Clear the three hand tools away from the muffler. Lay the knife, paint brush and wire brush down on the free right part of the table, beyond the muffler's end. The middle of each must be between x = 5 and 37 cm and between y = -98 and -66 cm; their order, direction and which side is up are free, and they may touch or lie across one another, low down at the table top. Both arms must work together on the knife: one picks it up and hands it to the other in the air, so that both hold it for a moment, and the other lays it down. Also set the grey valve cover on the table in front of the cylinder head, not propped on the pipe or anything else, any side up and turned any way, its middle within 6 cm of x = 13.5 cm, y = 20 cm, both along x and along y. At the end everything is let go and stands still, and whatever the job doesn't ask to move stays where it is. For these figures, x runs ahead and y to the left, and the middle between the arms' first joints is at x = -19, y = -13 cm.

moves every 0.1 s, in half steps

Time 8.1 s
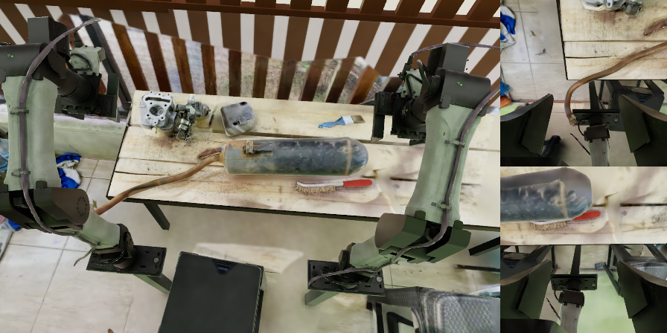C560 R588650356506589545599499487087 L408652375506583555599500490087

R504512501498508505500 L520508510502508499500
R509524501495516510500 L539516520502516499500
R513548502492532520493 L579534538504530499493
R518562504493544528493 L606542553508540497493
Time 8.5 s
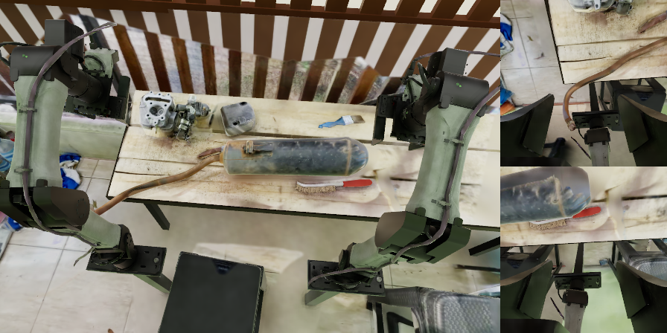C560 R589653355506591541598501481085 L413655377510584554598500483085

R520570508493552534490 L626552568511548496491
R517568513496556536494 L632552578513550495495
R517566517496556536491 L636552583514552493492
R515570518494556538494 L641552586516554492495
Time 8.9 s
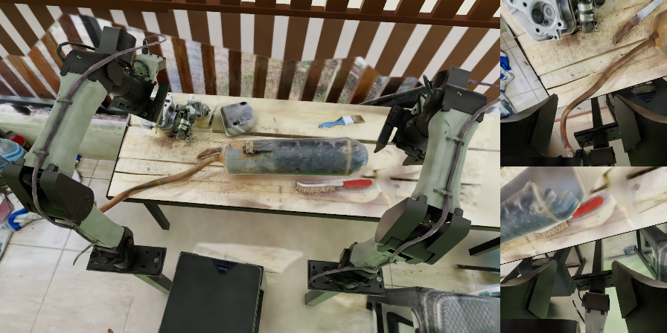C560 R593667354503595533587514452072 L436666388525582551589500455073

R515572518494558538491 L644552582516556490492
R514572516495558540494 L646552582516558490494
R512570517495558540491 L648550581516560490491
R515568518495558540494 L650546580515562488495
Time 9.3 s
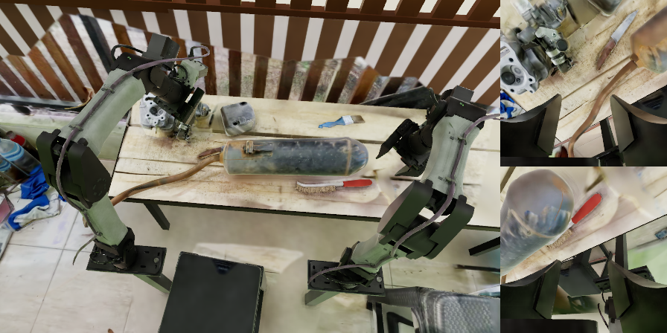C560 R597679354496596527566523429061 L457678399539581543574500433064

R513570519494558538492 L655534583519562487492
R512570517494558538495 L656528580520564484495
R512572515493558539491 L654532575518564485492
R512574517493558541494 L653540571516564486495
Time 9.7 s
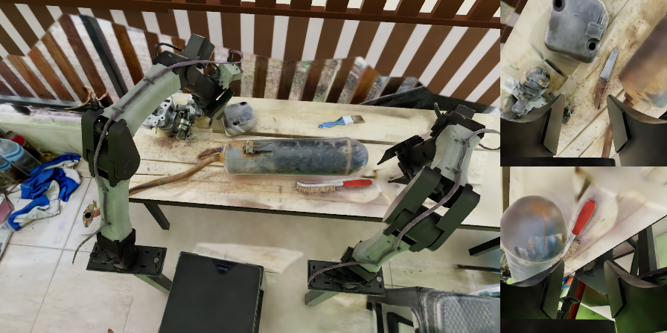C560 R600691355488596524539527412051 L479687411553577534552502414055

R507580519494554536494 L626552555513558489494
R497586520495548534500 L601562538511550490500
R488576521499536526500 L565560515507540491500
R487564524501528521500 L545550512507532491500
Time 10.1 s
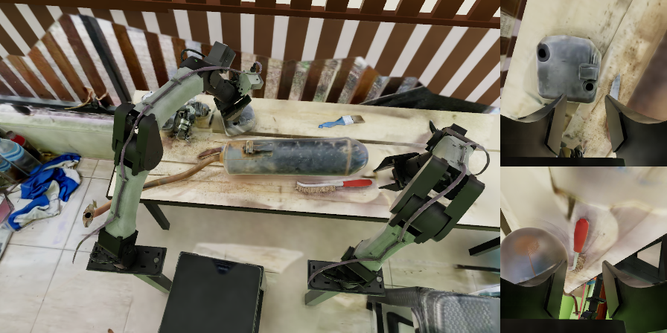C560 R600703356481595523518526405047 L492698417560576524534503406051

R492536520503518514500 L532526508507522491500
R495516515503512509500 L526518501504516492500
R493504509503508509500 L520516497500512494500
R489502504501504510500 L520514495498510494500
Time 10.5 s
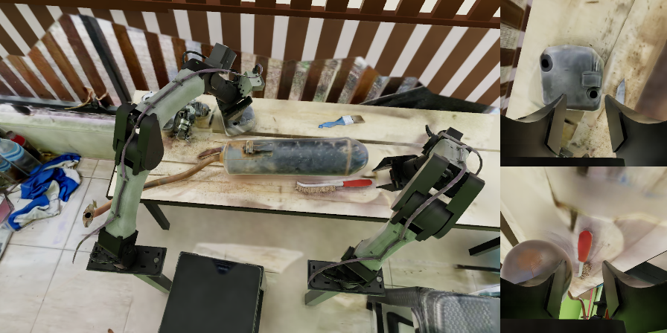C560 R601708359481595526511528405047 L494699419563574524529507404051

R487500500500504511500 L517516494496510495500
R487500498500504511500 L516518492496508495500
R486500496500502511500 L516518492497508497500
R486500496500502511500 L514518493495508498500
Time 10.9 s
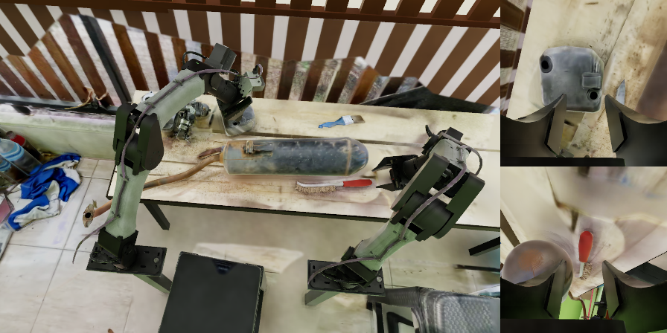C560 R601708359481595526511528405047 L494699419564573524528507404051

R486500496500502511500 L514514493497508497500
R486500496500502511500 L514514493497508497500
R486502496500502511500 L514512493497508497500
R486502496500502511500 L514514493497506497500
R488502496499502509500 L514512493497506497500
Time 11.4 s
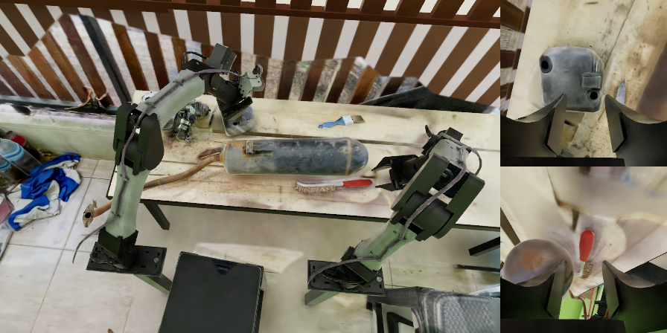C560 R600708359480594527511529405047 L494699419564573524528507404051

R490502495498502507500 L514514493497506497500
R490502495498502507500 L514514491495506498500
R490502497498502507500 L514514491495506498500
R492500496498502507500 L514514491495506498500
R492500496498502507500 L514514491495506498500
R492500496498502507500 L514514491495506498500
R492500496498502507500 L514512491497506497500
R492500496498502507500 L511506494497506497500
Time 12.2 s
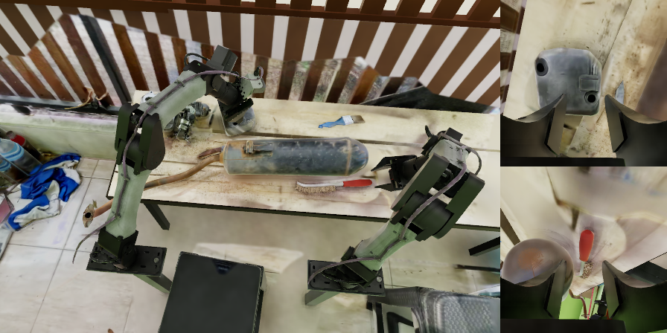C560 R600708359480594527510529405047 L495701418564574522527505404051

R492500496498502507500 L507500495
R492502496498502505500 L504498499
R494500496
R494500496
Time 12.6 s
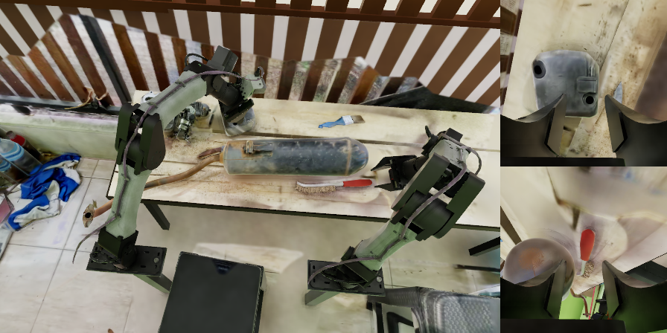C560 R600708359479594527509530405047 L496701418565573521526505403051

R494500496
R490504497 L504502501
R487510498497502503500 L505506502
R487510498 L505506502502498499500
R486512503 L505508502
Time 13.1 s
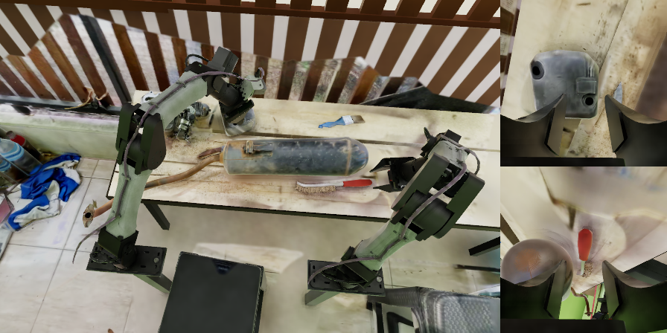C560 R599709359478594526507528404047 L496702418565573520525504403051

R486512507 L508508504
R486512509500502500500 L504510501
R484514510 L503512501
R487514511 L503518501
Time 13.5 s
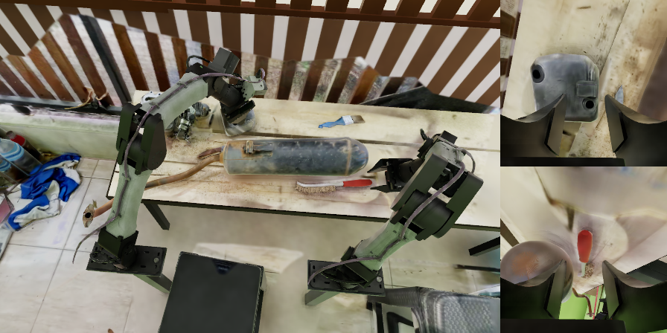C560 R598710359478594526506528404047 L497703418566573521525505403051

R489512510 L500518500
R491514510 L500518500
R490518508 L500520500
R491518505 L501516502
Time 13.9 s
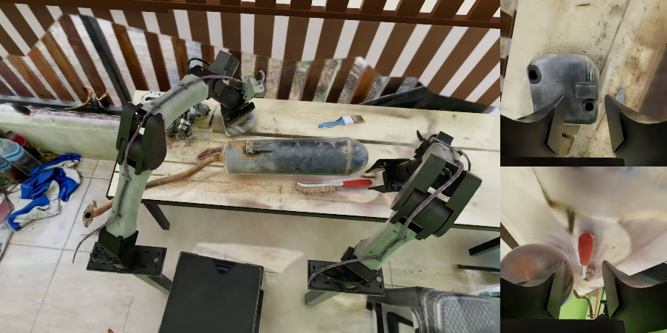C560 R597712360478594526505528404047 L497705418565573520525505403051

R491518505 L503516501
R494518506 L501518502
R494516506 L500520500
R494518506 L500520500
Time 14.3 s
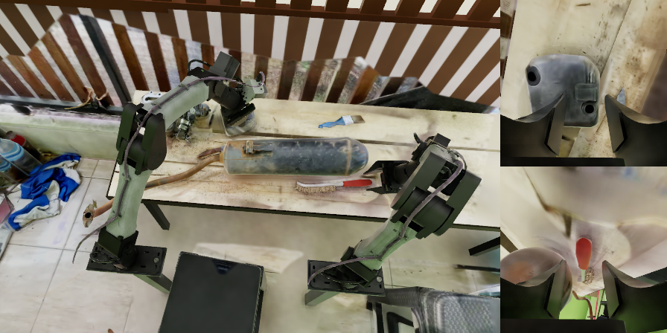C560 R596715360478594526505528404047 L497706418566572521525505403051

R496520506 L500522500
R496518506 L499522498
R495520504 L499522498
R500500500500500500500 L500500500500500500500
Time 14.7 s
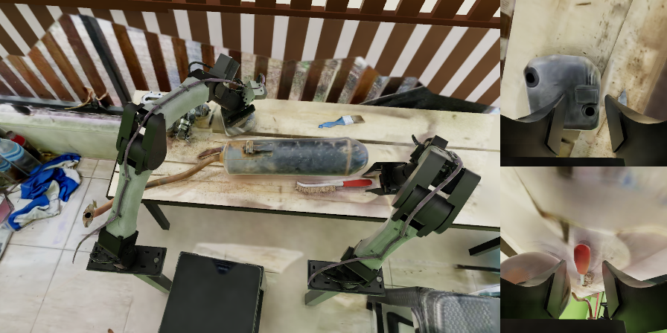C560 R596717360478594526505528404047 L497707419566572521525506403051

R500500500 L500500500
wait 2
R495506504
R493512505
R492520507500500500494 L499506498500500500490
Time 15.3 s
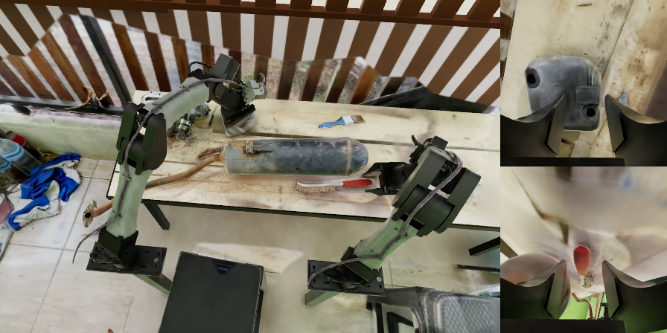C560 R596717360478594526504528404046 L498707419566572521525506403049

R490526508500500500494 L499510496498500501490
R490520508500498500460 L499510496498500501460
R494512506502498499460 L499510496498500501460
R496508506501498497475 L495512498499498503472
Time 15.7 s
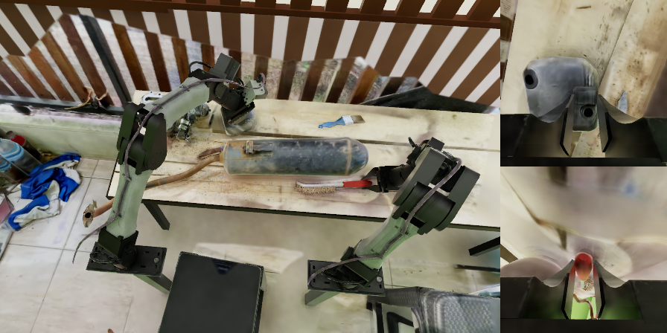C560 R595720360477594526504528404023 L498707419567571521524506403029

R497506503499498498478 L495512498498498501472
R496506501499498498478 L495512498498498501472
R496506501499498498478 L494512496
R502490493 L494488494
R509474484 L491464493
R521456476501496497490 L490420489
R530438466 L487376488498496501490
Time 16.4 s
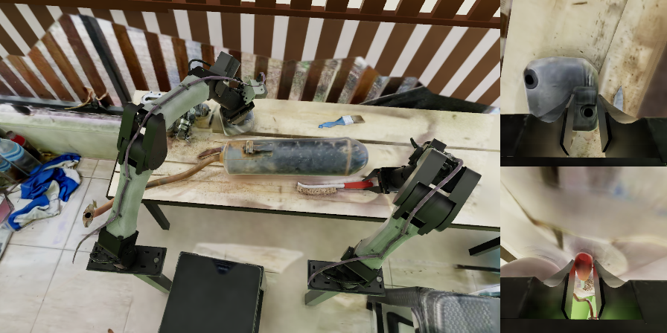C560 R597719358476594525503527404023 L497704417565574519524503403029

R558426467502496495490 L484340491506494498490
R578420470504498494490 L479324488513490493490
R606428471504500494490 L447342470506480498490
R619442466502500499490 L414358454499468503490
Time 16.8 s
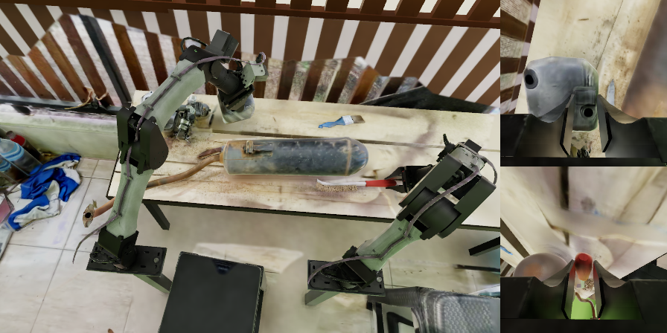C560 R613709356482594530500530405023 L496688416565573520526503404029

R623460465497500503490 L370370440501452502490
R621472463494500508490 L342364438510440499490
R615474465494506508490 L320372441520432495490
R616474467494514508490 L325382461529428492490
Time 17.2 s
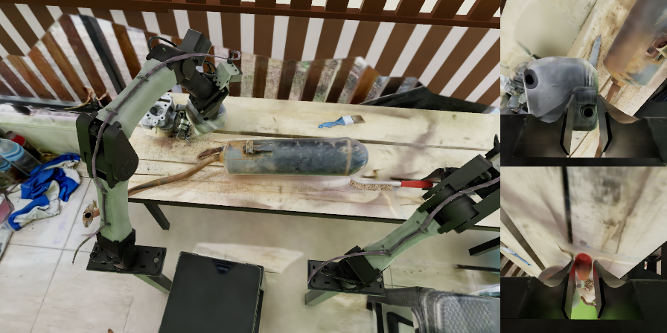C560 R635707353485594531495531405023 L476680402555580524545496411029

R616480467497524510490 L337406473531428493490
R616488469495532510490 L344428473528428494490
R607498472496536512490 L342442469525428498490
R596506478496538512490 L339448464525428498490
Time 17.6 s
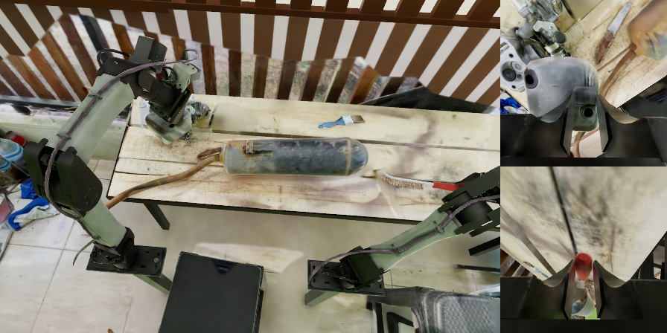C560 R659706349492594534480532407023 L451675393543579543571499430029

R556522484496528514490 L346466466527432499490
R522536490496520514490 L357486468528436501490
R494540496496510512490 L396518482526450501490
R492542501499506509490 L427538498526462501490
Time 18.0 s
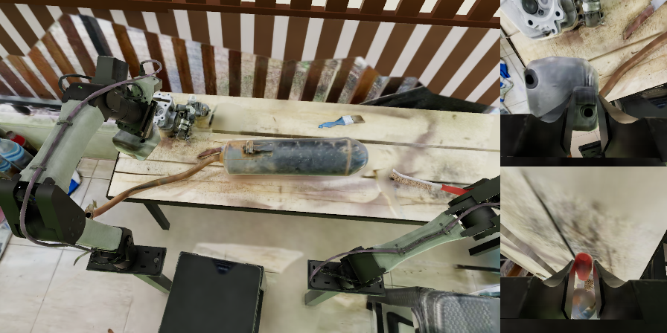C560 R667711347492594534468530410023 L428678384527580554589500455029

R494540502 L459552515526474501490
R499538503 L474554528530480502490
R501532504 L479550537533482503490
R501532504 L481544543537484502490
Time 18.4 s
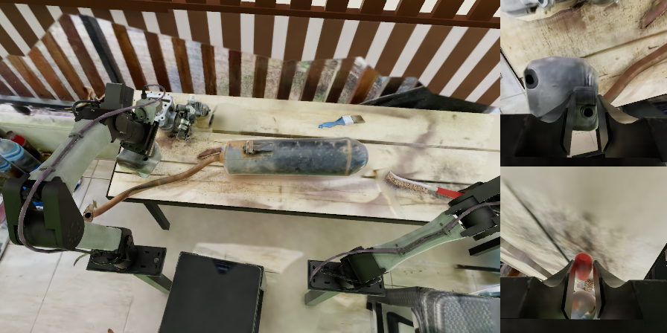C560 R667716347491594533467529410023 L425698379523582552592498461029

R501532504 L482528545537486502490
R499532503 L485514546537488502490
R499526503 L483506542533488503490
R499518503 L482514532529490503490
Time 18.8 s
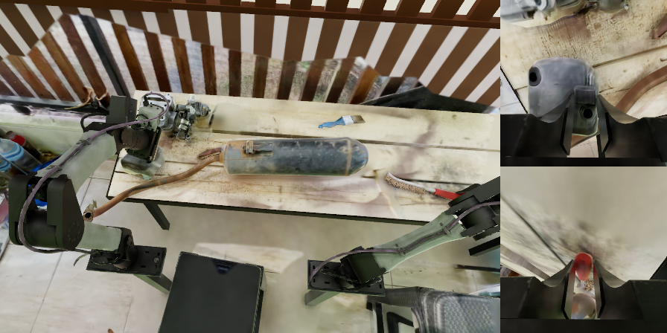C560 R666719347491594534466529410023 L425705383523578559593501463029

R503514501 L483512523522490503490
R503514501 L483514517518490504490
R503514501 L482512515514490504490
R503514501 L483516512512490504490
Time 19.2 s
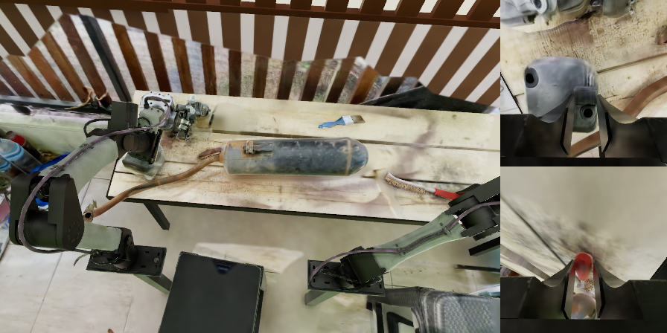C560 R666719347490594534466529410023 L425708384523575562593502463029

R503514501 L483520510510490505490
R500512500 L482524509510490503490
R502510499 L482522504508490504490
R502508499 L484516502506492504490
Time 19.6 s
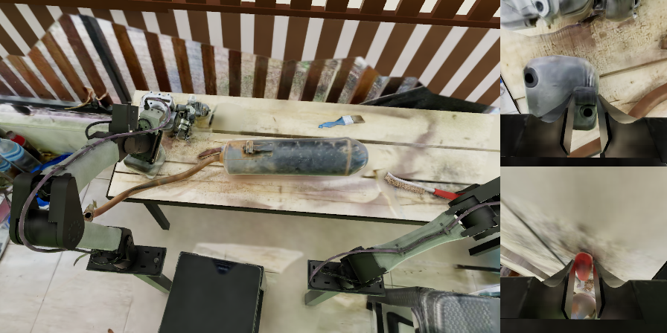C560 R666719347490593534466529411023 L425710385522573564593504463029

R502508499 L483516500503492503490
R502508499 L482516498503492503490
R502508499 L485516499503492503490
R502508499 L484516497503492503490
R502508499 L482516498503492503490
R502508499 L482516498503492503490
R500498500 L484506497503492503490
R502490499 L484494497503492503490
R502488499497500499528 L484494497503492503522
R502488499497500499528 L482494498503492503522
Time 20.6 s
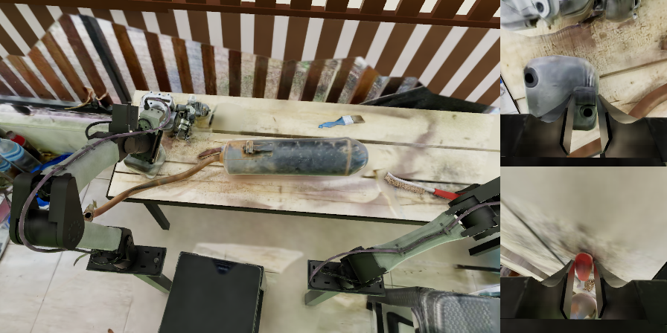C560 R666719348490593535465530411037 L425710385522573564593504463039

R502484499497500499525 L482490498503492503520
R497488492494498500500 L482488498503492503500
R497464492493498498500 L485466499503492503500
R497442492493496498500 L485442501503494503500
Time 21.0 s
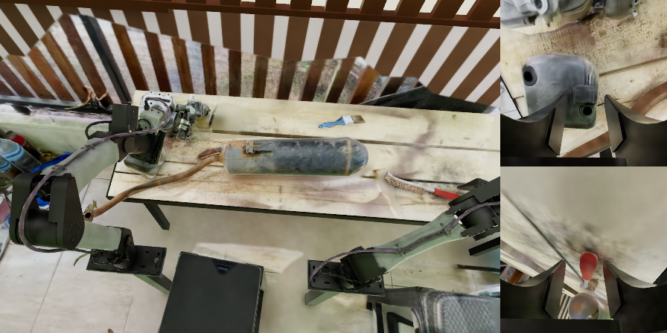C560 R667719348491593536465531412050 L425710385522574563593503463049

R487402498492494496500 L511420507499508503500
R472368506492494494500 L535410509496522501500
R427382534490488491500 L566442506489538500500
R385398564488484485500 L590488497479552501500
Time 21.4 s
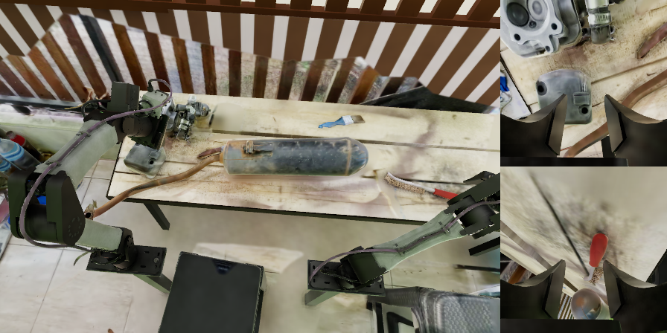C560 R668711350493594534467530411050 L430696390528573562590503456049

R358410589490480478500 L600522490473558501500
R369418604494482466500 L600524490472560499500
R393432604498486458500 L600514496478560497500
R403442598498490458500 L601506502482562496500
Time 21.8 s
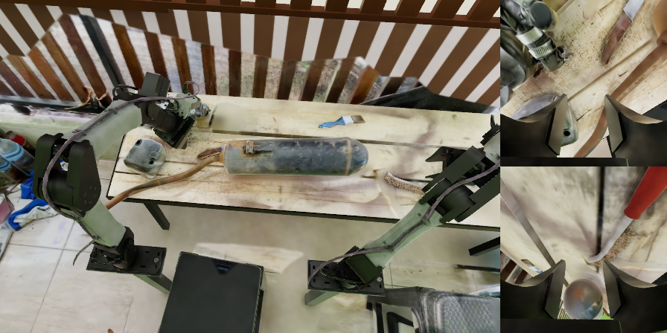C560 R642705366493596527482525405050 L447702391543581539573494431049

R407446597498492458500 L589526498483556495500
R406444599500492458500 L574544493483552495500
R403442598500492458500 L543556485486538496500
R405440596502494457500 L522552486491526499500
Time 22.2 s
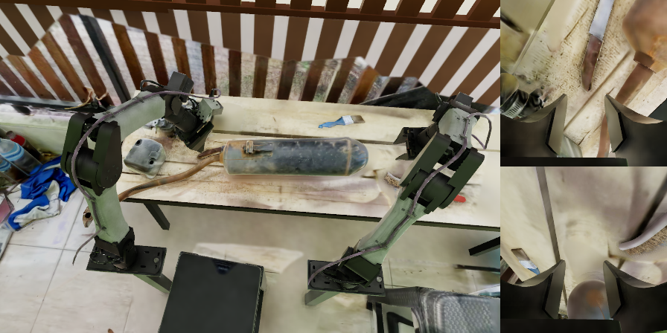C560 R619706385504598522497522402050 L462711393553583517551485415049

R404438594502494459500 L507526489497514499500
R406436595502494459500 L501506491499508498500
R411432602504494458500 L502500493
R411444602501494461500 L500500494
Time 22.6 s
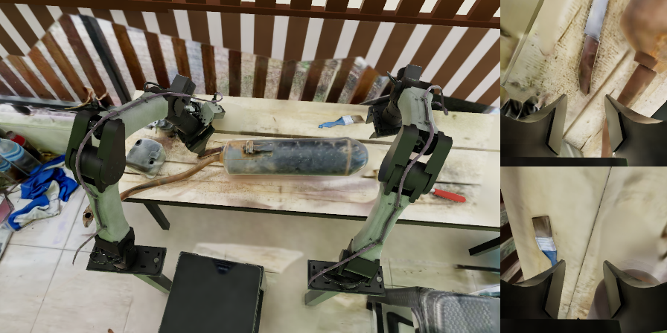C560 R602701400517595525509524403050 L462713392554583514547484413049

R406468587492496465500 L500500494
R404478575488496466500 L500500494
R420494554486496467500 L500500494
R436506535487496469500 L498500494
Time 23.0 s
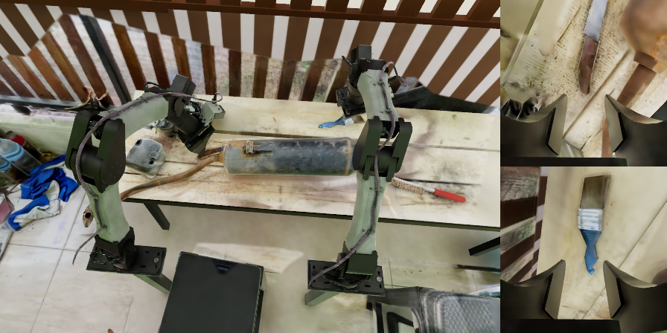C560 R580703421528592527522521405050 L463713392554583514547484413049

R472522506488500472500 L498500494
R499528490489502476500 L498500494
R517508483493504481500 L498500494
R521490488498504484500 L498500494
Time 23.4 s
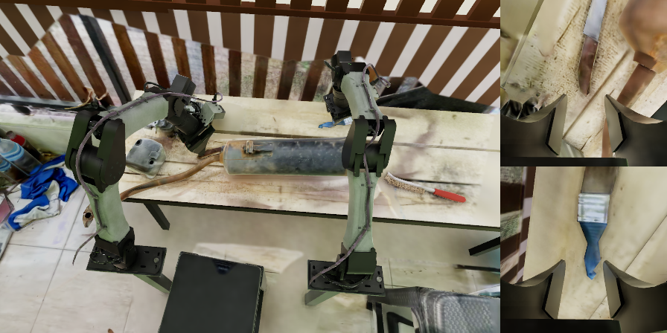C560 R576710421533592521524513404050 L463713392554583514547484413049

R518480498502502487500 L498500494
R514478497502502489500 L498500494
R514476497503502490500 L498500494
R512476498503502490500 L498498494
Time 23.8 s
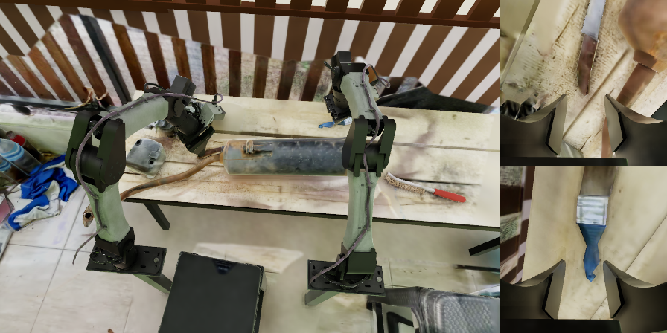C560 R577710421534592521524513404050 L462713392554583513546483413049

R512476498503502490500 L499496498
R512474498503502490500 L500494500
R512474498503502490500 L500494500
R512476498503502490500 L501494502
R512476498503502490500 L501494502
R512474498503502490500 L501494502
R511476496502500489500 L501494502
R511476496502500489500 L501494502
R511476496502500489500 L501494502
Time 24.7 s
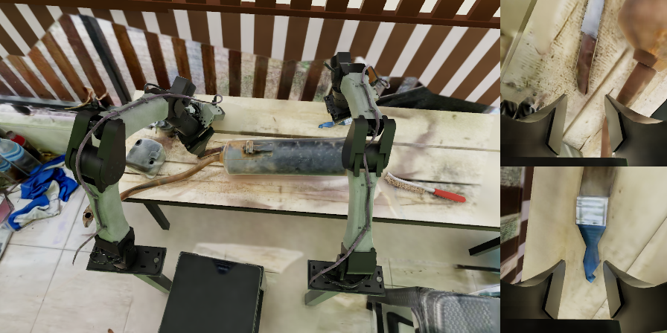C560 R577711421534592521524513404050 L462714391554583513547483413049

R514472497503502490500 L501492502
R514470497503502490500 L501494502
R512472498504500492500 L501494502
R510472499502500493500 L501494502
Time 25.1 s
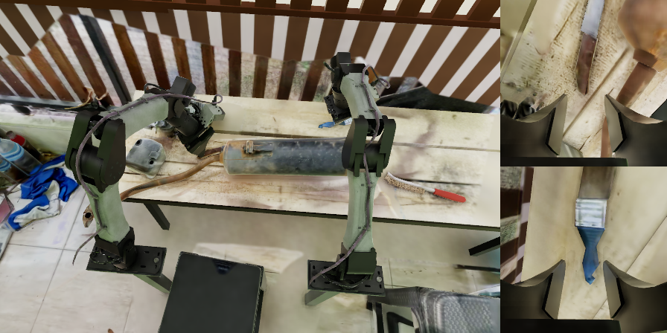C560 R577711421536591521523513404050 L462714391554583513547483413049

R508472497502500493500 L501494502
R508470497502500493500 L501494502
R508472499502500493500 L501494502
R508472499502500493500 L501494502
R508470499504500494500 L501494502
R508470499504500494500 L501494502
R508476497502500495500 L503500501
R509480497502500495500 L505504502504502499500
R509482497502500495500 L506508504
R511486494502500495500 L508510504502504499500
R511486496504500494500 L508512506
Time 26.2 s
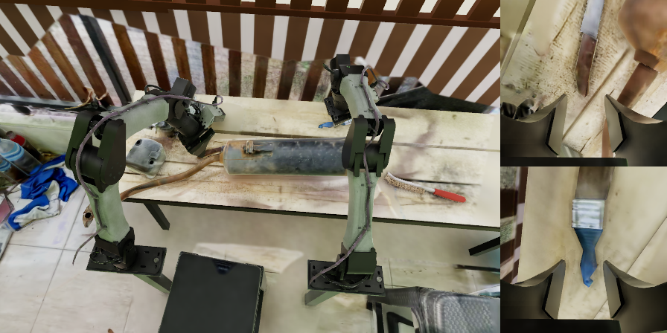C560 R577713420536591519523511403050 L463715391554583513546484413049

R512482498504500494500 L508516506
R513474502506500494500 L506522506
R515468505511500494500 L506528504
R514472504509500495500 L505530502498502501500
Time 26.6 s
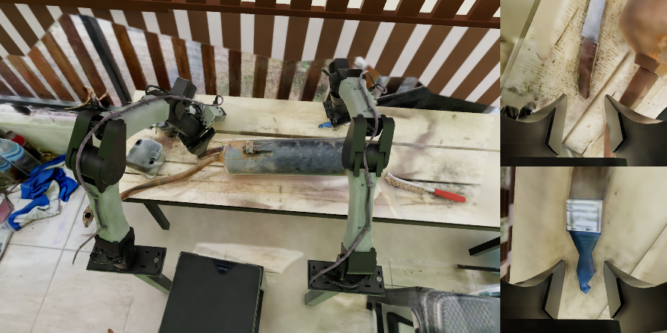C560 R577717419536592518523510403050 L463715392555582514545485412049

R515470501508500493500 L504534501
R516468503509500495500 L504538501
R500500500500500500500 L500500500500500500500
L500500500
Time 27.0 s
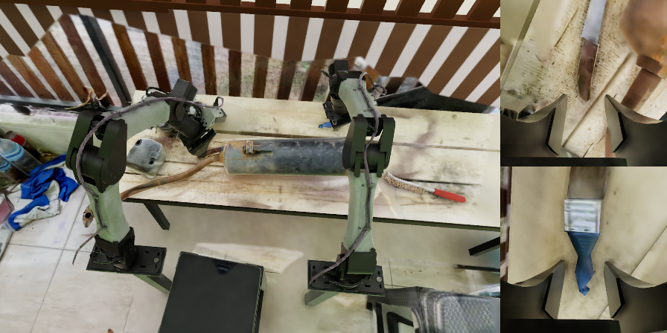C560 R577717419536591519523511403050 L464716392555582515545485412049

R500496500
R502494499
R499492498
R499490498
R499490498
R499486498
R499488498
R499488498 L500506500
R499486498 L502512499496502501500
R499488498 L502514499
R499486498 L502518499
R499488498 L502524499
R499488498 L502526499
R499488498 L502532499
R499488498 L502538499
R499488498 L502538499
R499486498 L501542497
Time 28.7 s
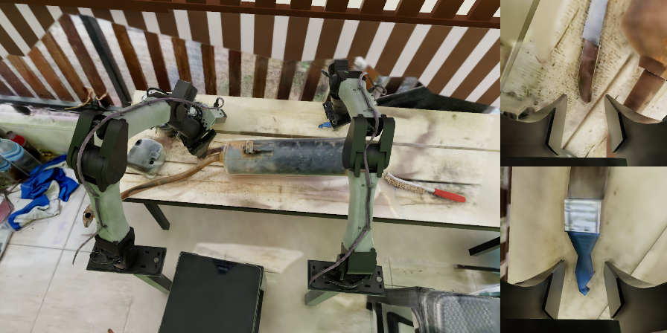C560 R577717419536591519523511403050 L464717393556582514544486412049

R499486498 L501544497
R499488498 L501542497
R500486500 L501542497
R500486500 L501542497
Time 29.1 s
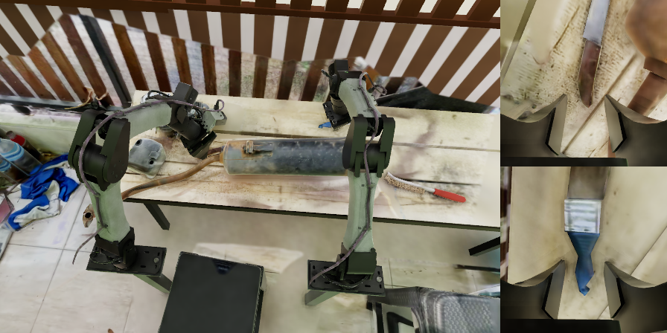C560 R577717419536591519523511403050 L464719392555582514544485412049

R500486500 L501542497
R500486500 L501544497
R500486500 L501544497
R499486498 L501540497
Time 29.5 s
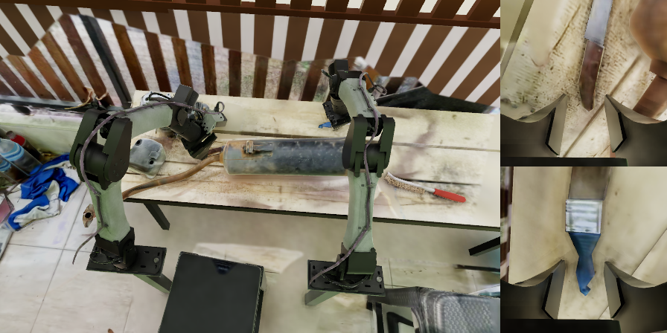C560 R577717419536591519523511403050 L464721393556582515544486411049

R499488498 L501544497
R499488498 L500550494494502502500
R499488498 L500500500500500500500
R501486497 L500500500
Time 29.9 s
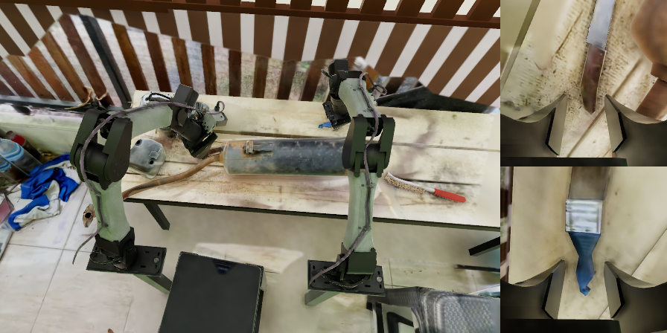C560 R577717420536591519523511403050 L464721394557581516544487411049

R499488498
R499488496
R501490496
R501490496
R500496494500500500495 L500508500500500500496
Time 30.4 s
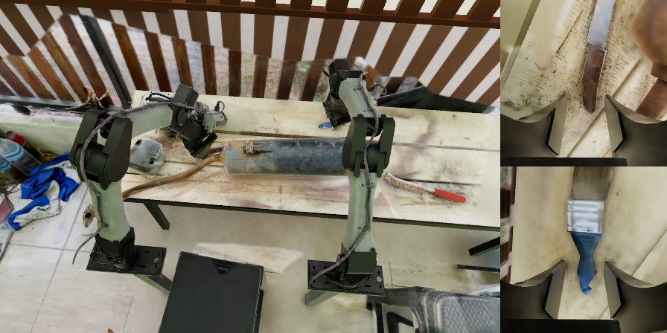C560 R577717420536591520523512403050 L464721394557581516544487411049

R501500496500500500495 L501514502
R500500494498500501460 L500514500500500500460
R500498494498500501460 L499514498500500500460
R500498494498500501470 L499514498500500500469
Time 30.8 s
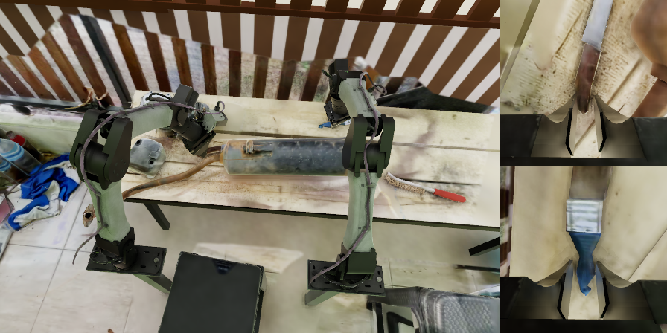C560 R577717420536591519523511403029 L465721394557581516544487411021

R500498494500500500473 L499514498500500500480
R501498496500500500473 L499514498498500501480
R500498494498500501473 L499514498498500501480
R500472494 L499504504498488501490
R502448493 L501494508498478501490
R534416482 L503474514500466500490
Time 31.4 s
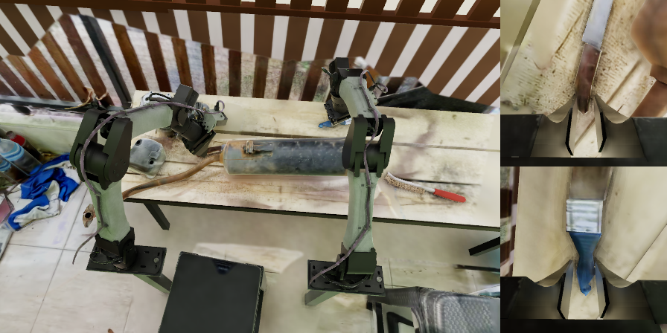C560 R578714420536591520523512403029 L465721393556581516547485413021

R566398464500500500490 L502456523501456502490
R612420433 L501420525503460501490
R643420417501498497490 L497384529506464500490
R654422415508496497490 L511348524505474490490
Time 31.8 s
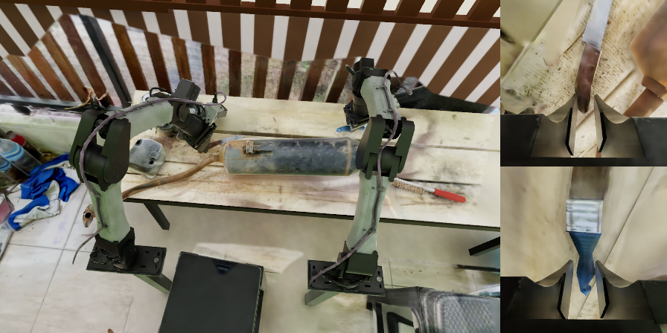C560 R595710409535593511519505402029 L466714396553581523559483421021

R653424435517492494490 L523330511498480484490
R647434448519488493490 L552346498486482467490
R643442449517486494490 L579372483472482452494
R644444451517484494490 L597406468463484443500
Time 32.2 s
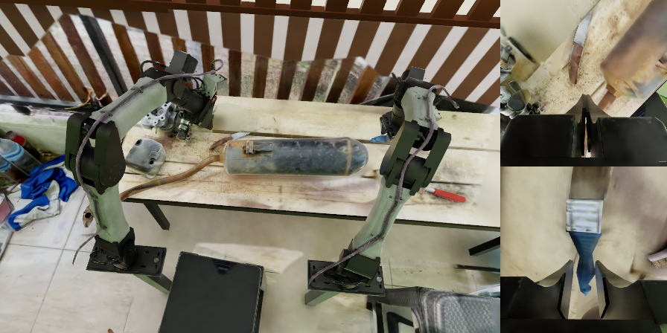C560 R620708397535593511517506402029 L475692399564572526562472426000

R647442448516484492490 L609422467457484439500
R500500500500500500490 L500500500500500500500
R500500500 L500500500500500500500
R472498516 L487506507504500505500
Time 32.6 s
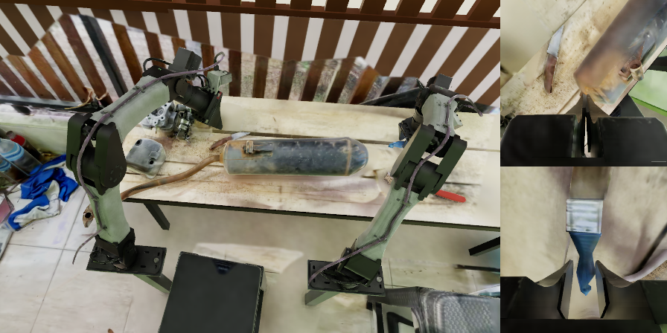C560 R629708393535593512517507402029 L481688396571567522559460429000

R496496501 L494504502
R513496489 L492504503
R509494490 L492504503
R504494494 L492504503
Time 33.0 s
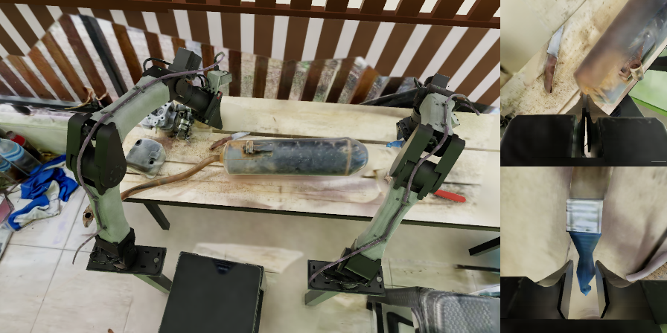C560 R629708393535593512516507402029 L481688396571567522559460429000

R502494495 L494504502
R502494495 L494504502
R523490487 L487494505505500509540
R543486478502498499490 L481484507509502514540
R583478460505496496490 L466488517525508527539
R613470449507494495490 L451490528537512538512
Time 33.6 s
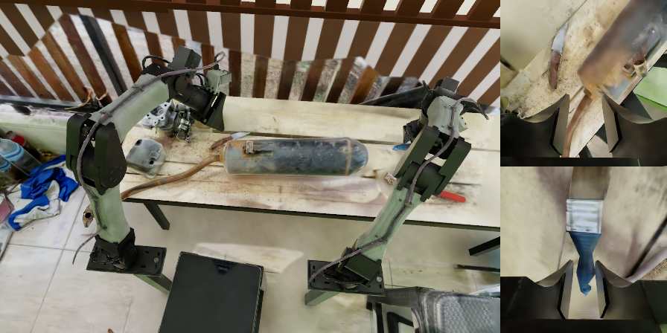C560 R634708390534593511515506401029 L480688396569569522559464428043

R634460446511490494490 L448524527540514541507
R642452451516486490490 L451544524540514541500
R638456459516482490490 L462566520533512533500
R631468462514480491490 L472570523530508523500
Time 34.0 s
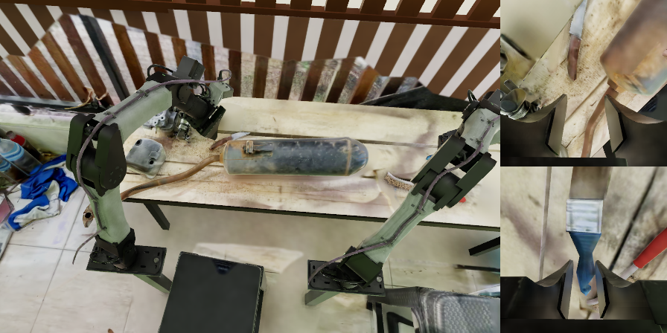C560 R659704377537592514514510401029 L472699396556579525557485419050

R591504480512482492490 L484564531530504513500
R549534493509482495490 L491564535528502507500
R515548507507484495490 L499554534527502503500
R504550522507486495490 L504548535523502500500
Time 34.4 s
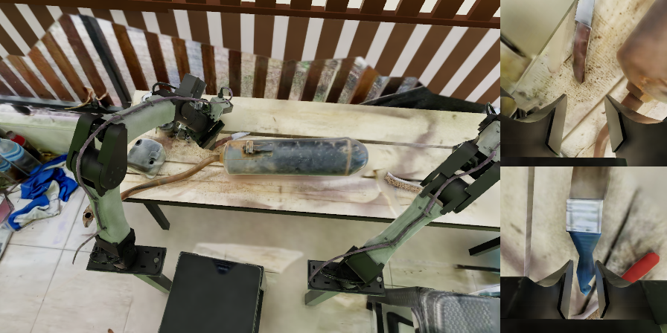C560 R668710371536592516517511402029 L470711396553580528556491418050

R506540523509488495490 L506528534521500499500
R511532524508490493490 L504516530517500500500
R510524522508492493490 L503508527513498502500
R509520520508494493490 L501508521510498503500
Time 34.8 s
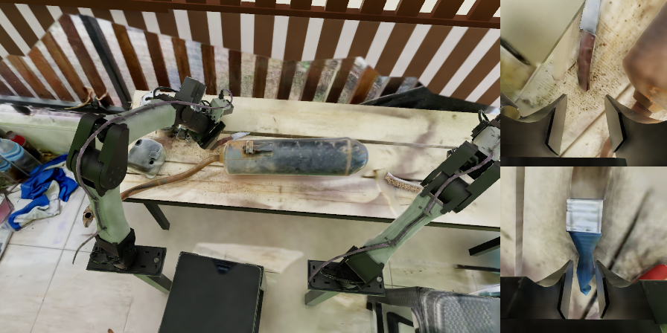C560 R668716372536592517518511402029 L471712399555578531555495417050

R507518519508494493490 L499510515508498504500
R507518519506494494490 L498510513506498504500
R507518519507494495490 L498510513506498504500
R506518517507494495490 L498510511506498504500
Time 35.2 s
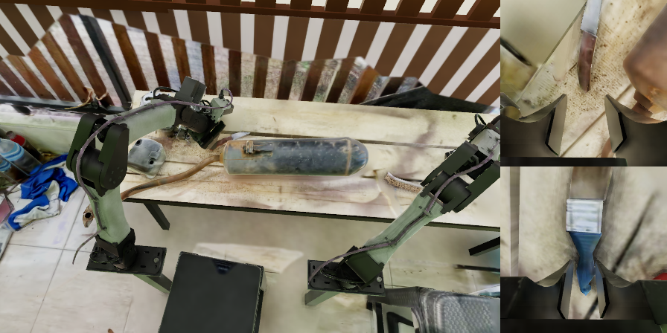C560 R668719372537591518518512402029 L471712399555578532555495417050

R503514516507494495490 L498510511506498504500
R501514515505494496490 L498512511506498504500
R501514515505494496490 L498510511506498504500
R503514514505494496490 L498510511506498504500
R501514515505494496490 L498510511506498504500
R501514515505494496490 L498510511506498504500
R501514515505494496490 L498510511506498504500
R501514515505494496490 L497510510506500504500
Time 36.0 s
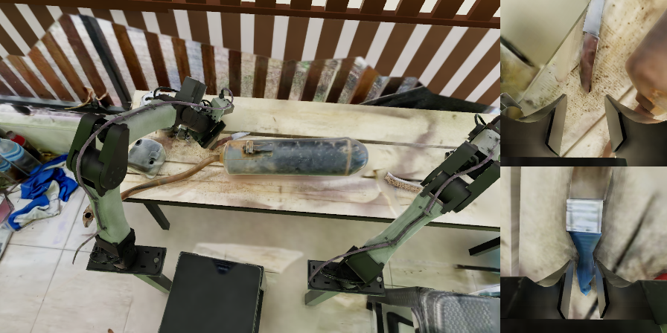C560 R668719373537591518518512402029 L471712400554577533556497417050

R501514515505494496490 L498510507
R501514515505494496490 L497510503
R501514515505494496490 L499508503
R501514515505494496490 L498508501
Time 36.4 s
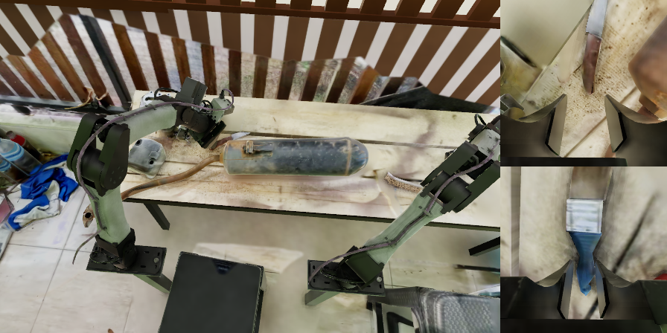C560 R668719373537591518518512402029 L471713401553577534556499417050

R501514515505494496490 L500506500
R501514515505494496490 L500506500
R501514515505494496490 L500506500
R501514515505494496490 L498506501
R501514515505494496490 L498508501
R501514515505494496490 L498506501
R501514515505494496490 L498506501
R501514515505494496490 L498506501
R500514513505494496490 L498506501
R501514515505494496490 L498506501
R500514513505494496490 L498506501
R501514515505494496490 L498504501
R500514513505494496490
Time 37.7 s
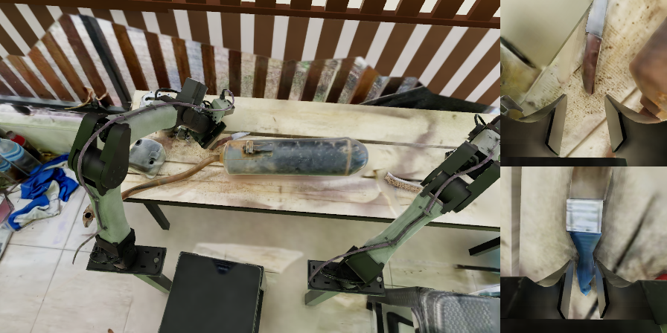C560 R669719373537591518518512402029 L471713401553578534555499417050

R500514513505494496490
R500514513505494496490
R500514513505494496490 L503506501497498499500
R500514513505494496490 L504510501497496497500
R500514513505494496490 L507512502496496495500
R500514513505494496490 L509512501495496493500
R500514513505494496490 L511512500495496493500
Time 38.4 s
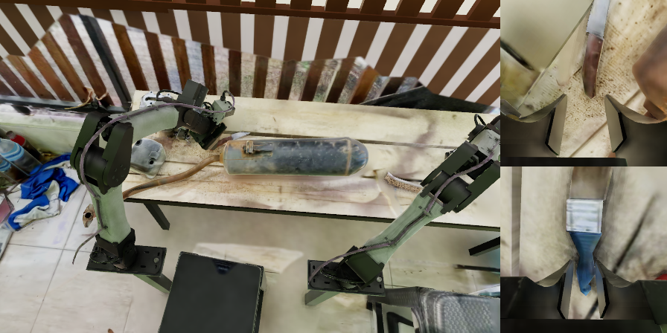C560 R669719373537591519518512403029 L471716401553578534556499417050

R500514513503494497490 L513512500495494491500
R500514513503494497490 L512512498495494491500
R500514513503494497490 L514512497495496491500
R500514513503494497490 L514510497495496491500
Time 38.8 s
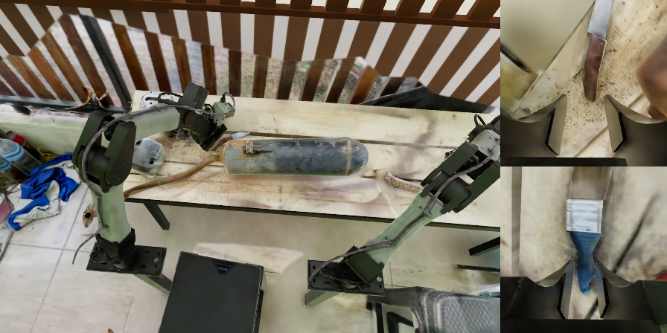C560 R669719373537591519519512403029 L471718401553578534557498418050

R500514513503494497490 L514512497495496491500
R500514513503494497490 L513514495495498491500
R500514513503494497490 L513512495495498491500
R500514513503494497490 L511512496495498491500
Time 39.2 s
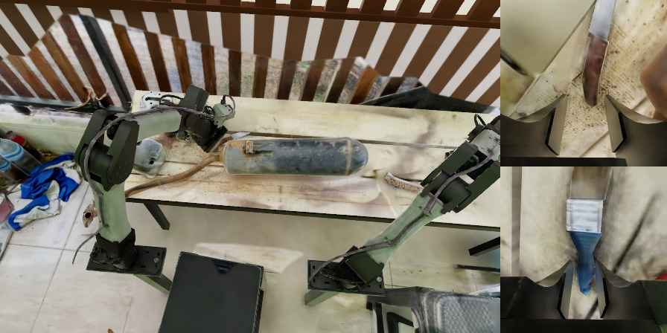C560 R669719373537591519519512403029 L471721401553578534557497418050

R500514513503494497490 L511512496495498491500
R500514513505494496490 L511510496495498493500
R500514513503494497490 L511512496495498493500
R500514513503494497490 L511516494494498494500
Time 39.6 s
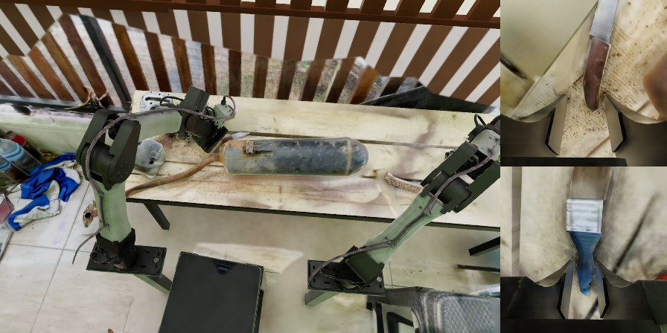C560 R669719373537591519519512403029 L472722402554577535557498418050

R500514513503494497490 L507520491494498494500
R500514513503494497490 L500500500500500500500
R500514513503494497490 L500500500
R500514513503494497490
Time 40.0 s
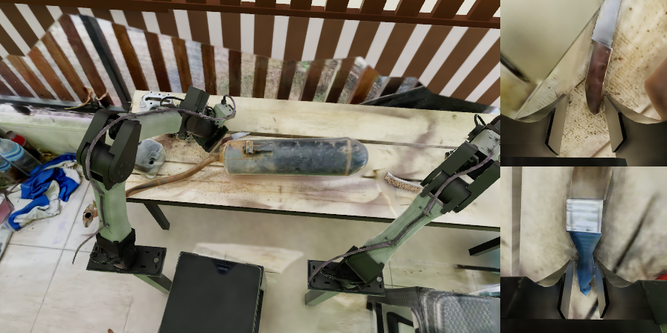C560 R669719373537591519519512403029 L472722403554576537557499418050

R500514513503494497490
R500502513504494499490
R500490513504494499490
R500490513504494499523 L504502492498500501491
R500488513504494499523 L508504487498500501491
R500486513504494499520 L508504487498500501460
R500482511503496497500 L506504487498498501460
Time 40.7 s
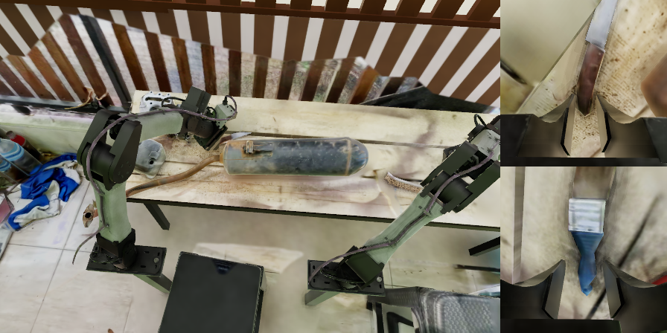C560 R668719373537591520519513403050 L474722403554576536556499417025

R501458510503494497500 L501482491497498499473
R501434508504494499500 L499458496497498499480
R491392510509490501508 L499414498497496497480
R476360511515486505508 L501372502496496495480
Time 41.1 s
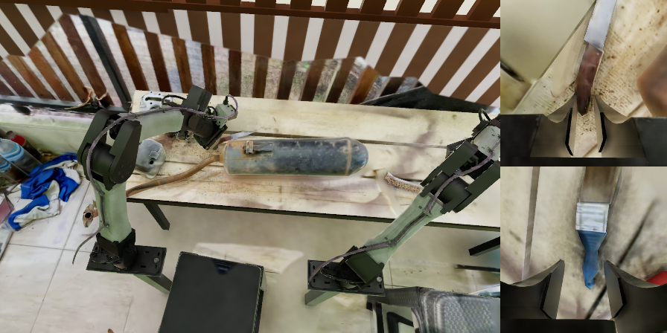C560 R669713375537590522521515403055 L473719402553578534556497417021

R426362507526476514506 L515338507497494484490
R382364508539466520500 L527318503493492475490
R348368509549458523500 L548324485483490459490
R340372517555456523500 L565340473475488447490
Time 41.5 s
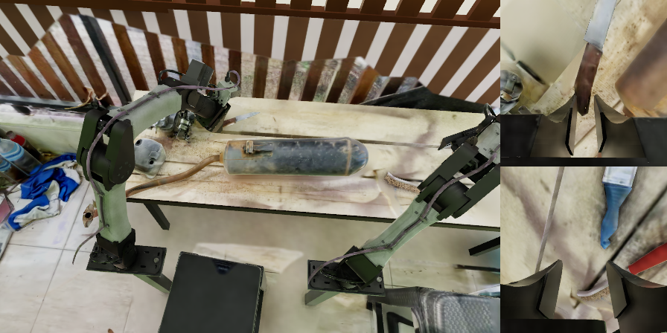C560 R654701374522590538529531409058 L479700406559574533558490419021

R344382526561454523500 L577368460468486439490
R343390537565452521500 L585386459464486434490
R343390541567450521500 L592394461464486430490
R343386541569450520500 L598388471467484427490
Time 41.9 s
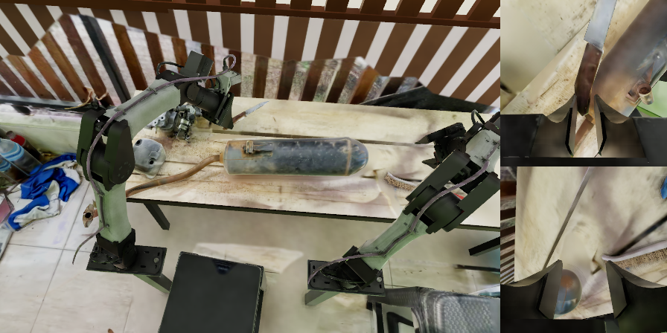C560 R631693375499580559537556426058 L489692401573564527560461430021

R341380537571452519500 L607384479472486423490
R340380534573452521500 L610386476472486421490
R339378530573454521500 L610382474474488420490
R341378529572454523500 L608372476476488420490
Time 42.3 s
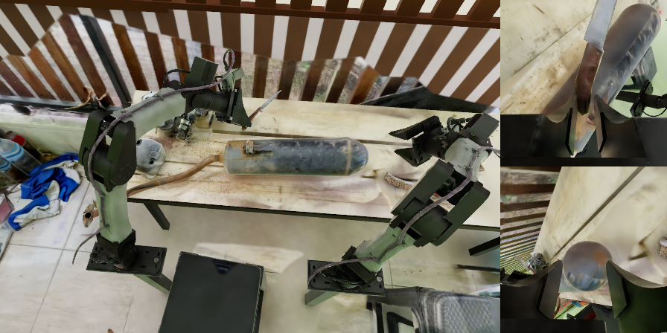C560 R610686378478563574541575448058 L502689398584548526554436445021

R341376525573454525500 L605360479479488418490
R342374522573454525500 L604352482481488418490
R343374518573454527500 L600352481483488417490
R343370513573454527500 L596352483483488417490
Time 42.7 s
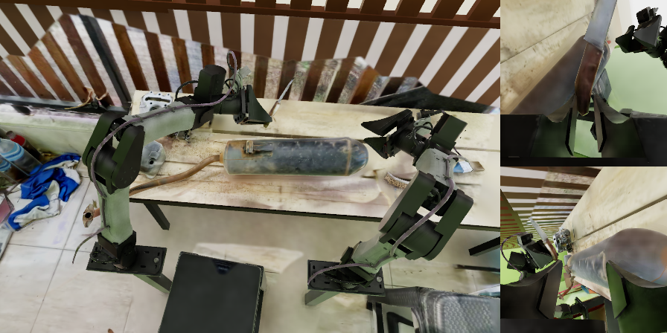C560 R584678383452534581534592481058 L520678395593522529532413463021

R347368512573454525500 L588366486481488418490
R348364509575456524500 L581382490478484421490
R360366514571460521500 L556408497478484433490
R369376521568464518500 L534418501484486442490
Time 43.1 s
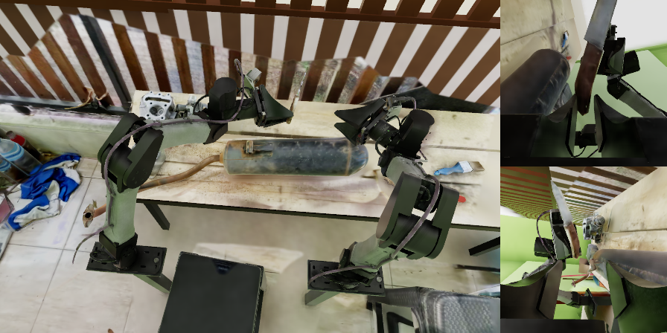C560 R561667387434505575521597512058 L534670391594500533508403477021

R392404524555472517500 L510422505493488456490
R418420525543482514500 L496428508501490466490
R463426515534494507500 L493440505506494475490
R489428510531502504500 L494450500508496480490
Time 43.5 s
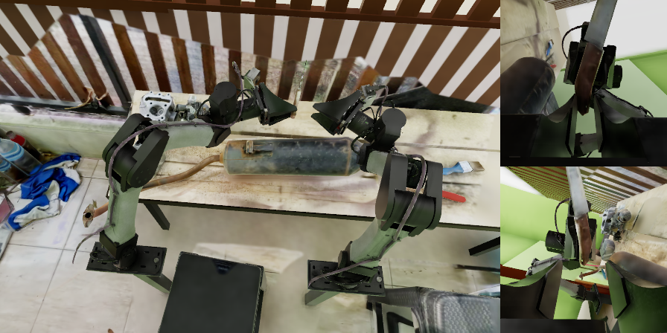C560 R548664390425492565511596525058 L536665392592491537498402481021

R502436506526506501500 L493460498507498485490
R504448505519506500500 L495464498506498487490
R502454506517504500500 L495468498506498487490
R501458504515504499500 L495468498507498489490
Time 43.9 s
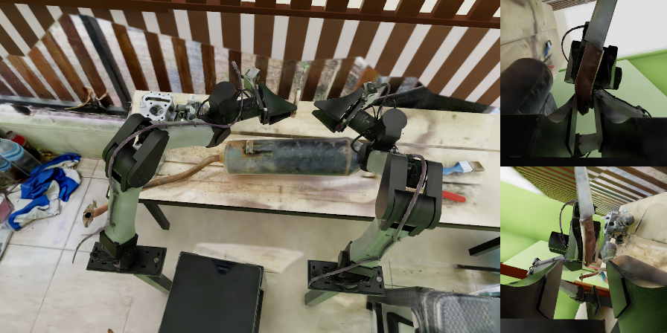C560 R548662391425489565511595529058 L536664392592490537497402481021

R502458506515504499500 L495468498507498489490
R502460506515504499500 L495468498507498489490
R501458504515504499500 L495468498507498489490
R501460504515504499500 L495468498507498489490
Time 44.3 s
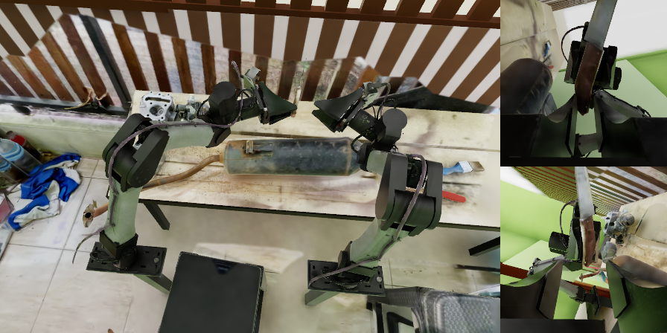C560 R548661391425489565511595529058 L536664393592489537496402481021

R502460506515504499500 L495470498507498489490
R501460504515504499500 L495474498506498492490
R501460504515504499500 L497480497504498494490
R501460504515504499500 L497482497504500494490
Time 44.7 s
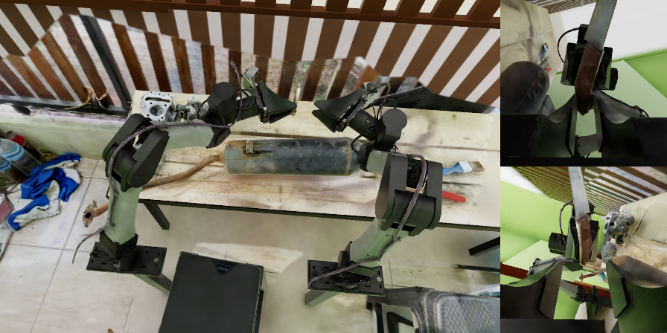C560 R548661391425489565511595529058 L535662393592487538494402479021

R501460504515504499500 L497484497
R501460504515504499500 L497484497
R501462504515504499500 L497488497
R500470500510502499500 L499490496
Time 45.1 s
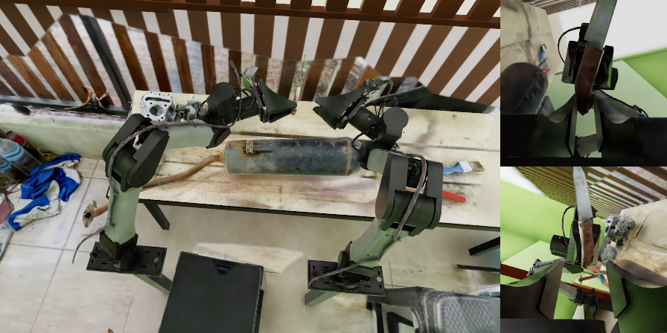C560 R548659392426487566511594532058 L535662393591485538493403479021

R499478498506502500500 L499490496
R499482496 L497490499
R499484496 L497490499
R498484494 L499490498
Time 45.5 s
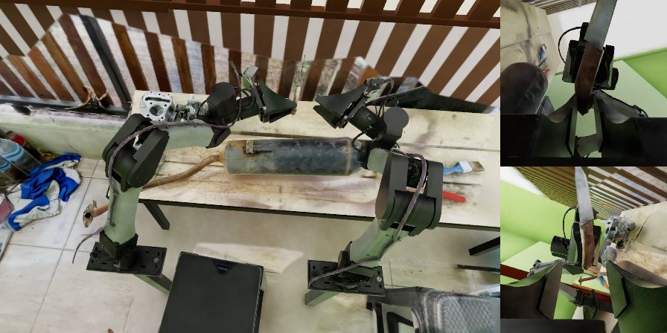C560 R548659392426486566511594532058 L535661393591485538493403479021

R498484494 L499490496
R498484494 L497492499
R498484494 L497490499
R484488508 L497492499
R469492522 L499490498
R458492532 L497490499
R457504541 L499490496
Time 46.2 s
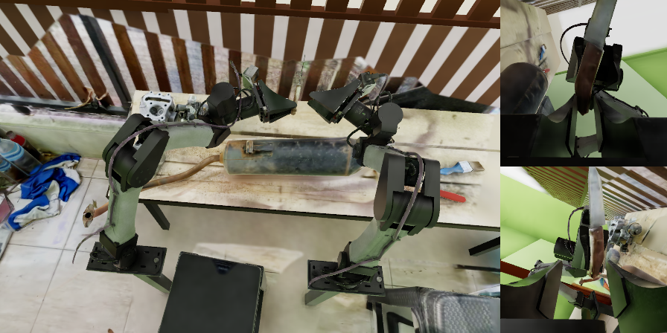C560 R543654394425483564511592537058 L535661393591485538493403479021

R466516546493506498500 L499492498
R471528551489506500500 L499492498
R484532540487506498500 L499492498
R496534531487506498500 L499490496
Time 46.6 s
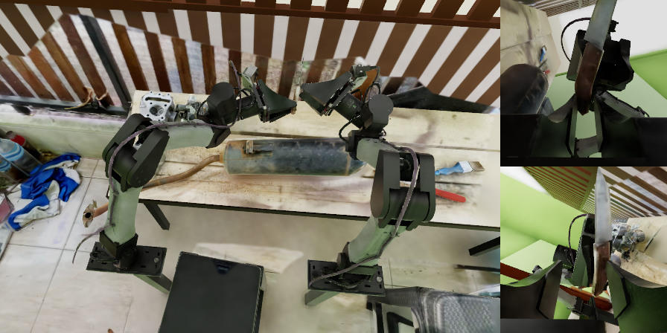C560 R538653398426482565511592538058 L535661393591485539493403479021

R500536519487504498460 L498490494
R499534515489502498460 L498492494
R498532513491502499460 L498492494
R498530511491500499481 L498494494
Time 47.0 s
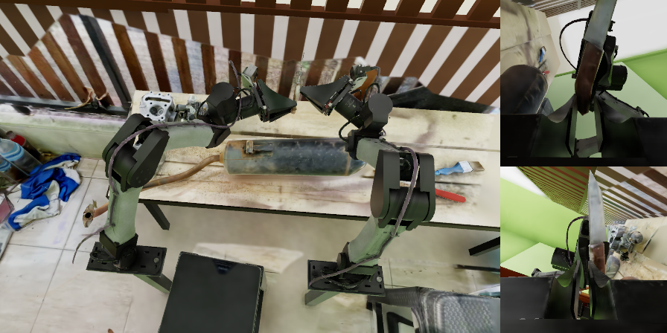C560 R539653399427483566511592537010 L535661393591484539492403478021

R498530511491500499490 L500494494
R497530510491500499500 L500494494
R499530509491500499500 L500494494
R500530511491500499500 L500494494
R500530511491500499500 L500496494
R500530511491500499500 L498494494
R500530511491500499500 L498496494
R500530511491500499500 L499496496
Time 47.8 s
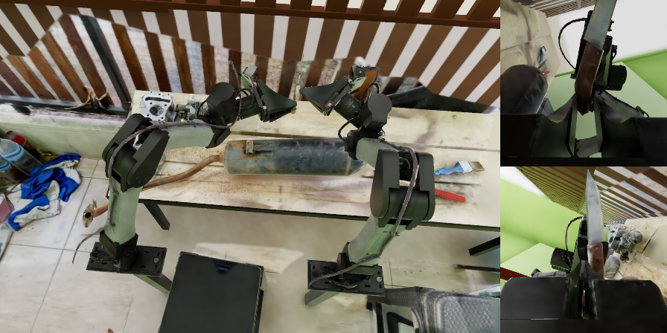C560 R538654399427483566511592536000 L535661393591484539493403478021

R499526509493500498500 L501496496
R500522506493500498500 L501490496
R499518504495500498500 L500488494
R499518504 L500488494
R499518504 L500488494
R499518504 L500488494
R499518504 L500488494
R499518504495500498500 L500488494
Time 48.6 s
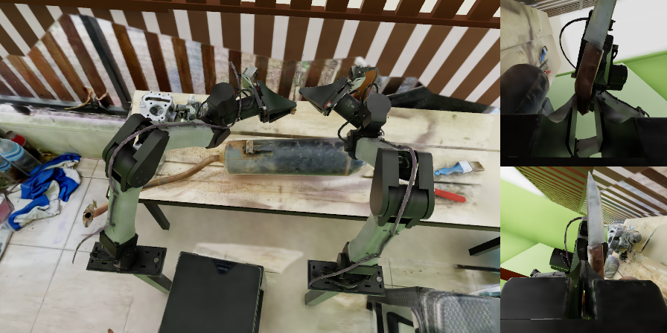C560 R538655400427483566511593536000 L535662394591486540494402479021

R499518503495500498500 L500488494
R499516503493500498500 L500486494
R499516503493500498500 L500486494
R501516502494500500500 L500486494
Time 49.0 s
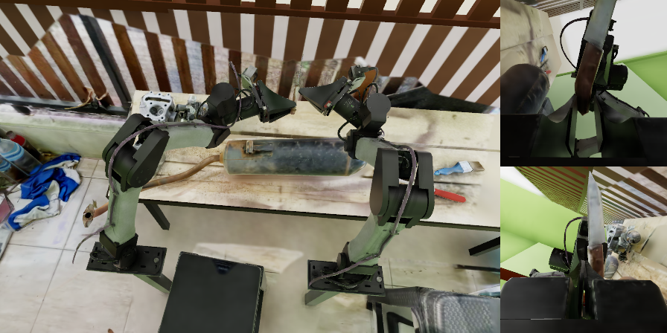C560 R538655400427483566512592536000 L535662394591486540494402480021

R501516502494500500500 L500486494
R501516502494500500500 L500486494
R501516502494500500500 L500486494
R501516502494500500500 L500486494
R501516502494500500500 L500488494
R501516502494500500500 L500488494
R501514502494500500500 L500488494
R501514502494500500500 L500488494
R500512500494500500500 L500486494
R500512500 L501486496
R516516486 L501488496
R532520471 L501488496
R538522465494498500500 L501486496
R543520459 L499484498
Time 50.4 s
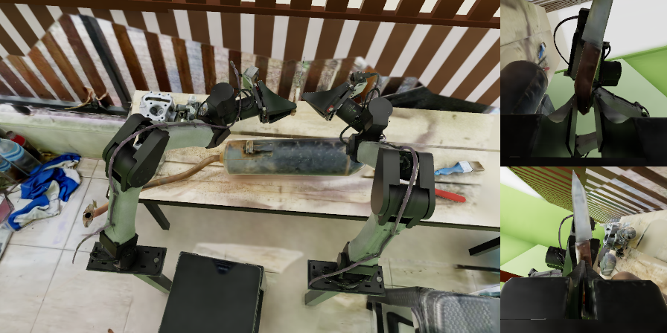C560 R541659399427486567512594532000 L535662392592485537493403479021

R526496465502496499540 L499490504
R508478468508494499540 L500500511494492502490
R498472471510492499540 L501506515493490505490
R499470473511494500520 L502508516491490505490
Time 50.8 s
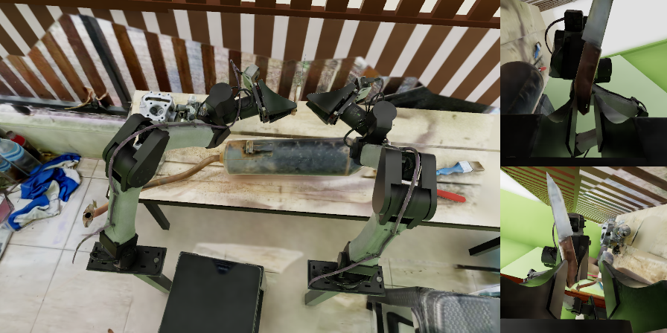C560 R544662398428489569513595529049 L535659391592481534489404475021

R499470473511494500514 L500508517491490505490
R499470475511494500505 L500508517493490505490
R499468475511494500500 L500508517491490505490
R499468475511494500500 L500508517493490505490
R499468475511496500500 L500508517491490505490
R488468483511496500500 L500508517491490505490
R478466493511496500500 L500508517491490505490
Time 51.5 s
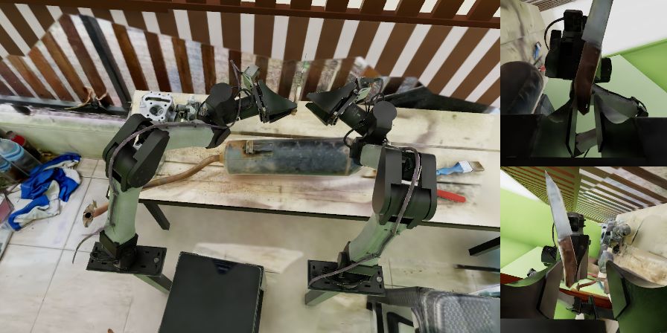C560 R544662398428489569513595529058 L535659391592481534489404475021

R467464501511494500500 L500508517491490505490
R458462513511496500500 L500508517491490505490
R461460522513498500500 L499508515491490505490
R468462524513502500500 L499508515493492505490
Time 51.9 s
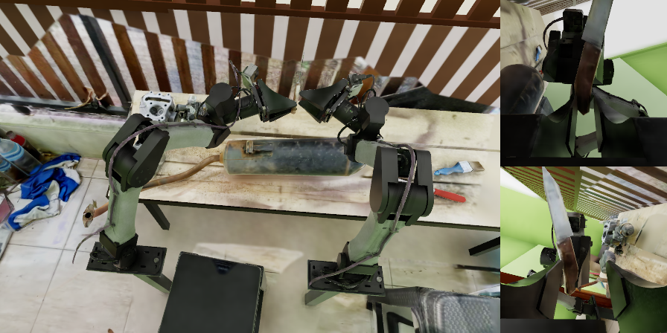C560 R539662401427489567512595528058 L535659393591481537490404476021

R475464513513500500500 L501510508494496506490
R478464504513500500500 L504508499494500506490
R482464496513498500500 L507508491494502506490
R483462493515496499500 L509508488496504506490
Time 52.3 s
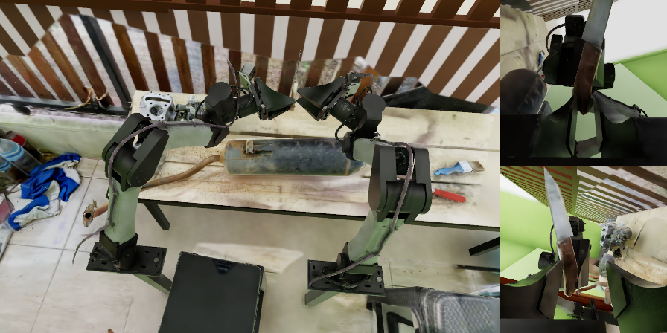C560 R538662403428490569513595527058 L534660395590482540491403476021

R484460491515494499500 L508506487496506506490
R484460491515494499500 L508506487496506506490
R484460491515494499500 L508506487496506506490
R483460489515494499500 L508506487496506506490
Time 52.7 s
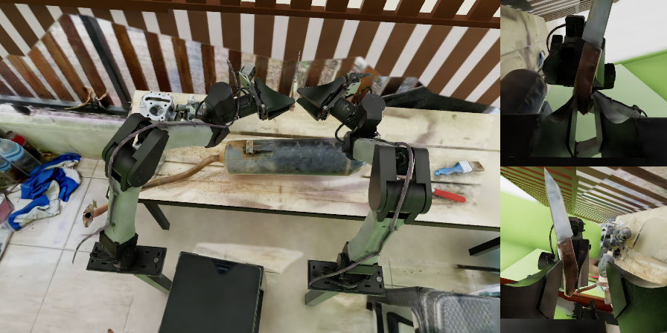C560 R538663403429490569513596526058 L534660395590482541491403477021

R483458489515494501500 L507504485498506505490
R483458489517494500500 L507504485498506505490
R483458489517494500500 L507504485498506505490
R483458489517494500500 L507504485497506503490
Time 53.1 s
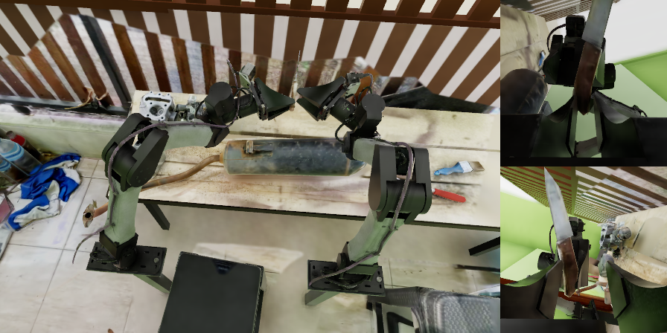C560 R538663403429491569513596526058 L534660395590482541492403477021

R483458489517494500500 L507504485497506503490
R483456489517494500500 L507504485497506503490
R483456489517494500500 L507502485498506505490
R483458489517494500500 L507504485498506505490
R483458489517494500500 L507504485498506505490
R483458489517494500500 L507504485497506503490
R483458489517494500500 L507504485497506503490
R483458489517494500500 L507504485497506503490
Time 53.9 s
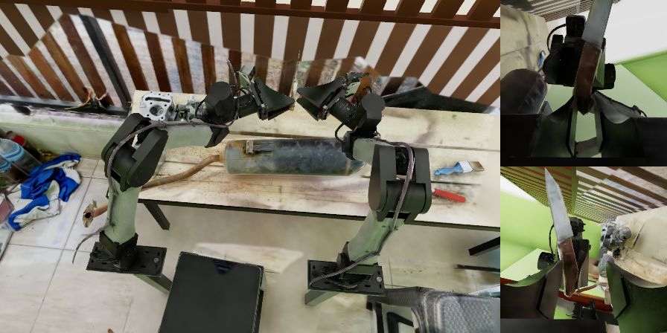C560 R538663403428490569513596526058 L534660395590483541492403477021

R485460488515494501500 L507506485498506505490
R487466488513496500500 L509510484498506505490
R487470488511496500500 L512512485498506505490
R489472487511496500500 L512514485498506505490
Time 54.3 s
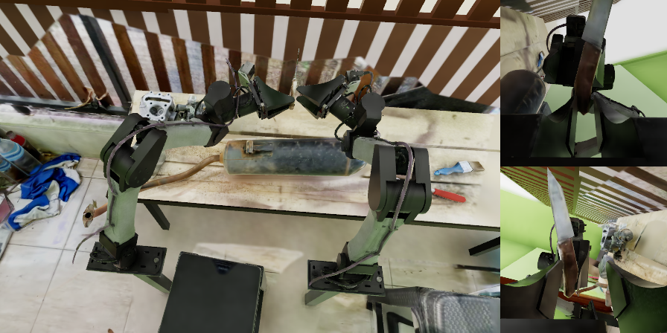C560 R538661403428489569513595529058 L534659395589482541491403477021

R489472487511494500500 L512514485498506505490
R502470487511494500500 L512514485498508505490
R516466486511494500500 L512514485498508505490
R524464485511496500500 L512514485498506505490
R531464485510496499500 L511516483498506505490
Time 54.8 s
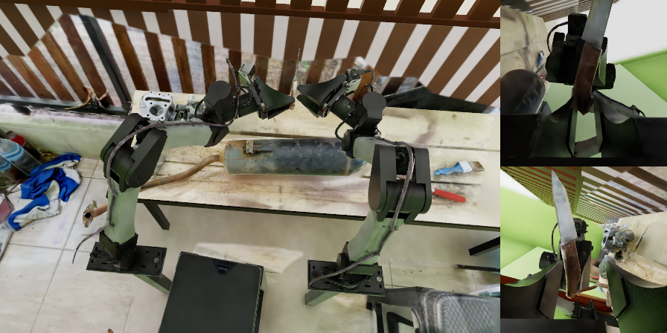C560 R538660403428488568513594530058 L534658395590482541491403477021

R526472484508496499500 L510516486498506505490
R522474486506498500500 L507516489498506505490
R517476488506498500500 L504516494498504505490
R513476489 L503514497498502505490
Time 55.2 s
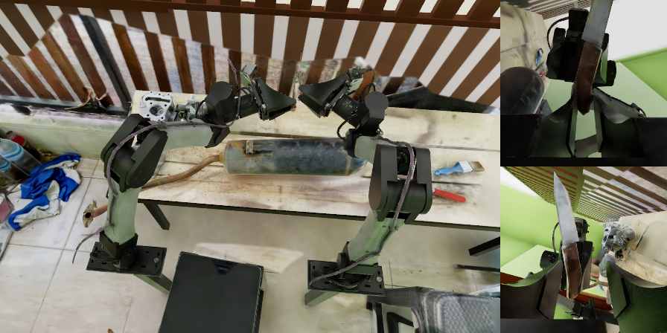C560 R539659403427488567512594531058 L535659393590482539491403477021

R505476490 L503514497498502505490
R497476491 L503514497498502505490
R491476493 L503514497498502505490
R483476493 L503514497498502505490
R478476493 L503514497498502505490
R476478492 L505514496498502505490
R479478488506498500500 L506514494498504505490
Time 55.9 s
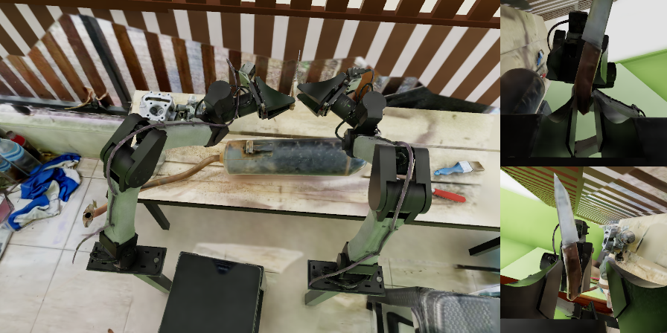C560 R538659404428487569512594531058 L534658394590482540491403477021

R481478488506496500500 L509516490498504505490
R484478485506496498500 L510516488498504505490
R484478485506494498500 L510516488498504505490
R484480485506494498500 L510516488498504505490
R483480483506494498500 L510516488498506505490
R483480483506494498500 L510516488498506505490
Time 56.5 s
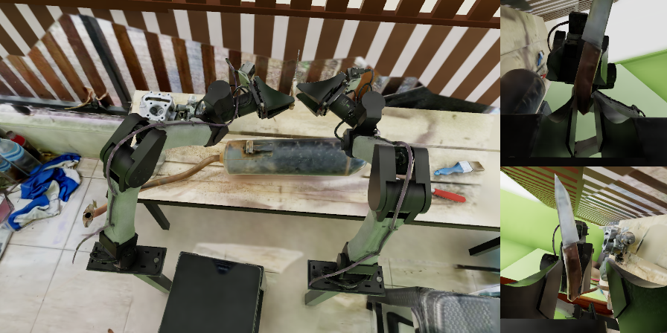C560 R536659404428487568512594531058 L534659394590483540491403478021

R483480483506494498500 L512516487498506505490
R502480489506498498500 L504508499
R516480492 L497502510
R517480494 L495500515502494499490
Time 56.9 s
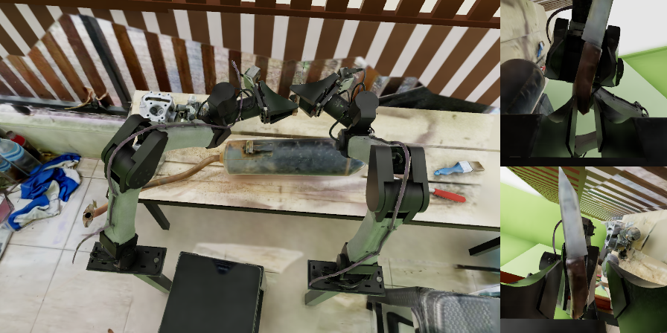C560 R533659403426487566511594531058 L536661391592485536493402480021

R517480494506502498500 L495500515502494499490
R517480494506502498500 L493498515504494499490
R517480494506502498500 L493498515503494497490
R517480494 L493496515503494497490
R517480494 L493496515503494497490
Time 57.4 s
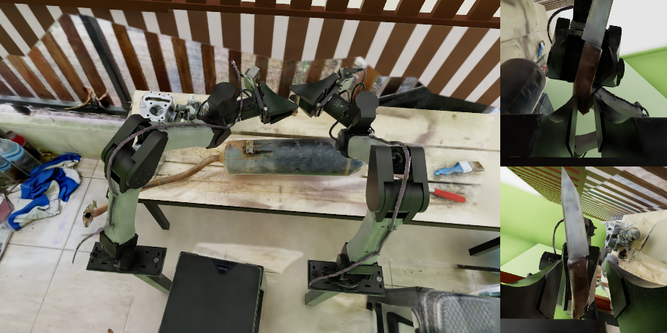C560 R533659403426487566511594531058 L536661391592486536493402480021

R517478494 L493496515503494497490
R515480495 L493496515503494497490
R509486497 L493496515503494497490
R505494496 L494496513503494497490
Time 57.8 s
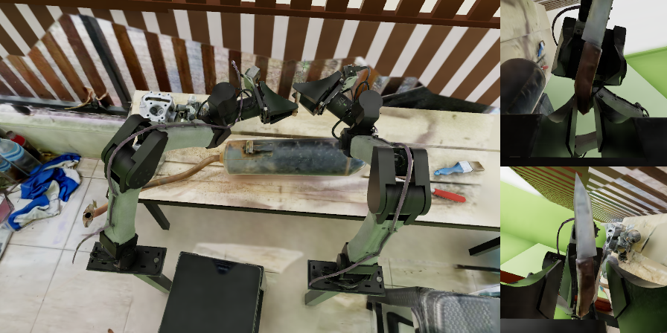C560 R534657402426486566512593534058 L536661391592486536493402480021

R506498498 L496496512503496497490
R506498498 L496496508
R506498498 L496496508
R506498498 L496496508
R506498498 L496496508
R504498499 L496496508
L496498508
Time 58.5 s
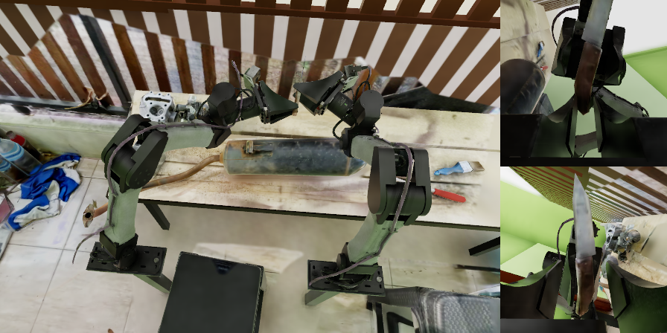C560 R535656402427486566512593534058 L536660391592485536492402479021

L498498507
L498502507
L498504507
L498504507
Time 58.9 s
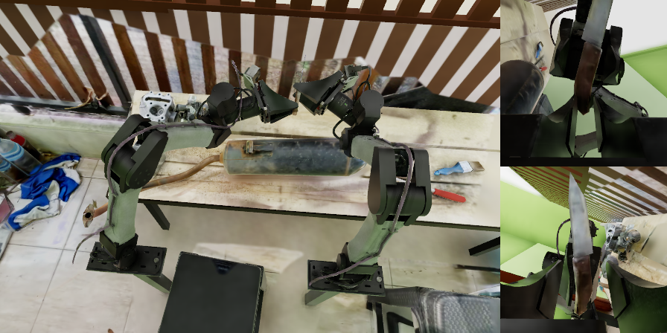C560 R535656402427486566512593534058 L536660391592484536492403479021

L498504507
L498506507
R500500500498500501460 L498506507
R500502500498500501460 L498506507
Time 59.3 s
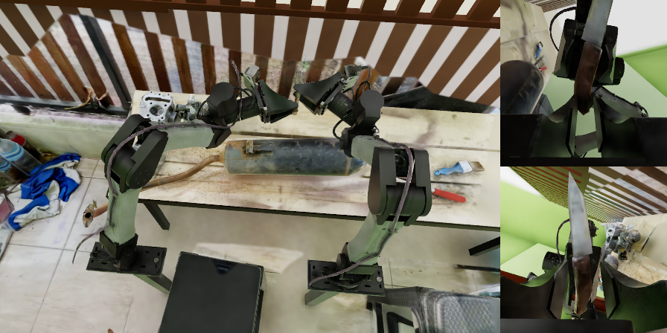C560 R535656402426486566512593534033 L536660391592484536492403479021

R500500500500500500460 L498506507
R501504502498500501478 L498504507
R501504502498502501479 L498504507
R501504502498502501479 L498504507
R501504502 L498504507
R500504500 L498504507
R500504500 L498504507
R500504500 L498504507
R500506500 L498504507
R500506500 L498504507
R500506500 L498504507
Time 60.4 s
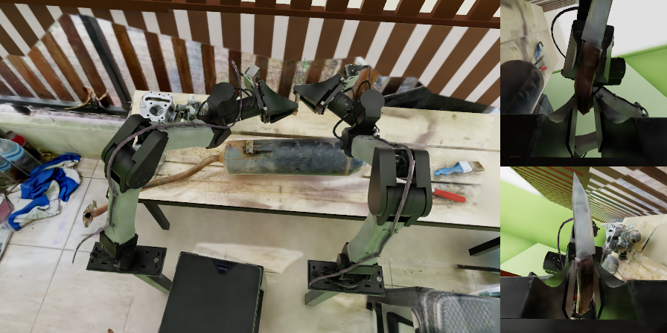C560 R535656402426486566512593534022 L536660391592484536492403478021

R500506500 L499504504
R500506500 L499504504
R500504500 L499504504
R500504500 L499502504
R500504500 L498504505
R500504500 L499502504
R500504500 L499502504
R500504500 L499504504
R500504500 L499502504
R500504500 L499502504
R500504500 L499504504
R500504500 L499504504
R500504500 L499502504
R500504500 L499502504
L499502504
L499502504
L499502504
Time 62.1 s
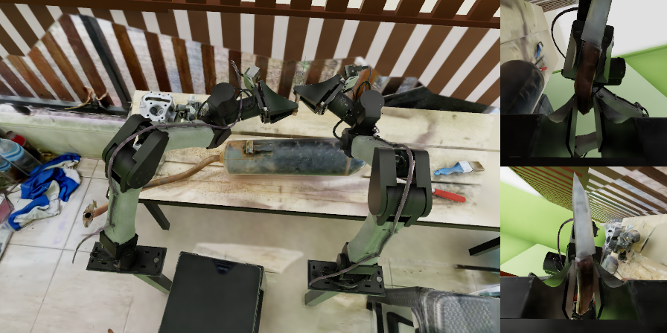C560 R535656402427486567513593534022 L536660391592484536491403479021

L499500504
L499500504
L499500504501498502535
L498500505501498502535
L499500503501498502530
R500492500 L505502490
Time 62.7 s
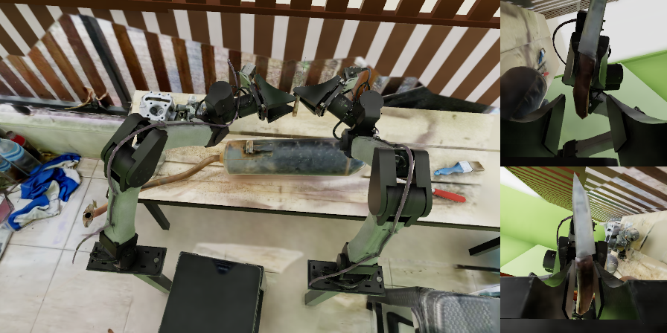C560 R535658402427487567512594531022 L534660395590483540492403478055

R500490500 L512502481501506502500
R500490500 L513504478499508503500
R500490500 L513504476499508503500
R500492500 L512506474499508503500
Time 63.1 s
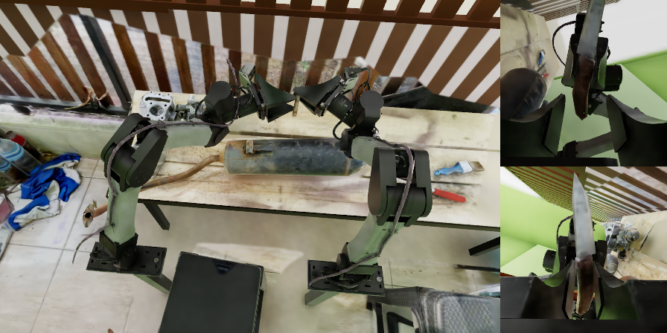C560 R535658402427487567512594531022 L534659395590483541492403477055

R500492500 L510506475499508503500
R521492493504500499490 L489510468499508504500
R544494486502500495490 L467516461498508505500
R587504475495504487490 L429522451497508510500
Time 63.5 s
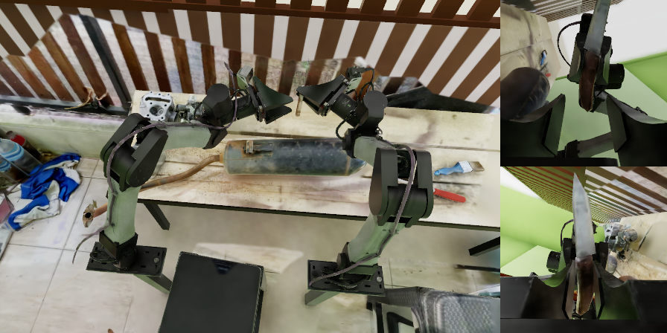C560 R539657402428488568513594531022 L531664395589485543494402479055

R617516465486508479490 L400508440500510511500
R628544461473512467490 L378474431506510517500
R629570463462514460490 L371454425511512524500
R621592465452512455490 L371460423508512542500
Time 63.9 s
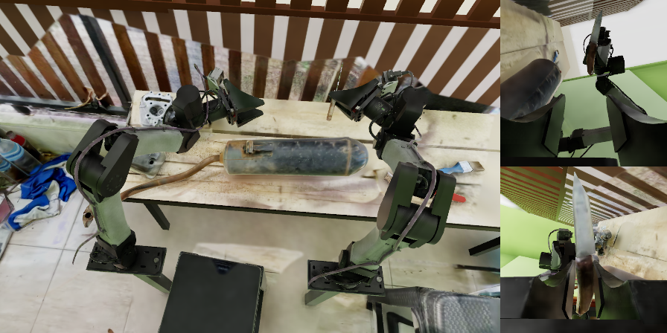C560 R562659397437504577530593520022 L510661393587491548502403477055

R620596468450512454490 L371486425499512558500
R618598462447512453490 L374518426489510572500
R618604456445514452490 L374544426481510577500
R623614458443516452490 L375546424477510578500
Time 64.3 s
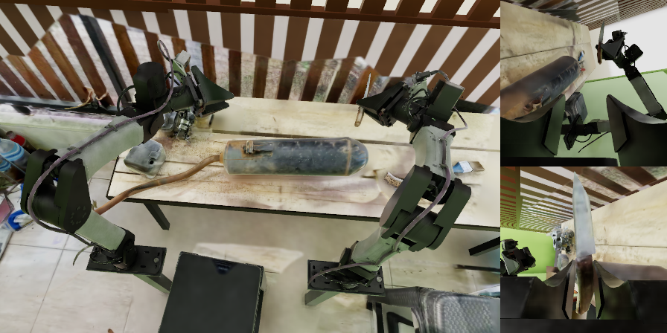C560 R583664395451533581554584498022 L488655393583511554530409473055

R627630457437516455490 L366540416476510581500
R628632454436518457490 L359532408476510581500
R630622454438518456490 L352524402476508581500
R630610454441518455490 L347522398476506581500
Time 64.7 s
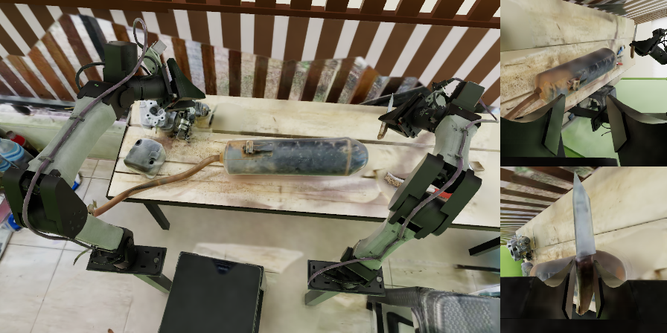C560 R604678390473562574569566470022 L465655393570540559562425477055

R635602456443518454490 L347522393475504579500
R637600455443520454490 L355526392472506576500
R641600456443520454490 L362528394471504572500
R641600456443520454490 L367528401470504570500
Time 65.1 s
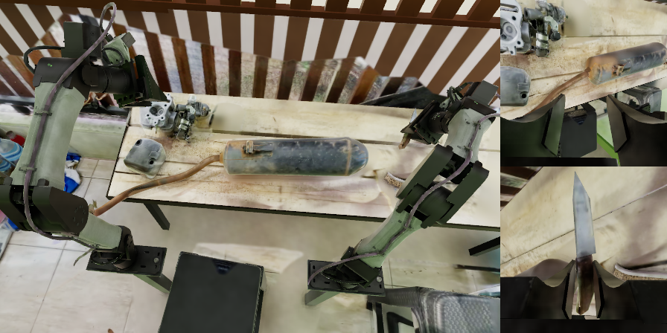C560 R622686387495578562576543451022 L442651388549560563584449482055

R643600455443522454490 L368530409469502568500
R621608457447520457490 L370526415469502568505
R600614460450520461490 L370520417471500568505
R566608470462512471490 L396516422473502556500
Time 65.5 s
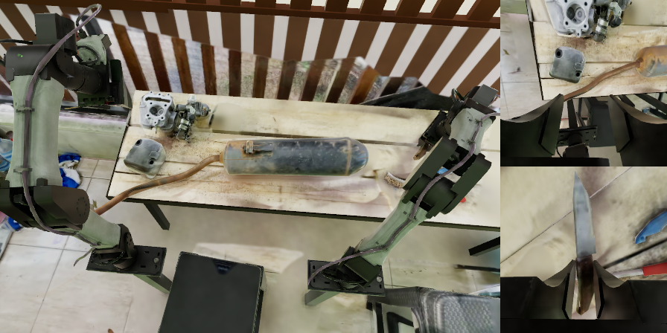C560 R641699382521589540575512435022 L416651383517575564599485492059

R543602485473506478490 L419516429474504545500
R524598489481502488490 L461516438475508526500
R513596495487500492490 L489516446477508513500
R506584500490496495490 L508516452480510503500
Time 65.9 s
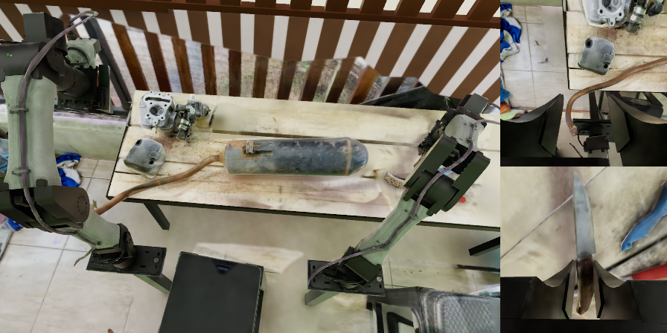C560 R644708380529590533573503431022 L406650380503579561600501493059

R503574501491496499490 L516516456480508499500
R503566503491496499490 L519514457482508496500
R501566502491496499490 L521514457481508494500
R497572497490496501490 L523514458483508493500
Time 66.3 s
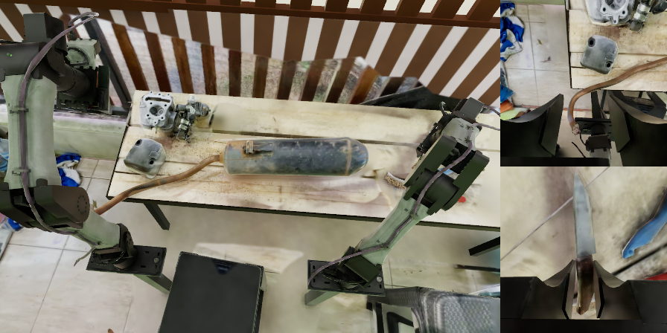C560 R646712380530589534572502431022 L405651380502579561600502493059

R494574496490494501490 L523514458483508493500
R495574498490494501490 L523514458483508493500
R495572498490494501490 L523514458483508493500
R495562498490494501490 L523514458483508493500
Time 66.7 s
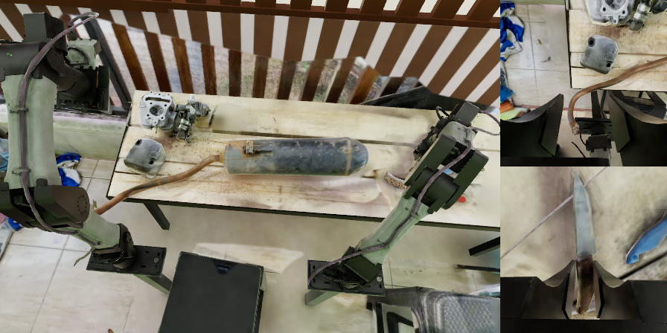C560 R646716381530589534573502431022 L405651380502580561600502493059

R494554496490496501490 L523514458483508493500
R494548496490496501490 L522512460485508493500
R494548494488494502490 L518510466487506494500
R491548493489494504490 L516508473490506495500
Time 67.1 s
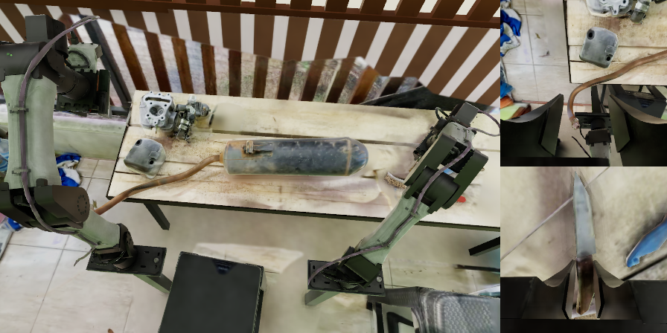C560 R646717381531589534573502431022 L406652377503582557600502492059

R491548493489494504490 L516506479492504494500
R491548493489496504490 L515504482494504494500
R491548493489496504490 L515504482494504494500
R491548493489496504490 L515504484496504495500
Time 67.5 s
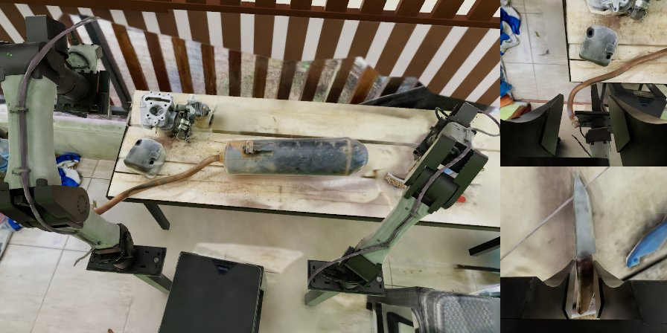C560 R646717381531589534573502431022 L406652377503583556600502492059

R491548493489496504490 L515504484496504495500
R491548493489496504490 L514504485496504495500
R491540493489496504490 L515504484496504495500
R494524494492496501490 L515504484496504495500
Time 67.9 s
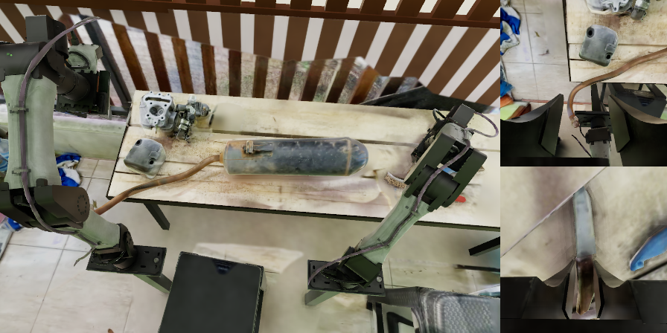C560 R646720381530590533573501432022 L406652377503583556600502492059

R494522494494496502490 L514504485496504495500
R494522494495498504490 L514504485496504495500
R494522494495498504490 L515502484496504495500
R494522494495498504490 L515504484496504495500
R494522494495498504490 L514504485496504495500
R494522494495498504490 L515504484496504495500
R494522494495498504490 L515504484496504495500
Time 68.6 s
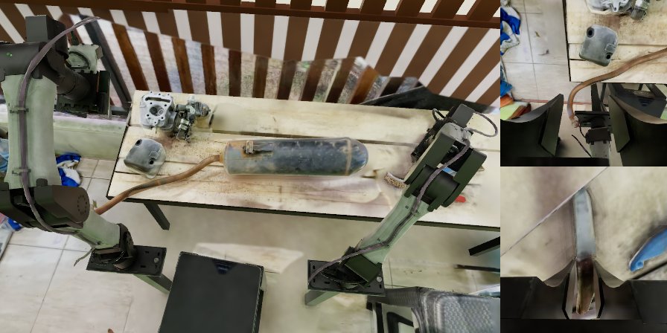C560 R646720381530590532574500433022 L406652377503583556600502492059

R494522494 L515504484496504495500
R495522493 L514504485496504495500
R495522493 L515504484496504495500
R494522494 L514504485496504495500
R494522494 L514504485496504495500
R495508493 L514504485496504495500
R494494494 L514504485496504495500
R495494493495500504529 L514504485496504495500
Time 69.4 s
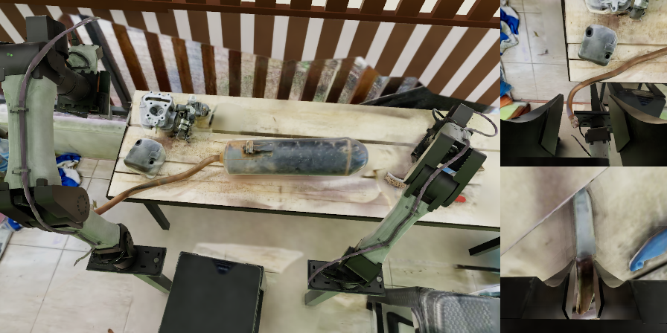C560 R646720381530590532574499433023 L406652376504583556600501492059

R495494493495500504529 L512502485496504495500
R495490493495500504525 L509500488
R495488491495500504500 L506498492
R495466491 L502496495
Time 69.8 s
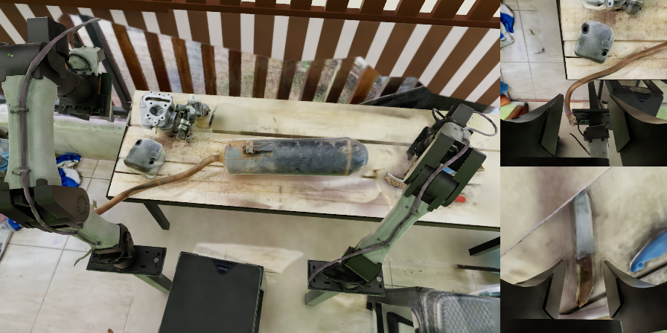C560 R645720381530590532574499433050 L407653375506584554600499491059

R495442491 L502496495
R497400492 L501496497
R499364492 L501496497
R495338480 L501496497
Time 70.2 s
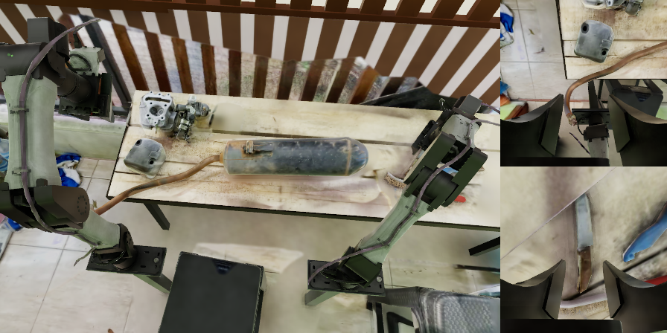C560 R646713382529591531574499433050 L407653375506584554600499490059

R490324465 L501496497
R485340457 L501496497
R480354456 L501496497
R483390457 L501496497
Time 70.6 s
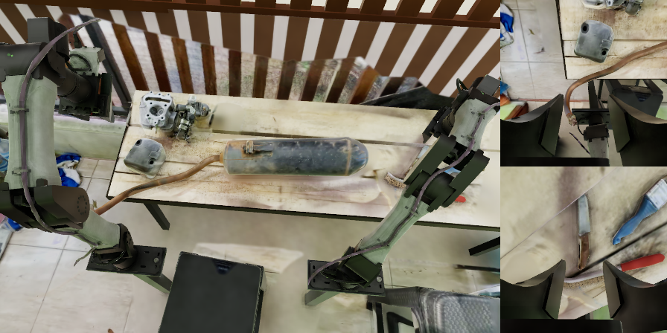C560 R646694381528591530575499434050 L407653375506584554600499490059

R484420461 L501496497
R488438466
R492438473
R496438478508504497500
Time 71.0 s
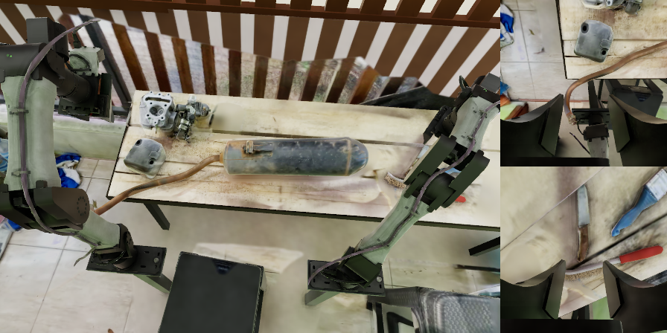C560 R645693379526592528575498434050 L407652375506584554600499490059

R497436480507504495500
R500436481509502495500
R498436482509502495500
R498436482509502495500
R498436482509504495500
R498436482509504495500
R498436482509504495500
R498436482509502495500
R498436482509502495500
R498442484507502495500
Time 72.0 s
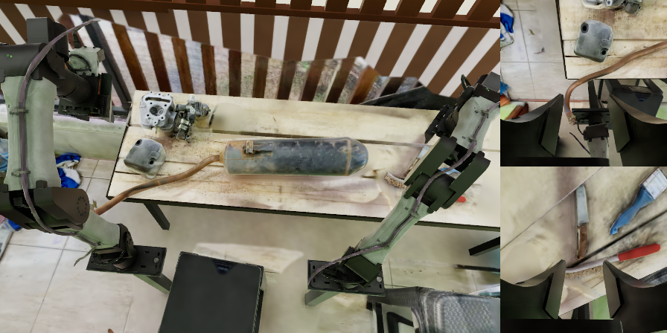C560 R645691379527592529575498434050 L407652375506584554600499490059

R497452486506502498500
R497458486
R499456490506502498500
R500456489508502497500
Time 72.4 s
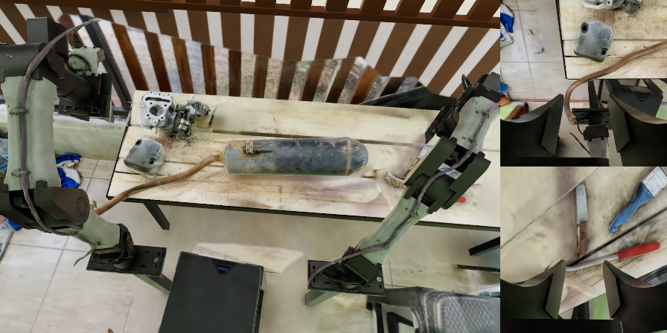C560 R644691378527592528575498434050 L407652375506584554600499490059

R501456491508502497500
R501456491508502497500
R499456492507502495500
R499456492507502495500
R499456492507502495500
R499456492508502497500
R497456492508502497500
R497456492508502497500
R499456492508502497500
R499456492508502497500
R499456492508502497500
R499456492507502495500
R499456492507502495500
R500458494507502495500
R498464494506502498500
R498466494
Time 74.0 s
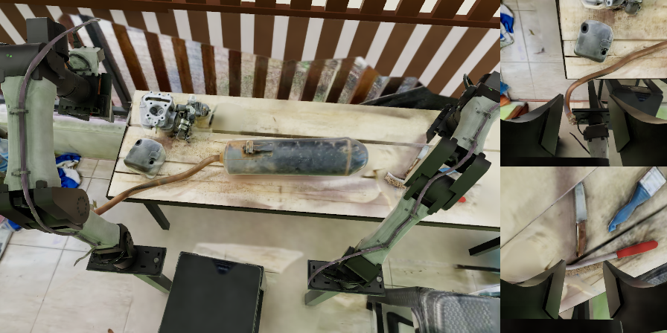C560 R645690378527592529575498433050 L407652375506584554600499490059

done
